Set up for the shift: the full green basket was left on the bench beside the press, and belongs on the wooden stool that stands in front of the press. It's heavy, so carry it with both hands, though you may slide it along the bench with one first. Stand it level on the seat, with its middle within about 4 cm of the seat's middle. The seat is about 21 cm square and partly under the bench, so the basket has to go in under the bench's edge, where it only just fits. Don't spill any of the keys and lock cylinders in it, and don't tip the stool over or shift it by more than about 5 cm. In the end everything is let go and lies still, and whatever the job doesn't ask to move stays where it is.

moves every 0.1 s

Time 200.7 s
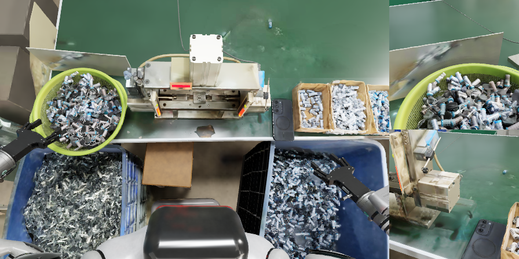C575 R599673271468560574592501539064e586652191 L392673295530560574592501462065e400653206

R494501502500498499478 L499500501499500500472
R488502503501496498478 L498501501499499500473
R485502504501495498486 L497502501499499500483
R485502505501495498500 L497501502498499500500
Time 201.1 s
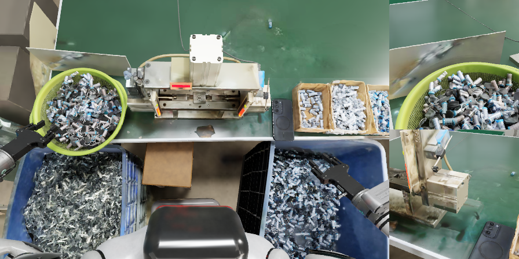C575 R595674272466560573590498544043e585653191 L391673296529561574593500463038e400652207

R486502505502494498500 L497501502
R486502504502494498500 L497501502
R486502504501495498500 L497502501498500500500
R485502505501495498500e498501498 L497501502
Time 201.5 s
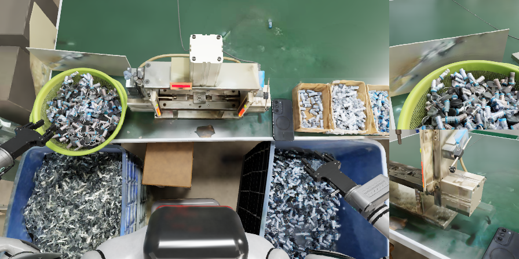C575 R589675274462559571586494551042e584655192 L390673297529562573593499463037e399651208

R486502505501495498500e498500498 L497501502498499500500
R487502504501496497500 L497501501
R486502504501495497500 L497501502498499501500
R486502505502495498500 L496502502
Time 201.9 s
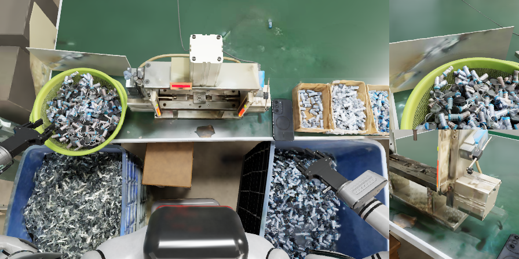C575 R584676276460560569582490556042e583655193 L389674297528564571594499465037e397650209

R486502505502495498500 L497501502
R487502505501495498500 L497501501498499500500
R487501505501495498500 L497501502
R486501505501495497500 L497501502
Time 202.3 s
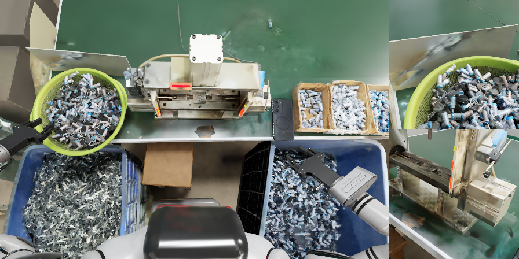C575 R578676278457560567577487562042e582656194 L388674298527566570594498465037e396650210

R485502505502495497500 L497501501498500500500
R486502506502495498500 L497501502
R486502506501495498500 L497501502498499500500
R486501506502495498500 L497501501
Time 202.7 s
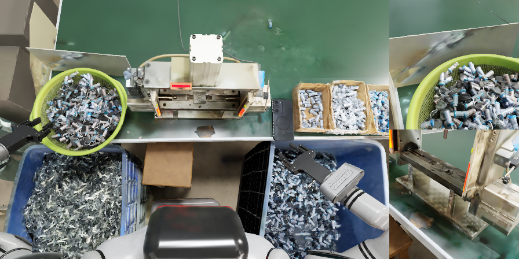C575 R573677280454561565572483567042e581658196 L386674299527567569594497466037e395648211

R487501505502495498500 L497501501
R487501505501495498500 L497501501498499500500
R486501505502495497500 L497501502
R486502505502495497500 L497501502498500500500
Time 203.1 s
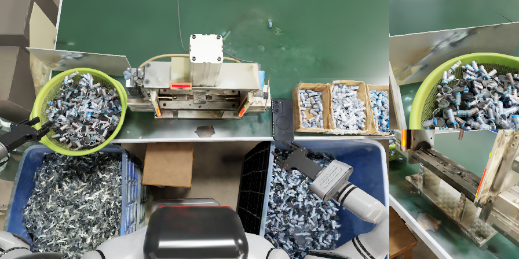C575 R567678281452561563566479572042e580658198 L385675299526569568594497467037e394648212

R486502505501495498500e500500500 L496502502
R486501506502495498500e502499500 L497501502498499501500
R488501505502495497500 L497501501
R489502503501496498500 L497500502
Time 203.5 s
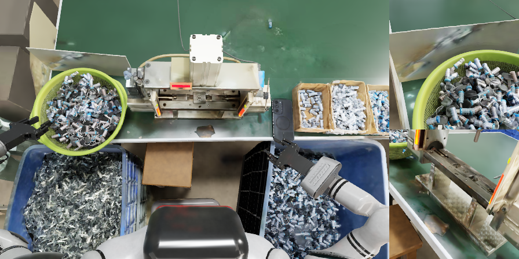C575 R562679283449561560560475576042e580659199 L384675300525570567595496468037e393647214

R487501504502495498500 L497501502498499500500
R486501505502495498500 L497501502
R486501505502495498500 L497501501
R486501505502495497500 L497501501498499500500
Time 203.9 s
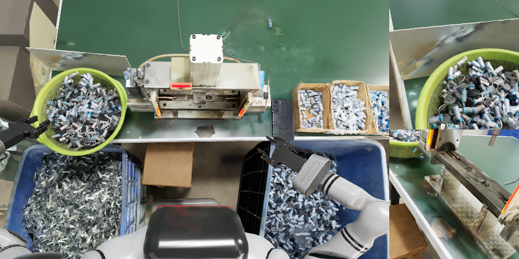C575 R556679285447562558554472579042e579659201 L383676300525571565595496469037e393646215

R485501505502495497500e503499501 L497501502
R485501505502495498500e504499501 L497501502498500500500
R490501503501496498500 L497501501
R489501503501496497500 L497500501499499501500
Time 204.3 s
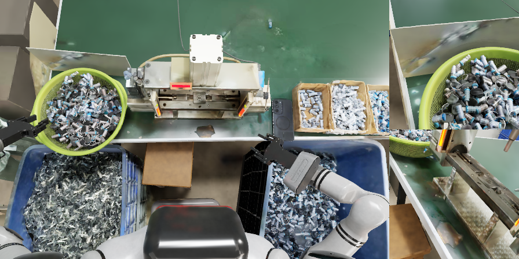C575 R551680286445563555547469582042e579660202 L382676301524573564595495470037e391644216

R487501503502495497500 L497502501498499500500
R486501504502495498500 L498501502
R485501504502495498500 L497501502498499500500
R485500504502494497500e504498503 L497501501
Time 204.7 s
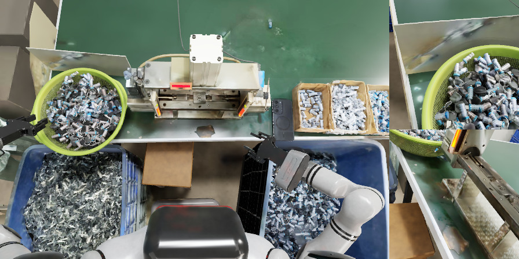C575 R545681287443563553540465585042e579660204 L381676302523574563596494471037e391643217

R485501504502494497500e506498502 L497501501498499501500
R490501503502496498500 L497501501
R489500502502496498500 L498501502
R486500502502495497500 L497501501498499500500
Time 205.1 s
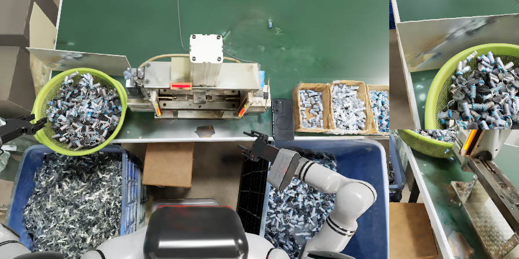C575 R540681288442564550533462586042e580660206 L380677302522576561596494472037e390643218

R484500502502495497500 L497501502
R485501502502495498500 L497501502
R485501503502495498500e505498504 L497501501498499500500
R485501503502495498500e507497504 L497501501
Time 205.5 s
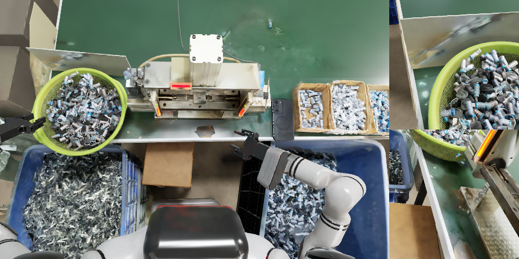C575 R533682289441565547525459588042e580660208 L379677303522577560596494474037e389641220

R490500502502496497500 L498501502
R489500502502496497500 L497501501498499500500
R486500501502495497500 L497501502
R484500501502495498500 L497501502498500500500
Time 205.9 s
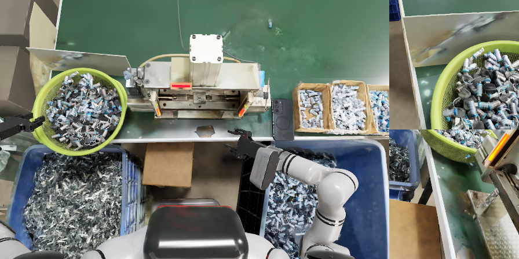C575 R529682289440566545518456588042e580660211 L378677304521578559596493475037e389640221

R485500501502495498500 L497501501
R485500501503495497500e504498506 L497500501499499501500
R484500501503495497500e505497507 L497501501498499501500
R489501501502496498500 L498501502
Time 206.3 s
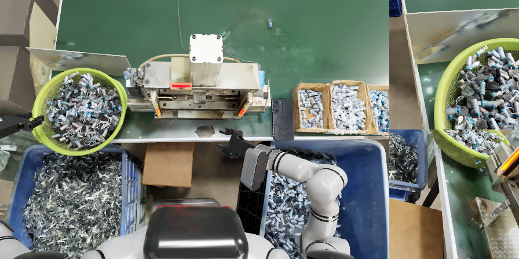C575 R522683289440567543510453588042e581660214 L377678304520580557597493475037e388639222

R489500501502495498500 L498501502499499500500
R486500501502495497500 L497501501498499500500
R484500501503495497500 L497501502
R484500500503495498500 L497501502498499500500
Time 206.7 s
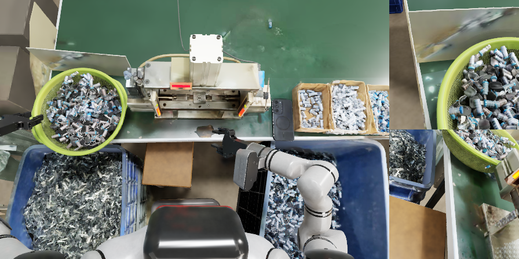C575 R517683289440568541502450587042e580660217 L376678305520581555597493476037e388638224

R485500500503495498500e503498509 L497501501
R485499501503495497500e505496511 L497500501499499500500
R489500501502496497500 L498501501
R488499501503496498500 L498501502498499500500
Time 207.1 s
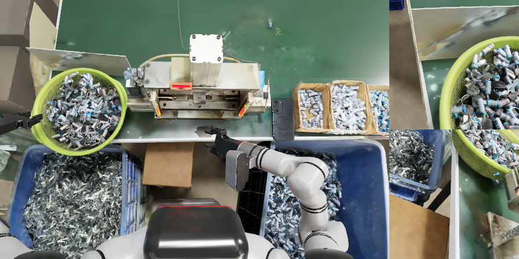C575 R512683289439569539495448585042e581659221 L375678305519582555597492477037e387637225

R486499500503496497500 L497501502
R484499500503495497500 L497500501498499501500
R484499500503495498500e501497512 L497501501
R485500500503495498500e502496511 L497501502499499500500
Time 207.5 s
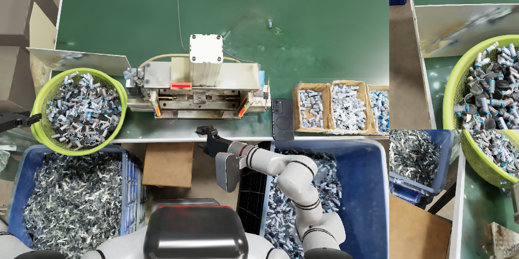C575 R506684289439570538488445583042e579659225 L374679306518583553597492479037e387636226

R487500501504495497500 L497502501498499500500
R489500501503497497500 L498501501
R487499501503496498500 L498500502499499500500
R485499500503495498500e500496513 L497501501498499500500
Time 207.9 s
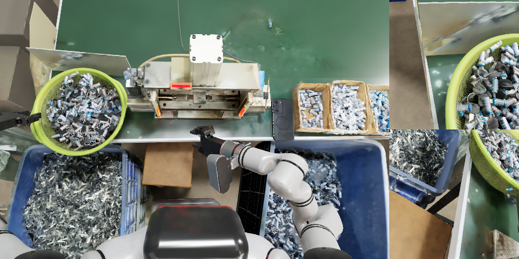C575 R500684289440571537480442579042e578658229 L373679307518584551598492480037e387635228

R484499500504496497500e500495514 L497501501
R486499502505496497500 L497500502498499501500
R485498502504495497500 L497501502
R485499500503495497500 L497500502499499500500
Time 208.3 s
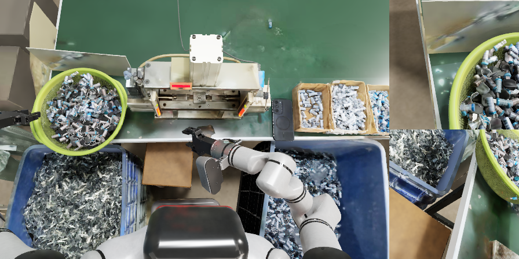C575 R495684290441572537473439574042e577657234 L372679307516585549598492482037e386633229

R489499499503497499500 L498501500
R489499500503497499500e501495509 L498501501499499501500
R487499501504496498500e500493514 L497501501498499501500
R486498503506495496500 L497500502
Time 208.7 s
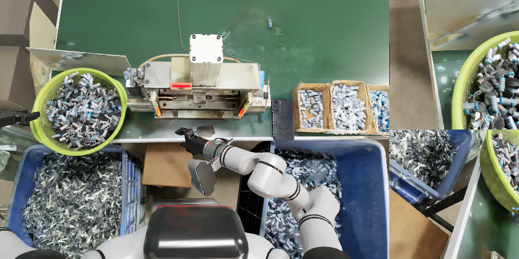C575 R490684290441571538467436569042e575656238 L372680308515586548598492483037e386632231

R486499502505496497500 L497500502498499500500
R484498500504496498500 L497501502
R486499501504496498500e496493514 L498500502498499500500
R485498501505496497500e497492516 L497501501
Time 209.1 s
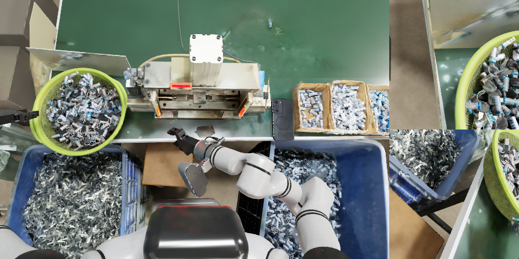C575 R484683290442571539461433564042e572654243 L371680308515588546598491484037e386631232

R487498504506496496500 L497500501498499501500
R485498503506495497500 L497501501
R485499501506495498500 L498500502498499500500
R484498501506496498500 L497501501
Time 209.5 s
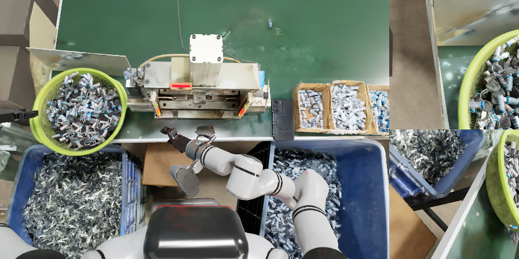C575 R478683291442570542454430555042e569653247 L370681309514589544599491486037e386629234

R488498501504497498500e497490514 L498500502
R488498501504497498500e498488516 L497501501499499501500
R489498505506496497500 L497501501498499501500
R486498504507496497500 L497501502498499500500
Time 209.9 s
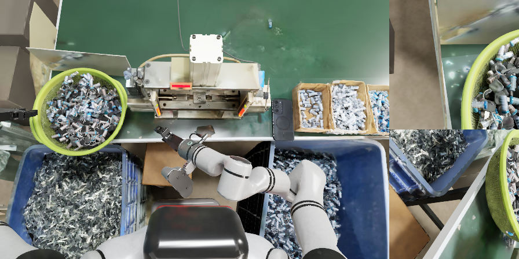C575 R474683293443570544450428548042e567650252 L369681309513590542599491487037e386628236

R484498503507496498500 L497500502498498500500
R483498502506495498500e492490513 L497500502
R490498502504497498500e498487514
R491498503505497498500 L498501501498500501500
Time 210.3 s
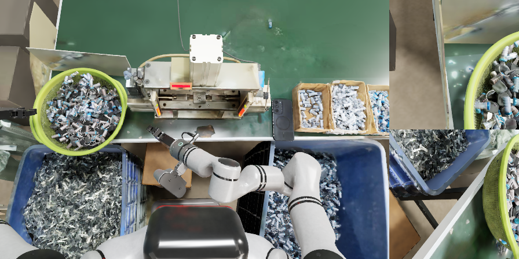C575 R469682293443568546446427541042e564647256 L368681310513590541599491489037e386627237

R489500505506496498500 L498501501
R485499504506496498500 L498500502499499500500
R485499504506496498500e490488513 L497502501498498500500
R484499503506496498500e490485515 L497502502
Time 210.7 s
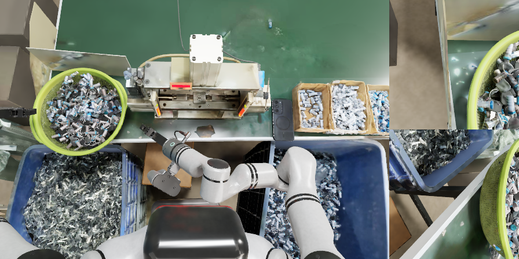C575 R463683295443566549441426532042e560644259 L367682311512592538599491490037e386625239

R491498504505497498500 L498500502
R490499504504497498500 L498501501499499501500
R488501505505497498500 L498502501
R485501505506497498500e489488510 L498502502498499500500
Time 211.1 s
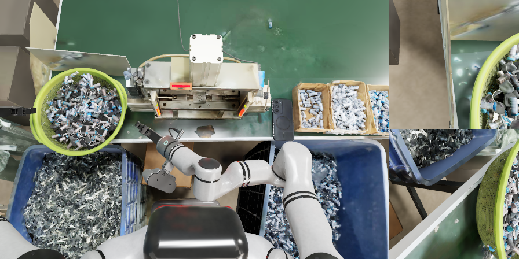C575 R459683298443564551438426525042e557641262 L367682311511592537599492492037e386624240

R485501504505496498500e489485512 L498503502
R486499507506496498500 L498501503
R488501507506497498500 L498502501499499501500
R490501502504497498500 L498501501
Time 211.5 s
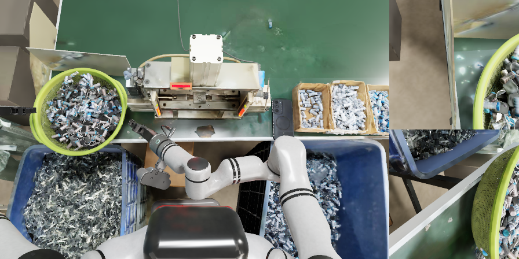C575 R454683300443562553435426517042e553638265 L366683312510593536599492493037e387623242

R491502502e493487508 L499501502
R491503504501499500500e493485509 L499503501
R492502506503498499500 L499503500499500500500
R493503505503498499500 L500503500
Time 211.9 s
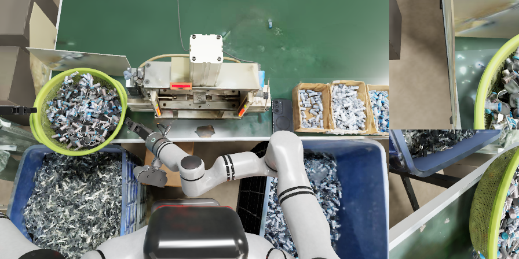C575 R451685302442562554434426513042e550634267 L366684312510593535599492493037e387623243

R493503503 L500502501
R493503502e493490505 L499502501
R493502502501499500500e493487506 L499502501
R495501504 L500502501
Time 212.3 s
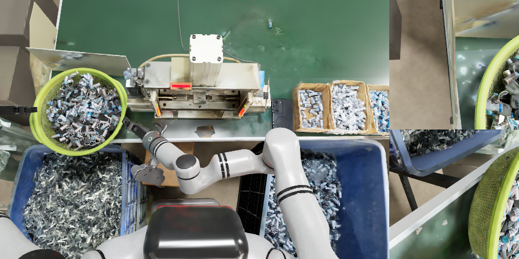C575 R448686304442561554434426512042e548631268 L366685313510593535599492493037e387622243

R496501504502499499500 L500502501499499500500
R496502502 L500502500
R494502500e494491504
R495502501e494489505 L499502500
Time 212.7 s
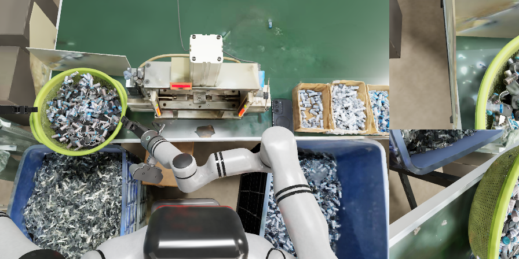C575 R447687305442561554433427511042e546630269 L366685313510593534599492494037e388622244

R496500503502499500500 L499502501
R497501503
R495502501501499499500 L500501501
R495502501e493491503 L500502500
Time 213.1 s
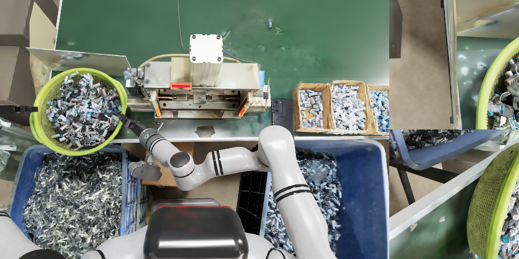C575 R446688306442560555433427509042e544628269 L366686313510593535600492494037e388622244

R495502500e494490503 L500502500
R496501502 L500502500
R497501502501499500500 L500502500
R498501500
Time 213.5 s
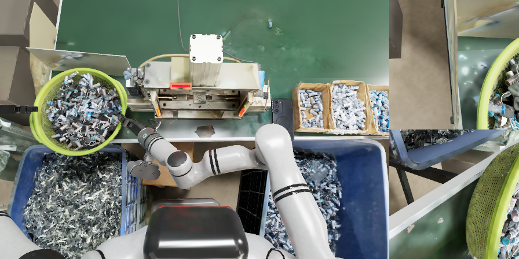C575 R444688307442560555432427508042e543626270 L365686313509593535600492494037e388622244

Re498495501
Re498495501
hold
hold
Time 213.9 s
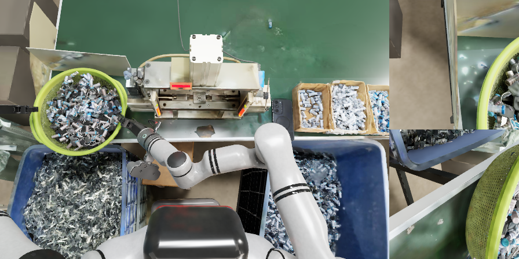C575 R444688307442560555432427508042e542625270 L366686313509593534600492494037e388622244

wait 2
R499501501 L500502500
R497502501 L500504501
R496503501 L500505501
R496503499 L500504502
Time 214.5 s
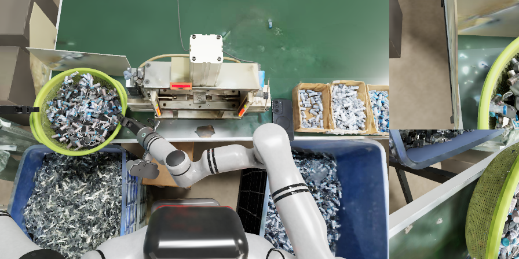C575 R443689308442560555432427508042e541625270 L365688314509593534600492494037e388623245

R497503500499499500500e496492502 L500503502499500501500
R497503500e495490503 L500503502
R497500502 L501504502
R497502502 L500505501
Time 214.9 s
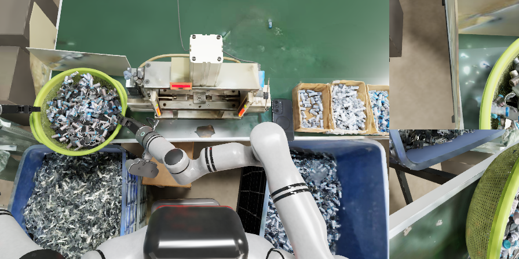C575 R442690308442560555432427508042e540623271 L366689314509594534600493494037e389623245

R496503501499499500500 L500504501
R497503499 L500503501
R497502500 L501503501500501500500
R497503501 L501504501
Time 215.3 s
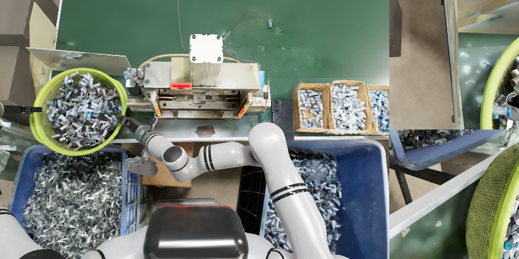C575 R442691309441560554432427508042e539623271 L366691315509594533600493493037e389623246

R496503500 L500504502
R496503499499499500500e495495500 L500504502
R497503499e496495501 L500503502
R497501502 L501503501
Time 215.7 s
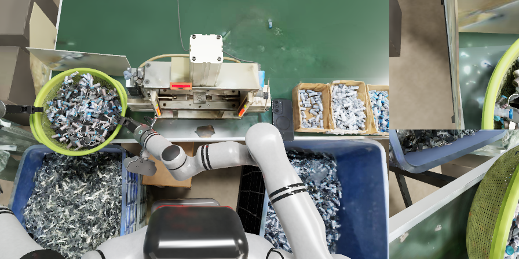C575 R440692309441561553432427509042e538622270 L366692316509594533600493493037e390623247

R498502503 L501504501
R497503500 L500504502
R496504500 L500505501
R497503500 L500503502
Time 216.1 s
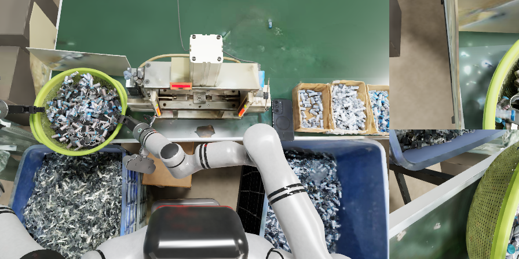C575 R439693311441561553432427509042e537622270 L366694316509594533600493493037e390623247

R497503500 L500503501
R496503500 L500503502
R496503500 L501504502
R496504500 L501504502
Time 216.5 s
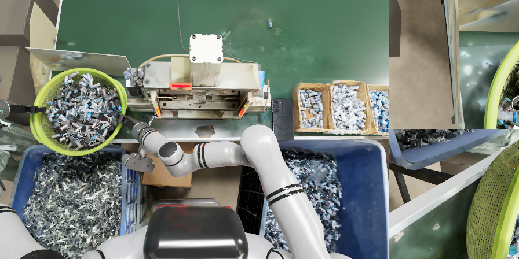C575 R438694312441561553432427509042e535623270 L366696317509594533600493493037e391623248

R497503499 L500503501
R497503499 L500502501
R497503500 L501503501
R497503501 L501503501
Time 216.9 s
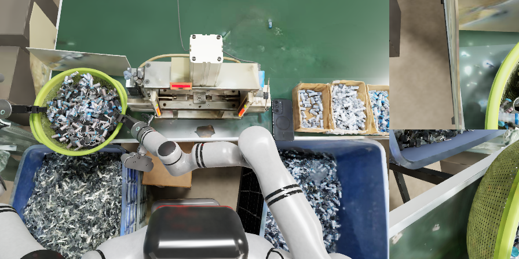C575 R437695313441561553432427509042e534623269 L366697317509594533600493493037e391623248

R496504500 L500503501
R497503499 L500502501
R498502498 L500502501
L500503501
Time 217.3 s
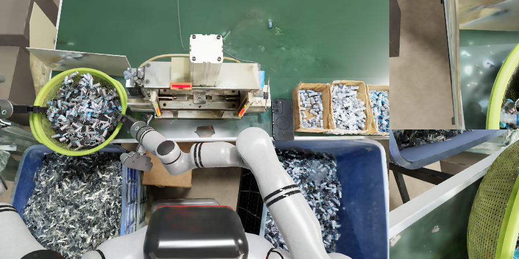C575 R437696313441561553432427509042e534623269 L366698317509594533600493493037e391623249

L500504501
R499500498 L501504502
R500500498 L501503502
R500500500 L500500500
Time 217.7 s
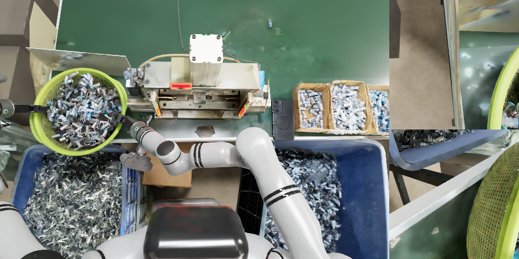C575 R436696312441561553432427509042e533623269 L366699318509594534600493493037e392622250

R500500500 L500500500
hold
hold
hold
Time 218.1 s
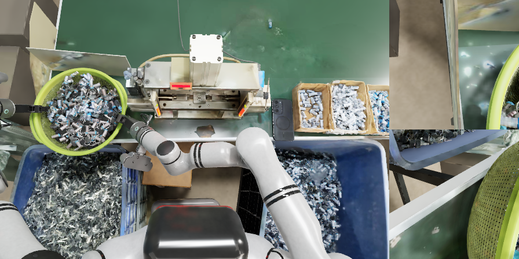C575 R437696313441561553432427509042e533623269 L367699318509594533600493493037e392622250

hold
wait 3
R500500500500500500460 L500500500501500500463
R500500500500500500460 L500500500501500500463
R500500500500500500472 L501501499500500500477
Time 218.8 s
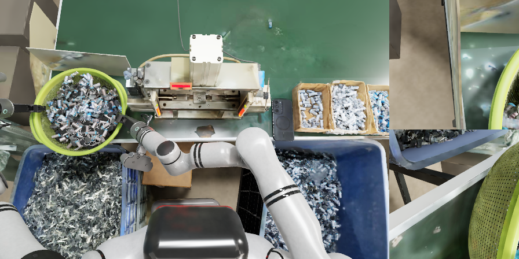C575 R437696312441561553432427509015e533623269 L366698319508594534600494493019e392623249

R499499500500500501486 L501501499499500500483
R499499500500500501486 L502501499499500500482
R499499500500500500486 L501501499500501500482
R497498496 L504501495500501498490
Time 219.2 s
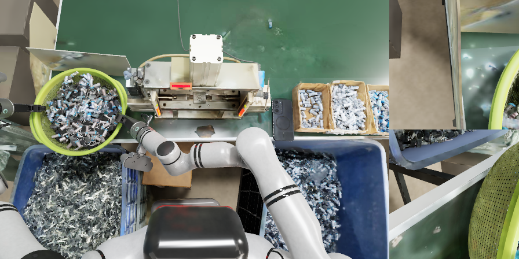C575 R437696312441561553432427508015e533623268 L366698319508594534600494493019e392623249

R496498493 L506500491499500497490
R495497492 L507500491499500497490
R494496491 L508499491499501496490
R493495491 L509498491499501495490
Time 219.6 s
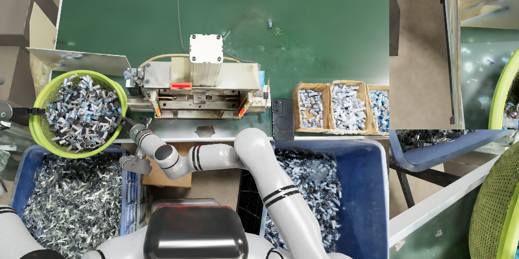C575 R437696311443562554431428509015e533623268 L366698316510594534599491494018e391624247

R492494490 L510497492500501495490
R491493490 L511497493500501496490
R491492491 L512498494500501496490
R491492494500498502490 L512498498500501496490
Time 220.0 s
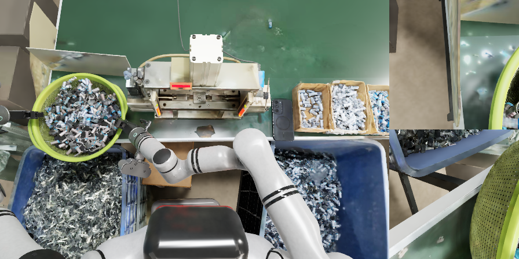C575 R437696308443563554431429510014e532623268 L366698312511594533599490495018e389625244

R490489490500498503490e496491501 L514495494500501494490
R489485486500498503490e495489502 L516491490500501492490
R488482488501497502490 L515490491500502493490
R489481493502498502490 L515488497501502494490
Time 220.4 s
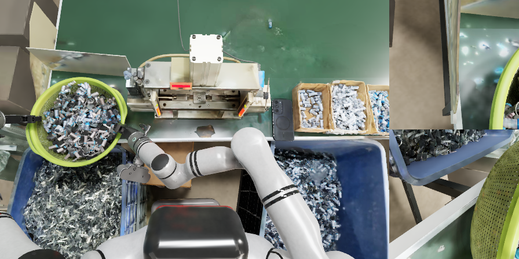C575 R437695304444564553430429511014e531621269 L366696308515594532599486495017e388625242

R489483498502498503490 L515490502502502494490
R488486499501498504490 L515495502501502495490
R489488498501497504490 L515497502501502496490
R489488499501497503490 L515497503501502496490
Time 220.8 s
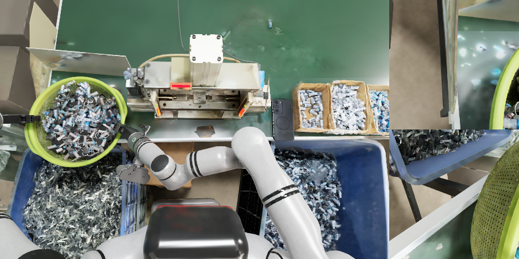C575 R437694304444564553430429511014e531620269 L366694308516593533599485495016e388625242

R488487499501498503490 L514497503501502496490
R488487499502498503490 L514497503501502496490
R488487499502498504490 L514497503501502496490
R488487499502497504490 L514497503501502496490
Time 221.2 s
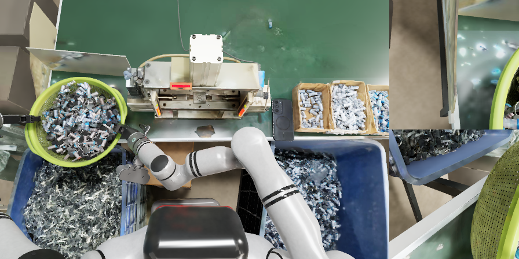C575 R437694304444564553430429512014e531620269 L366695308516593533599485495016e388625242

R488487499502497504490 L514497504501502496490
R488487499502497503490 L514497504501502496490
R488487499502497503490 L514496503501502496490
R488487499502497503490 L514496503501502496490
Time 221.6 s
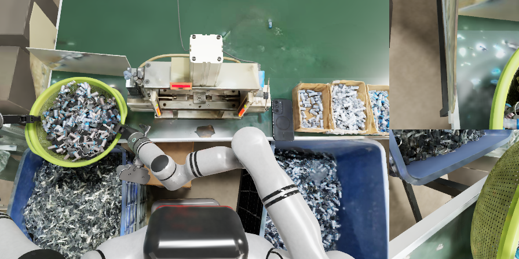C575 R437694304444564553430429512014e531620269 L366695308516593533599485495016e388625242

R489487497502496503490 L515495498501500494490
R490486495502494503490 L516494492501498492490
R492486493501493503490 L517495488501498492490
R493487493501494504490 L518495488501499492490
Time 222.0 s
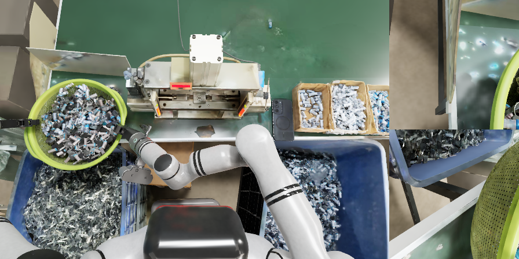C575 R438693302442564551430429509014e533619270 L367694304518593533598482499015e387627239

R493487493502494504490 L518495489501499491490
R493487493502494503490 L517495489501498491490
R491487496502495503490 L515495494501499493490
R491487495501495503490 L515495494502499494490
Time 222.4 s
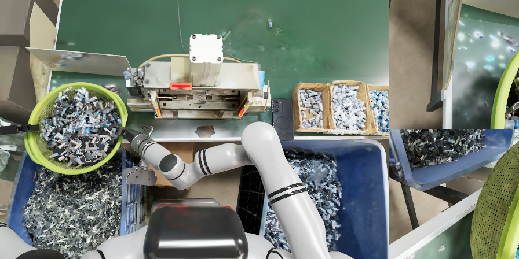C575 R439692300440563549430429505014e536618271 L368693299522591535597475504014e386629234

R492487494501494503490 L517494491502499494490
R492488493501494503490 L518495488502499493490
R493488491501494503490 L518495487501499492490
R493488492501493504490e511505502 L518495488501499492490
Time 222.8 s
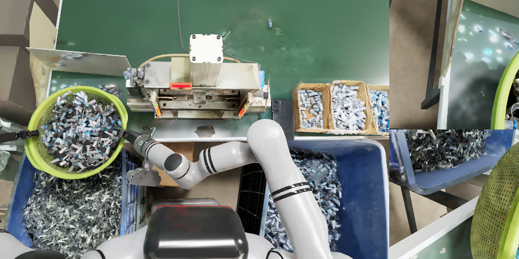C575 R440692298438564546430429503014e538617272 L370692294524590536595471509014e385632229

R492487493502493504490e512506501 L518494489502499493490
R492486495501496504490 L517494491502499494490
R491486494501495503490 L517495490502499494490
R492486494501494503490 L518496489502499494490
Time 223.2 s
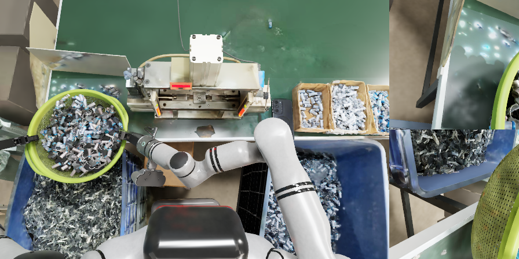C575 R441691296435563542429429497013e542618272 L371691289525588539593467514013e386636223

R492487492501494504490e510505500 L519496487502499494490
R492488491501494504490e510508500 L519496487501499493490
R492487491500495504490 L518495488502499493490
R491486491501494504490 L518494489502499494490
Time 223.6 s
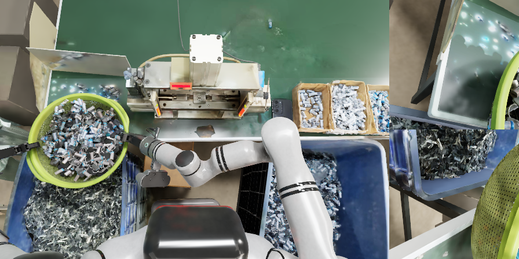C575 R443691295433563539430429493013e546619273 L373690283526587541591463519013e387639217

R491487491501494504490 L518495488502499494490
R492487489500494504490 L518495488502500494490
R492487489500493503490e509505499 L519495488502499494490
R491488489501493503490e509507499 L519496489503499495490e505506480
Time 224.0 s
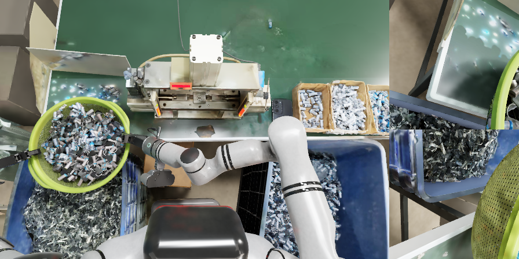C575 R444690293431563536430430489013e549620273 L375690277527586543589460524013e389642212

R491489487499495504490 L518496489503500495490e505505479
R491488486500494504490 L517495489503499495490
R491488487500493504490 L518495490503499496490
R491488486500493504490 L518496490503499495490
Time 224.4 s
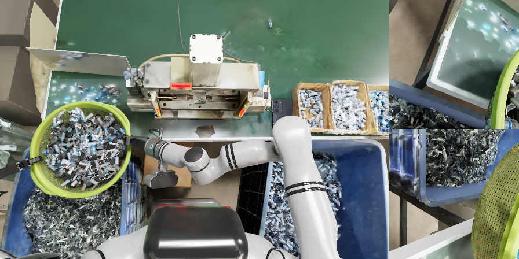C575 R445690291430563533430430485013e551620273 L378690272527585546586458528013e392644204

R491488486500493504490e508503499 L518495490503499495490
R491488485499493504490e508504499 L518495489502499495490e506502481
R491489485499494504490 L517495491503500496490e506501480
R491489485499493504490 L517495492503500497490
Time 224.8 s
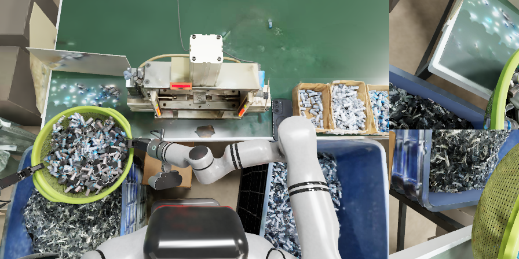C575 R446690289428563530431430482013e554620273 L380690266526584548584456532013e394645197

R491489485499493504490 L517496492503499497490
R491489485500493504490 L517496491503499496490
R490489484500493504490 L517496490503499496490
R491489484499493504490 L517497491503499496490e511502481
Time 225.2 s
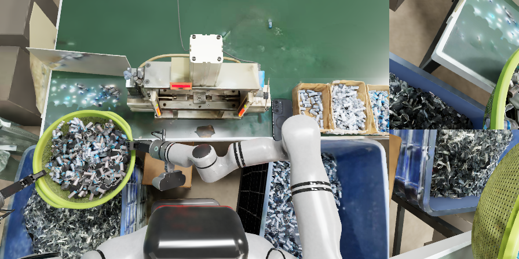C575 R447690287427563526432430478013e556619273 L382691260525583550581454536013e399647192

R492490484499493504490e505503499 L518497491503499496490e512501480
R491489483499493504490e505504499 L517496491503499497490
R491490483499494504490 L516497492504499497490
R491491483499494504490 L516497494504499497490
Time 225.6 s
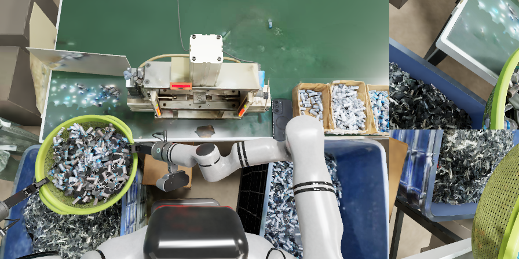C575 R448691284426564522433431474013e558619273 L385692255523582552579453539013e404648185

R491492483499494504490 L517498494503499497490
R491492483499493504490 L517498493503499497490
R491492482499493504490 L517499493503499497490
R491492482499493504490 L516499493504499497490
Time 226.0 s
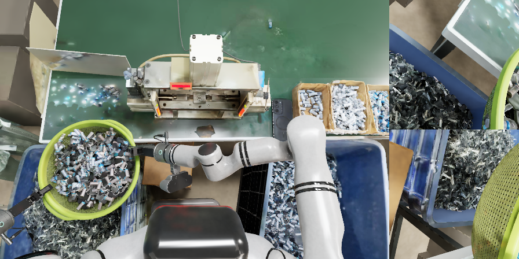C575 R449693282425564519434431470013e559619273 L387693249521582553576452543013e409649181

R491492482499493504490 L516498494504499497490e516500486
R491492482499493504490 L516498494503499498490e515499486
R491494482499494504490e503508498 L515499495503500498490
R491496482499494504490e504511497 L515502496503500498490
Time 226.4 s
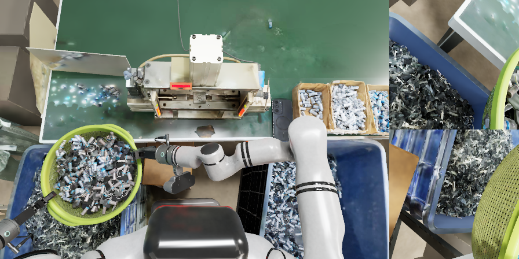C575 R450694280425564516435432466013e560620273 L390695244519582555574452546013e415649176

R491497482498495504490 L515502496504500498490
R491497481498495504490 L514502496504500498490
R491497480498495504490 L514503495503499497490
R490497481498494504490 L514503496503499497490
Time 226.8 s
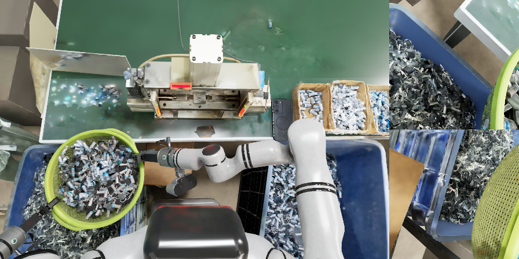C575 R451698277424564513436432465013e561622272 L392699240518581556573451548013e422650174

R490498481498494504490 L514503496503499498490
R490497481498494504490e501509496 L514503496503500498490
R491498480498495505490e503513495 L513504497503500498490
R491499481497497505490 L512506499503501498490e511497493
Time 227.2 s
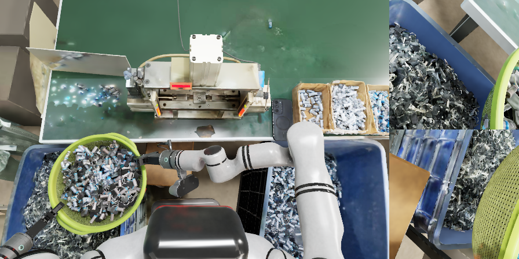C575 R452702275424564511437432463013e562625271 L394702236517580557571450549013e427651172

R491500481498496504490 L513507499502501498490e511496492
R490500480498496505490 L512506498502500498490
R490500481499496505490e503516492 L512506499503500498490
R491500480498496504490 L513507498503501497490
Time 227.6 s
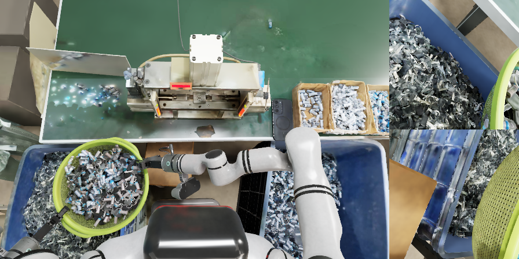C575 R453706272424564510437432462013e563630268 L395707232516581557571451551013e432650170

R491500481498496504490 L512507499503501498490
R491500481498496505490 L512507500503501498490e509495493
R494500482498498505490 L514506502502502498490e507493491
R496498481498499505490 L515503503502502498490
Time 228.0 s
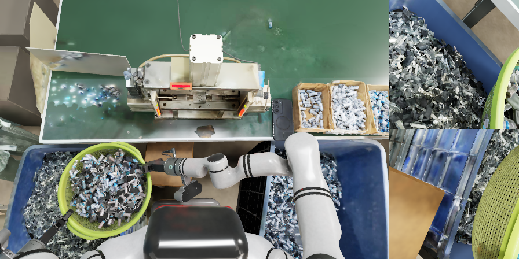C575 R455711270424564509438432462013e565635265 L397712230516581557571451551013e435649168

R497497482498499504490 L515503505503503498490
R497497483499499504490 L516504506503503498490
R498498483499499505490e511519483 L516504506503503498490e504495494
R498498483498499505490e511519482 L516504505503503498490e503493492
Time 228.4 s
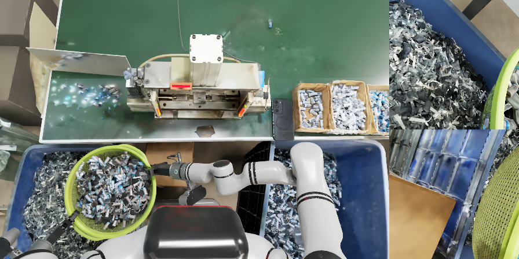C575 R459715267424564511437432462013e569640260 L401716229517581556572451549013e437648168

R496497482497499505490 L515503505503503498490
R494495484498499505490 L513501506503503498490
R497491486499500505490 L516499509503503497490
R501489487499500505490 L519497510503504497490e502493493
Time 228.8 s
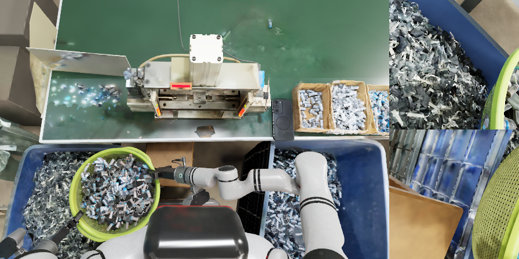C575 R463718265425564513436432465013e574645255 L404719228519581556573451547013e438647167

R502489488499500504490 L521496512503504498490e503491491
R501488488499500505490e514509482 L520494511503504498490
R501487489499500505490e515510479 L520494511503504498490
R502488489498502505490 L521495512504504497490
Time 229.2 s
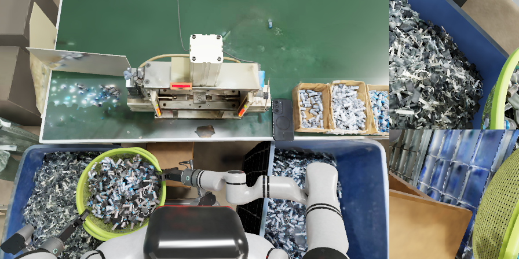C575 R469719264425565515435432466013e580647248 L408720230521581555575451544013e439645164

R502489489498502505490 L521495512504504497490e501492493
R502488490499501505490 L522495512503503497490e499489490
R501487491499500505490 L521493512503504498490
R501487491499500505490 L521493512503504497490
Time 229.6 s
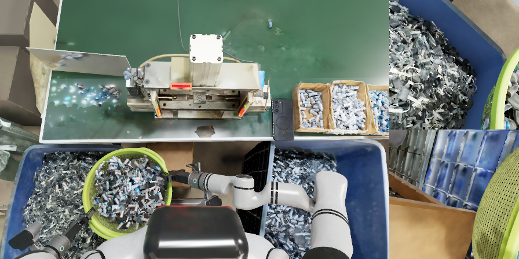C575 R475720263426565517433432469013e585648243 L413720231523581554577451542013e439642162

R501487491500501506490e512504480 L522494512503504497490
R502488490500501506490e512505478 L523494512503504497490e499491493
R502487491499501505490 L523494512503504497490e497489491
R500485492499501505490 L521492512503503497490
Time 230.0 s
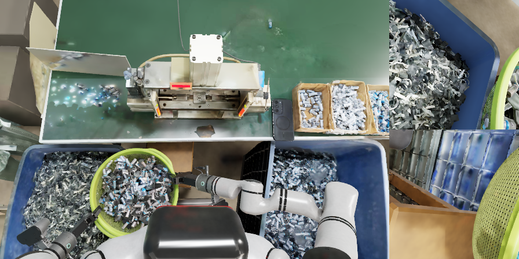C575 R481720262427565520432432472013e590648236 L418721232525581553578451539013e439640160

R500486493500501506490 L521492513503503497490
R501487492500501506490e509501481 L522494512503504497490
R501487492500501505490e508502480 L523495512503504497490e496492494
R500488492499502505490 L522495512503504497490e494490493
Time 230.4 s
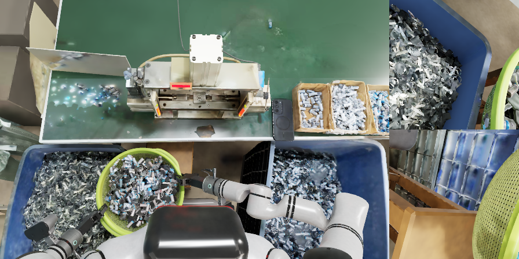C575 R486721261427565522431433473013e594648230 L422722234526581552579451536013e439639159

R499487492499502506490 L522493511503504497490
R500487493500502506490 L523493512503504497490
R501488493501502505490 L524494511503504497490
R501488493501502505490 L524495511503504497490e495495497
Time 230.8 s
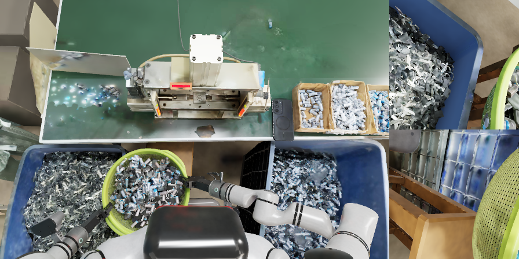C575 R493722259429565525430432477013e598647223 L427722235528581551581451532013e439638159

R500487494501502505490 L524495512503504496490e492494496
R499486494501502506490 L522493511502504496490
R493485496501500506490 L518492511502503497490
R493487496501500505490 L518493510503503497490
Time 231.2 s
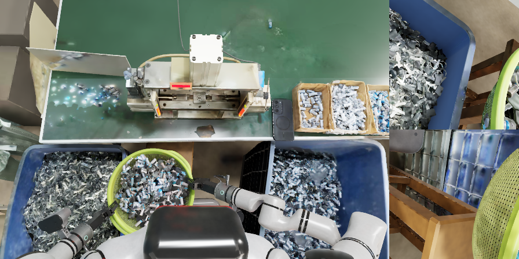C575 R497722258429565528429432480013e600645218 L431723236530581550582451529013e437636158

R495488495501501505490 L520495510503503497490
R496488494501501505490 L521495510503503496490e493497498
R494487496501501506490 L519494510503503496490e490496498
R492486496501501506490 L518494509502503496490
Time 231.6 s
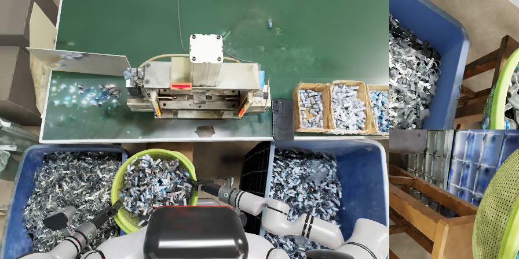C575 R501723257430565530429432482013e601644215 L434724237532581549583451527013e436636157

R493487496501501505490 L519494509502502496490
R492487497501501505490 L518494509502502496490
R491486498502500506490 L517493510503502496490
R491487498502500506490 L517493509503502496490e494498499
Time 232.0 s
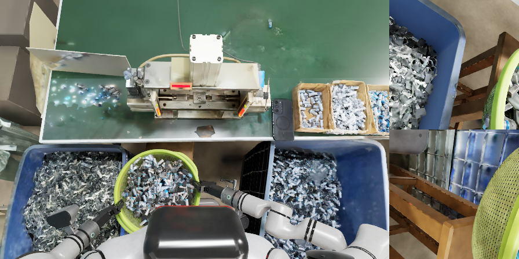C575 R503723256431565531429432483013e602643212 L436724238533581549583451525013e436636158

R491488497501500505490 L517493509502502497490e493498499
R490487497501500505490 L517493508502502496490
R490487497501500505490 L517493508503503496490
R490487497501500505490 L517493508502502496490
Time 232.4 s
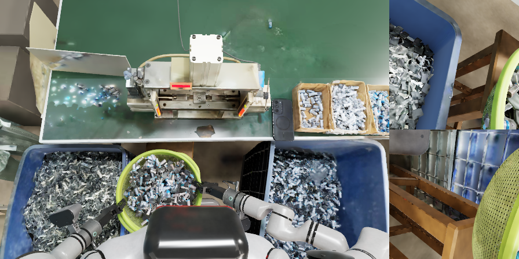C575 R505724255431565532428432485013e603643210 L437725238533581548584451524013e434635158

R491487498502500505490 L517494508502502496490
R491486498502500505490 L517493509502502496490
R491487499502500505490 L517493508502502496490
R490487499502500505490 L517493508502502496490
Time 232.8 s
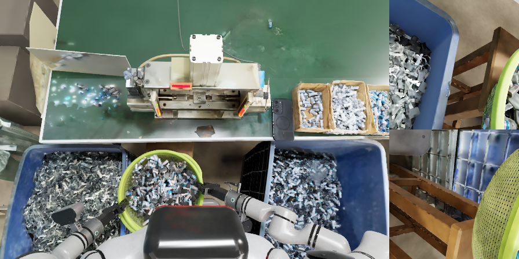C575 R507725255432565533428432485013e603642208 L439725238534581547584451523013e433636158

R490487499501501505490 L517493508502502496490
R490487499501500505490 L517493508502502496490e495499500
R489486500502500505490 L516493508503502496490e495498499
R487486500502499505490 L514492507503501497490
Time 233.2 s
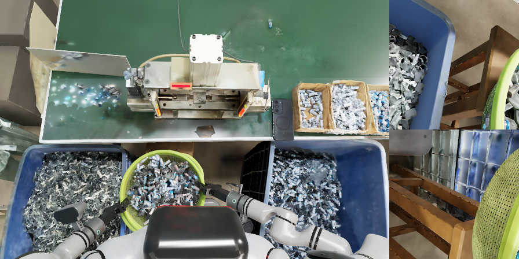C575 R508725254432565534428432486013e604641207 L440726239535581547585451521013e432636158

R486486500502499505490 L513492507502501496490
R485486500502499506490 L513492506502501496490
R485486500501499506490 L513492506502501496490
R485486500501499505490 L513492506501500496490
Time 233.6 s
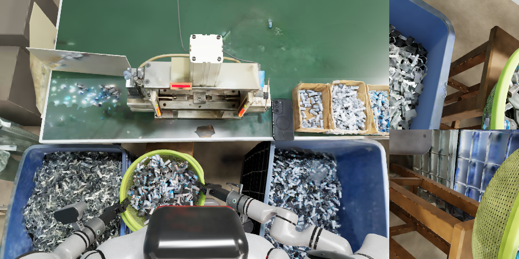C575 R508725254432565534428432486013e604641207 L440726239535581547585451521013e432636158

R486486500501499505490 L513492506501500496490
R486486500501499505490 L513492506502501496490
R486486500502499505490 L514492507502501496490
R486486500502499505490e498502496 L513493506502501496490
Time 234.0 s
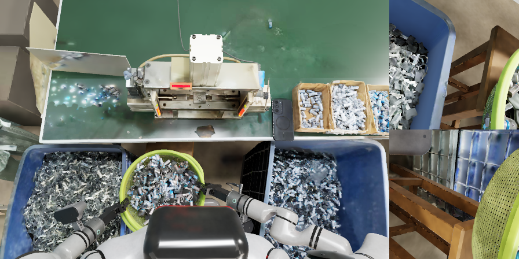C575 R508725254432565533428432486013e604641207 L440726239535581547585451521013e432636158

R486486500502499505490 L513493506502501496490
R486486500501500505490 L513492507502501496490
R485487500501500505490 L513492507502501496490
R485487501501500505490 L513492506502501496490
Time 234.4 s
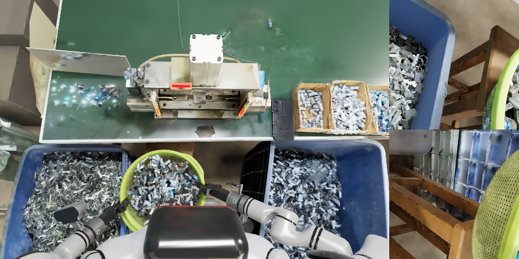C575 R508725254432565534428432485013e604641207 L440726239535581547585451521013e432636158

R485486501501500505490 L513492506502501496490
R486486501501500505490 L514492506502500496490
R486486501501500505490 L514492506502500496490
R486486501501500505490 L513492507502501496490
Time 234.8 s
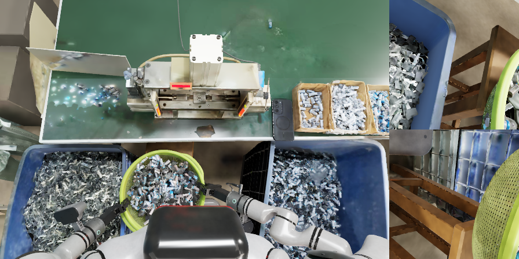C575 R508725254432565534428432486013e603641207 L440726239535581547585451522013e432635158

R486486501501500505490 L513492507502501496490
R486486500501499505490 L513492507502501496490
R485486500501499505490 L513492506502501496490
R485487500501499505490 L513492506502501496490
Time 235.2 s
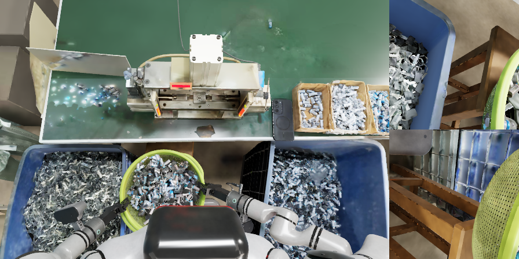C575 R508725254432565533428432486013e604641207 L440726239535581547585451521013e432636158

R486487500502500505490 L513492506502501496490
R486487500502500505490 L513492506502501496490
R485486500501499505490 L513492506502501496490
R485486501501499505490 L514492506502500496490
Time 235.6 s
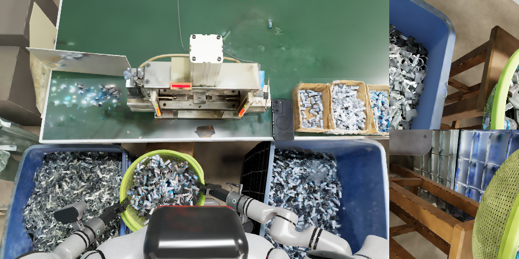C575 R508725254432565534428432486013e603641206 L440726239535581547585452521013e432636158

R486486501502499505490 L514492506502500496490
R486486500501500505490 L514492506502501496490
R486486500501500505490 L514492507502501496490
R486486500502499505490 L514492507502501496490
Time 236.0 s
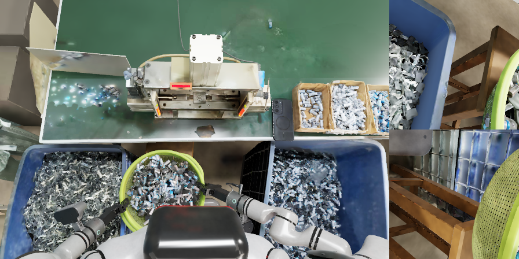C575 R508725254432565534428432486013e603641206 L440726239534581547585452521013e433635158

R486486501502499506490 L514492507502501496490
R486486501502499506490 L514492507502501496490
R486486501501499505490 L514492507502501496490
R486487500501500505490 L514492507502501496490
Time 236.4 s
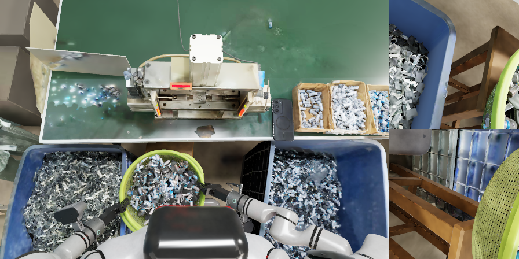C575 R508725254432565534428432486013e604641207 L440726239534581547585452522013e433635158

R486487500501500505490 L514492506502501496490
R486486500501499505490 L514492507502501496490
R486486501502499505490 L514492507502501496490
R486486501502499505490 L514492507502501496490
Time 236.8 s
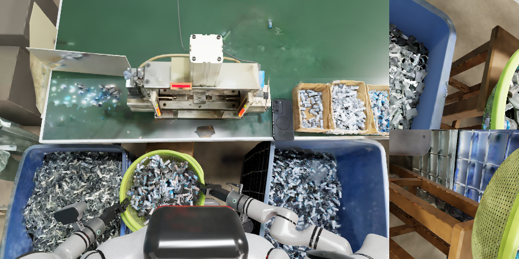C575 R508725254432565533428432486013e604641207 L440726239534581547585452522013e432636158

R486486504501500504490 L514492511502501496490
R486487508501500504490 L514493515502501495490
R486487511501499505490 L514493517502502495490
R486487508501499505490 L514493514502501496490
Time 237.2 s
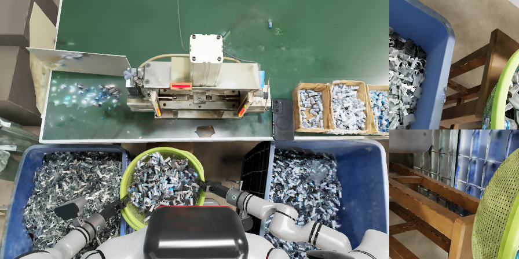C575 R508725257432565533428432487013e604641210 L440726242535581547584451522013e431638160

R487487507501499504490 L515493513501501496490
R487487508501499504490 L514494514501501495490
R486486511501499504490 L514493517502502495490
R487487508501500504490 L514493514501501495490
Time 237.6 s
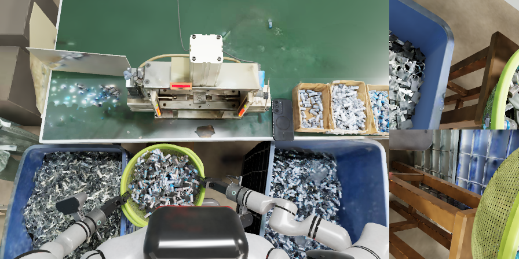C575 R508725260433566533427432487013e604641213 L440727245536581546584450522013e428640162

R487489508501500504490 L515494514501501496490
R487490508501499504490 L515495514502501496490e491505506
R486490510501499505490 L514495516502502496490e490505507
R486487509502500505490 L514492515503501496490
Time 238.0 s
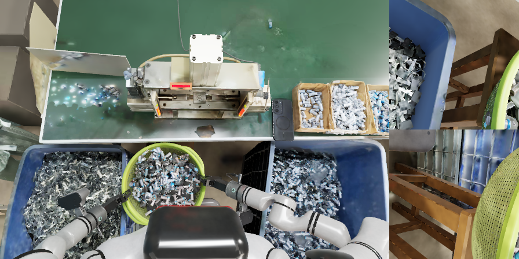C575 R509726261433568531427433488013e604641217 L440729246537582543584451523013e426642164

R487484512503500505490 L515489518504501496490
R487484516503500505490 L515488523504500496490
R487483519503500506490 L515487526505500496490
R500500500500500500490 L500500500500500500490
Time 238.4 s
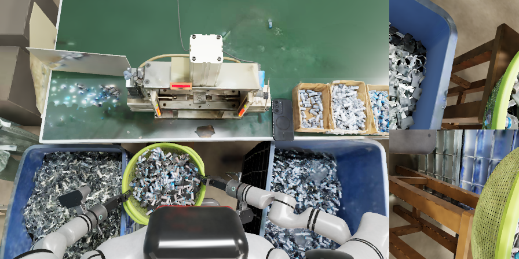C575 R509727262433568530426433489014e604641219 L441730246537584541584451523013e425643165

hold
R498498502 L502498503
R498498502 L502498503
R498498502 L502498503
R496496502499500502490 L504497504499500498490
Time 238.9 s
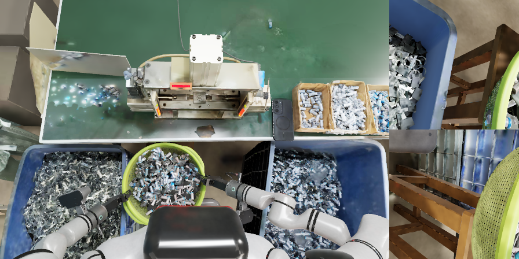C575 R509727262433568530426433489014e604641218 L441730246537584541584451523013e424643165

R494494502498500502490 L506495505
R493493502 L507495505500501498490
R491490502498500503490 L509492506499501497490
R488486501497500505490 L512489506498501496490
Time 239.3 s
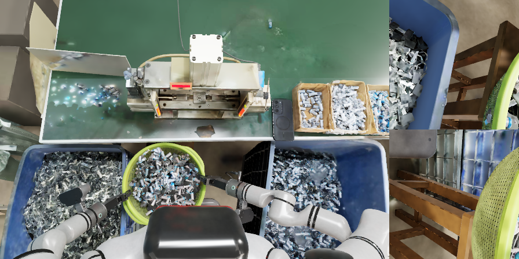C575 R509727262434570527426433491014e604640221 L441729246538585537584452525013e423644167

R487483499497500505490 L514487505499501496490
R485481497498499505490 L515486503499501496490
R484482496499499505490 L514487501499501496490
R484484496499499505490 L513489502501502496490
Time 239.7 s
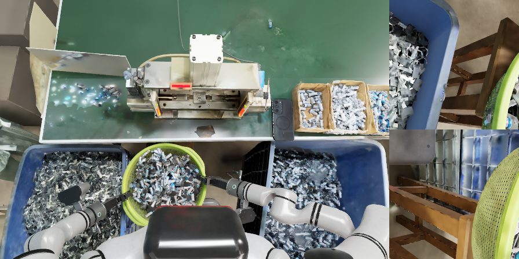C575 R509726261434571525426433494014e605638224 L441727245538586534583452528013e421644167

R485485498500500506490 L514491503502502496490
R485486500501500506490 L514491505502501496490
R485486500501500505490 L514491505501500496490
R485486500501499505490 L514491505501500496490
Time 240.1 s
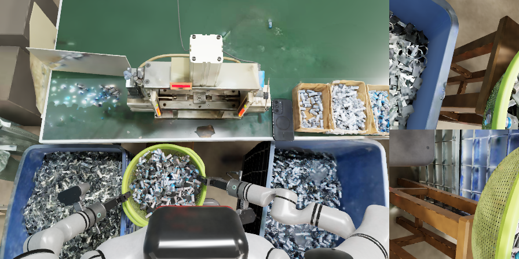C575 R509725260434571524426433494014e605638223 L441727244538586533584453527013e421644167

R485486500501499506490 L513492506502501496490
R484487500501500506490 L513492506502501496490
R484487500501500505490 L513492506502501496490
R485486500501500505490 L514492506502500496490
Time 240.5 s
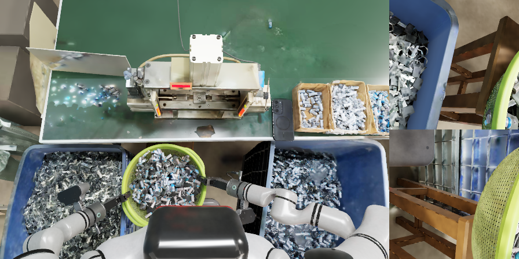C575 R509725260434571524426433494014e605638223 L441727245538586533584453527013e420644167

R485486500501499505490 L514492506502500496490
R485487500501499505490 L514492506502501496490
R485487500501500506490 L514492506502501496490
R485487500500500506490 L514492505502501496490
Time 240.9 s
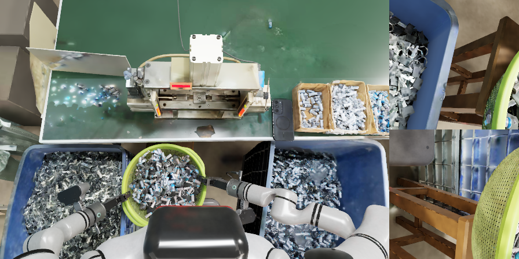C575 R509725260434571524426433494013e605638223 L441727245538586533584453527013e421644167

R485487500500500505490 L514492505502501496490
R485486500501499505490 L514492505502500496490
R485486500501499505490 L514492505502500496490
R485487500501500505490 L514492506502501496490
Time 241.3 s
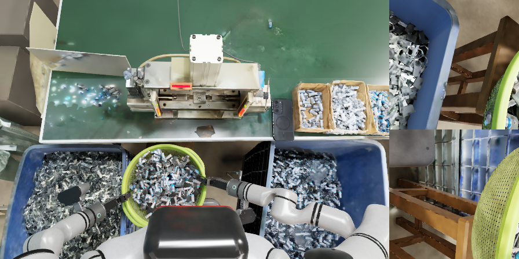C575 R509725260434571524426433494013e605638224 L441727244538586533584453527013e421644167

R485487501501500505490 L514492506502501496490
R485487500501500506490 L514492506502501496490
R485487500501499506490 L514492506502501496490
R485487500501499505490 L514492505502501496490
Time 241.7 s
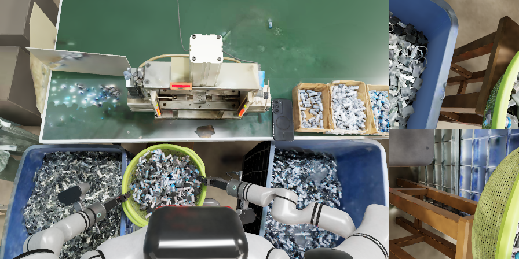C575 R509725260434571524426433494013e605638224 L441727245538586533584453527013e421644167

R485486500501499505490 L514492506502500496490
R485486500501500505490 L514492506502500496490
R485487500501500505490 L514492506502501496490
R484487500501500505490 L513492506502501496490
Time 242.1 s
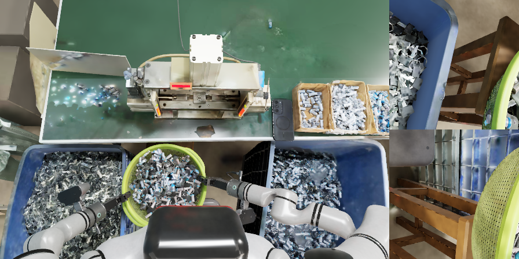C575 R509725260434571524426433494013e605638223 L441727245538586533584453527013e421644167

R484487500501499505490 L513492506502501496490
R485487500501499506490 L514492505502500496490
R485487500501499506490 L514492505502500496490
R485487500501500505490 L514492506502501496490
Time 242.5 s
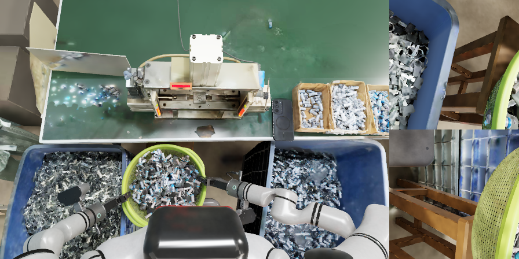C575 R509725260434571524426433494013e605638224 L441727244538586533584453527013e421644167

R485486501501500505490 L514492507502501496490
R485486501501500505490 L514492506502501496490
R485487500500499505490 L514492505502500496490
R485487500500499505490 L514492505502500496490
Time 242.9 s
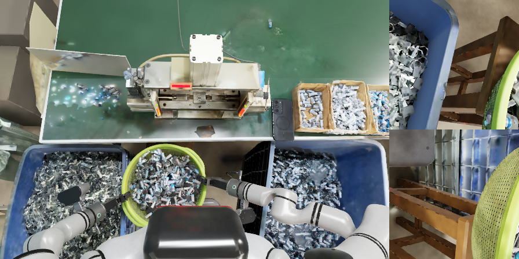C575 R509725260434571524426433494013e605638224 L441727244538586533584453527013e421644167

R485487500501500506490 L514492506502501496490
R485487500501500506490 L514492507502501496490
R485487500501500505490 L514492506502501496490
R485487500501500505490 L514492505502501496490
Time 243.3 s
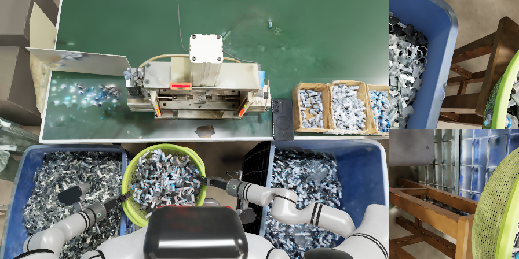C575 R509725260434571524426433494013e605638224 L441727245538586533584453527013e421644167

R485487500501500505490 L514492505502501496490
R485487504501499505490 L514492509502500496490
R485487508501499505490 L514492513502500496490
R485486510501500506490 L514492516502501496490
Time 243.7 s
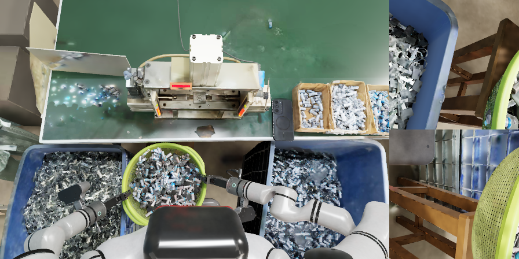C575 R509725262434571524426433494013e605637226 L441727246538586533584453527013e420645168

R485486509501500506490 L514492515502501496490
R486487509501499505490 L515492514502501495490
R486487510501499505490 L515492515502501495490
R486486510501499505490 L515492516502501496490
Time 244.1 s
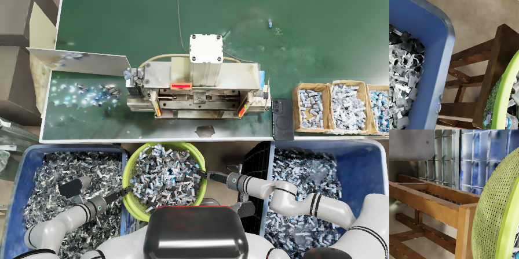C575 R510725266434571524426433494013e604636230 L441727250538586533584452527013e418647172

R486487509501500505490 L514492515502500496490
R485487508501500505490 L514492514502500496490
R485487509501499506490 L514492515502501496490
R485487510501499506490 L514492516502501496490
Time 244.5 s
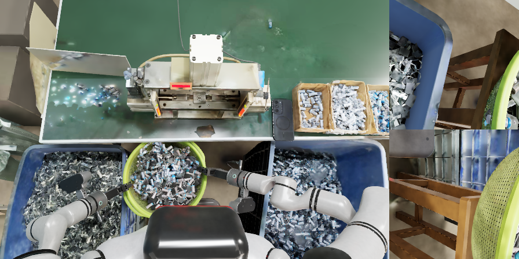C575 R510725269434571524426433495013e604634234 L442727254538586533584453527013e417649175

R485486510501499505490 L514492515502501496490
R485486509501499505490 L514492514502500496490
R485487509501500505490 L514492515502500496490
R485487510501500505490 L514492516502501496490
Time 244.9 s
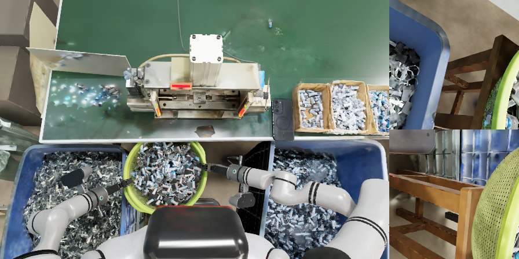C575 R510725273434571524426433495013e603633239 L442727257538586533584453527013e416651178

R485487509501499505490 L514492515502501496490
R485487509501499506490 L514492514502501496490
R485487510501499506490 L514492515502501496490
R485486511502499505490 L514492516502501496490
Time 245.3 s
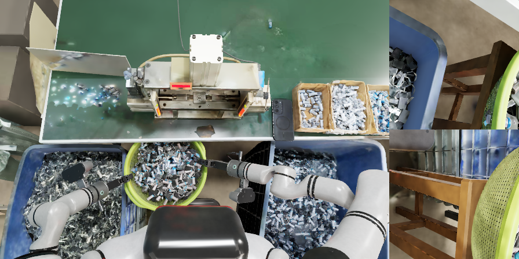C575 R510725276434571524426433495013e601631243 L442727261538586533584452527013e415653181

R485486510502499505490 L514492515502500496490
R485487509501499505490 L514492514502500496490
R485486509501499505490 L514492514502501496490
R485486510501499505490 L514492516503501496490
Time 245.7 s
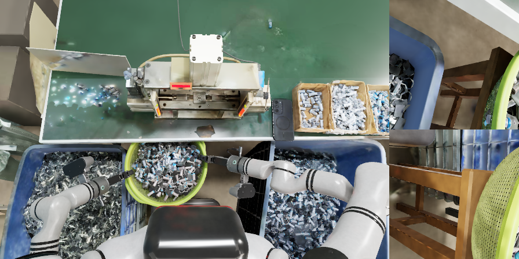C575 R510725280434571524426433495013e600629247 L442727264539586533583452527013e414654185

R485487509501499506490 L514492514503501497490
R485487509501499506490 L514492514502501497490e495502509
R485486509501499505490 L513492515502501496490e493501510
R484486509502499505490 L513492515502501496490
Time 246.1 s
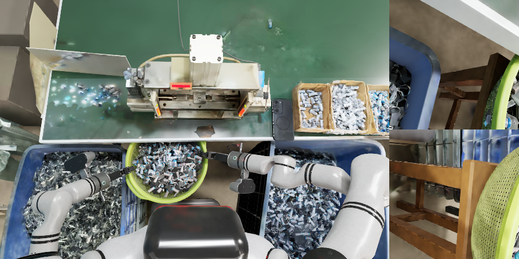C575 R511725283434571524426433495013e597626252 L443727268539586533584452527013e412655188

R484486508502499505490 L513491513502500496490
R484487505501499505490 L513492510502501497490
R485490502501499505490 L511494507503501497490
R486492500502499505490 L510495505503501497490
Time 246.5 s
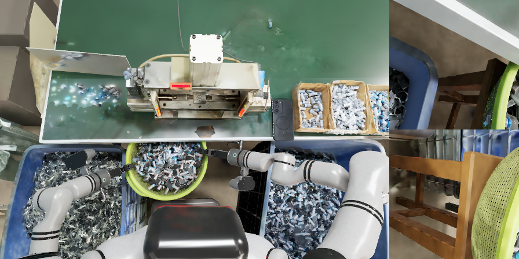C575 R511725286434571525426433494013e596625253 L442727270538586534584452526013e412655190

R488493498502499504490 L510496503503500497490
R488492499502499504490 L510495503503500497490
R489493500502500504490 L509496504503500497490
R490494499502500504490 L508496504503500498490
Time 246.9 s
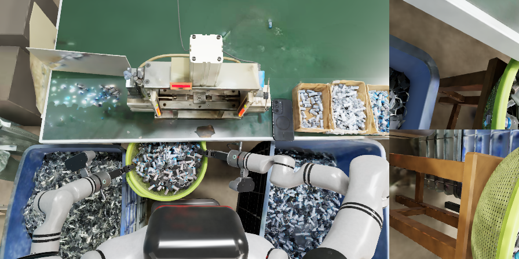C575 R511726285434570526426433493013e597627251 L442728270538585535584452525013e412655189

R491495500502500503490 L508496503502500498490
R492496500501500503490 L507496503502500498490
R493495500 L506496503503500498490
R494496500501500502490 L506497503503500498490
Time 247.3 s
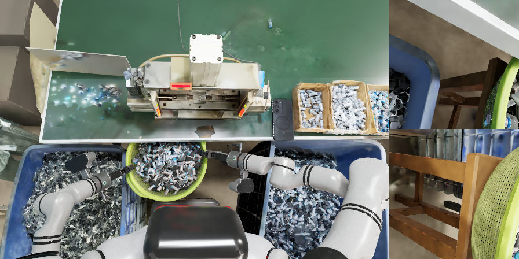C575 R511726285434570527426433492013e598629249 L442728270538585536584452524013e413655187

R495497501e502507492 L505498503502499498490
R496498500502500502490 L504498503
R497499500503499501490 L504499502502499498490e497497497
R497499500 L503498503e497497496
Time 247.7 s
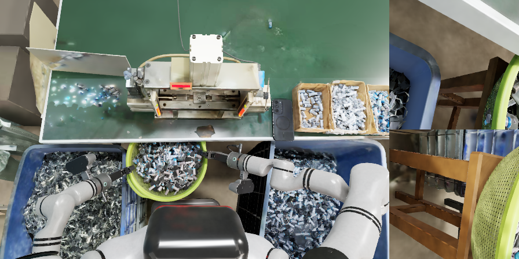C575 R511727285434569528426433491014e598631247 L442729269538584537584451524013e413654186

R496498500 L503497503
R496497500 L503497504
R496497500 L503497504
R496497500 L503497503
R496497500 L503497503
R496497500 L502497504
R496497500 L502497504
R496497501 L503497503
R496497501 L503497503
R497497500501500501529 L502496503501500499525
R497497500501500501529 L502496503501500499525
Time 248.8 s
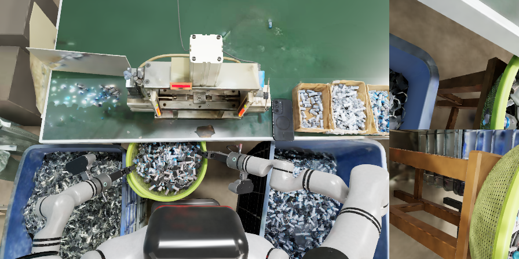C575 R510726285433568529427432490028e599632246 L443729270539584538583450524025e413654186

R499498499500500500522 L502497502501500500519
R504503498499500499506 L500498501
R510499497 L498492498
R515494496 L495487495
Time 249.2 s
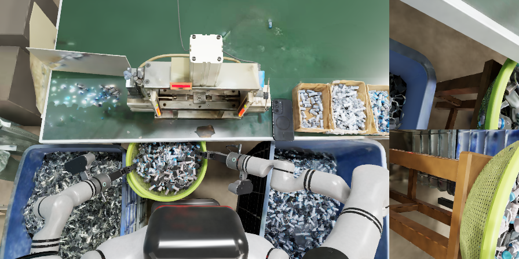C575 R509724284431567529428431490042e600630246 L442727270539584539584450523036e412653185

R524486493 L490478489
R530480489 L487471485
R533478489 L485468484
R536481490500501497500 L485469483
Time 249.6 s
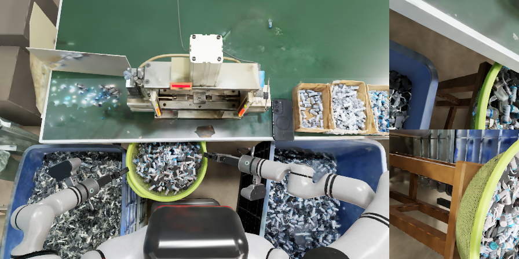C575 R517715281431566528429430489042e606621243 L438716265539583539583450523036e408648180

R525491494500501497500 L491482489
R513501498 L497496495
R506504498
R506505499
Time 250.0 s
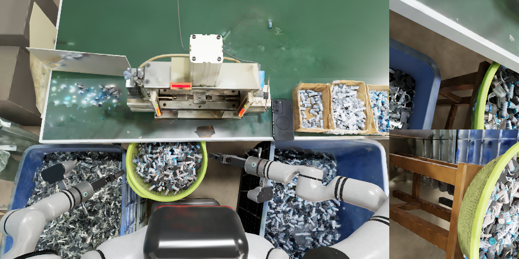C575 R521711279431567529428431490042e609616241 L435712263539584539584450523036e406645178

R507505499
R506505499
R506505499
R506505499
R506505499
R506505499
R506505499
R504503499
R503502500
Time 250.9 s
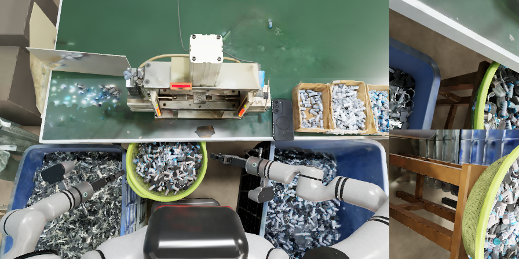C575 R522712279432568529427432490042e609616241 L436712262539584539583450524036e406645178

hold
hold
hold
hold
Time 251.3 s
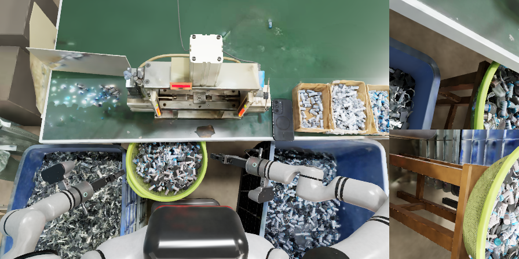C575 R523713279433568529427432490042e609616241 L436712262539584539583450524036e406645178

hold
hold
hold
hold
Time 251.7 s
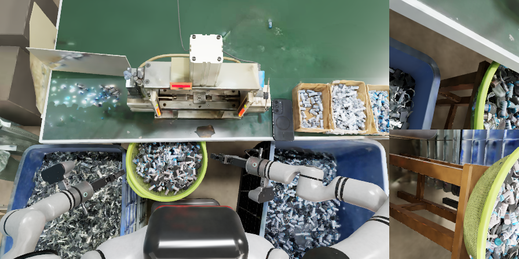C575 R523713279433568529427432490042e609616241 L436712262539584539583450524036e406645178

hold
hold
hold
hold
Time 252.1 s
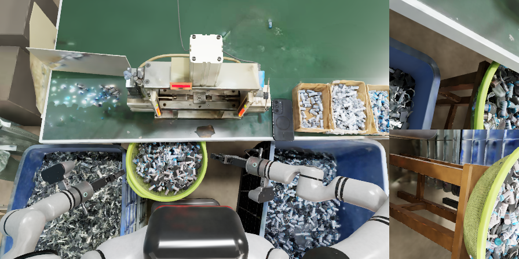C575 R523713279433568529427432490042e609616241 L436712262539584539583450524036e406645178

done
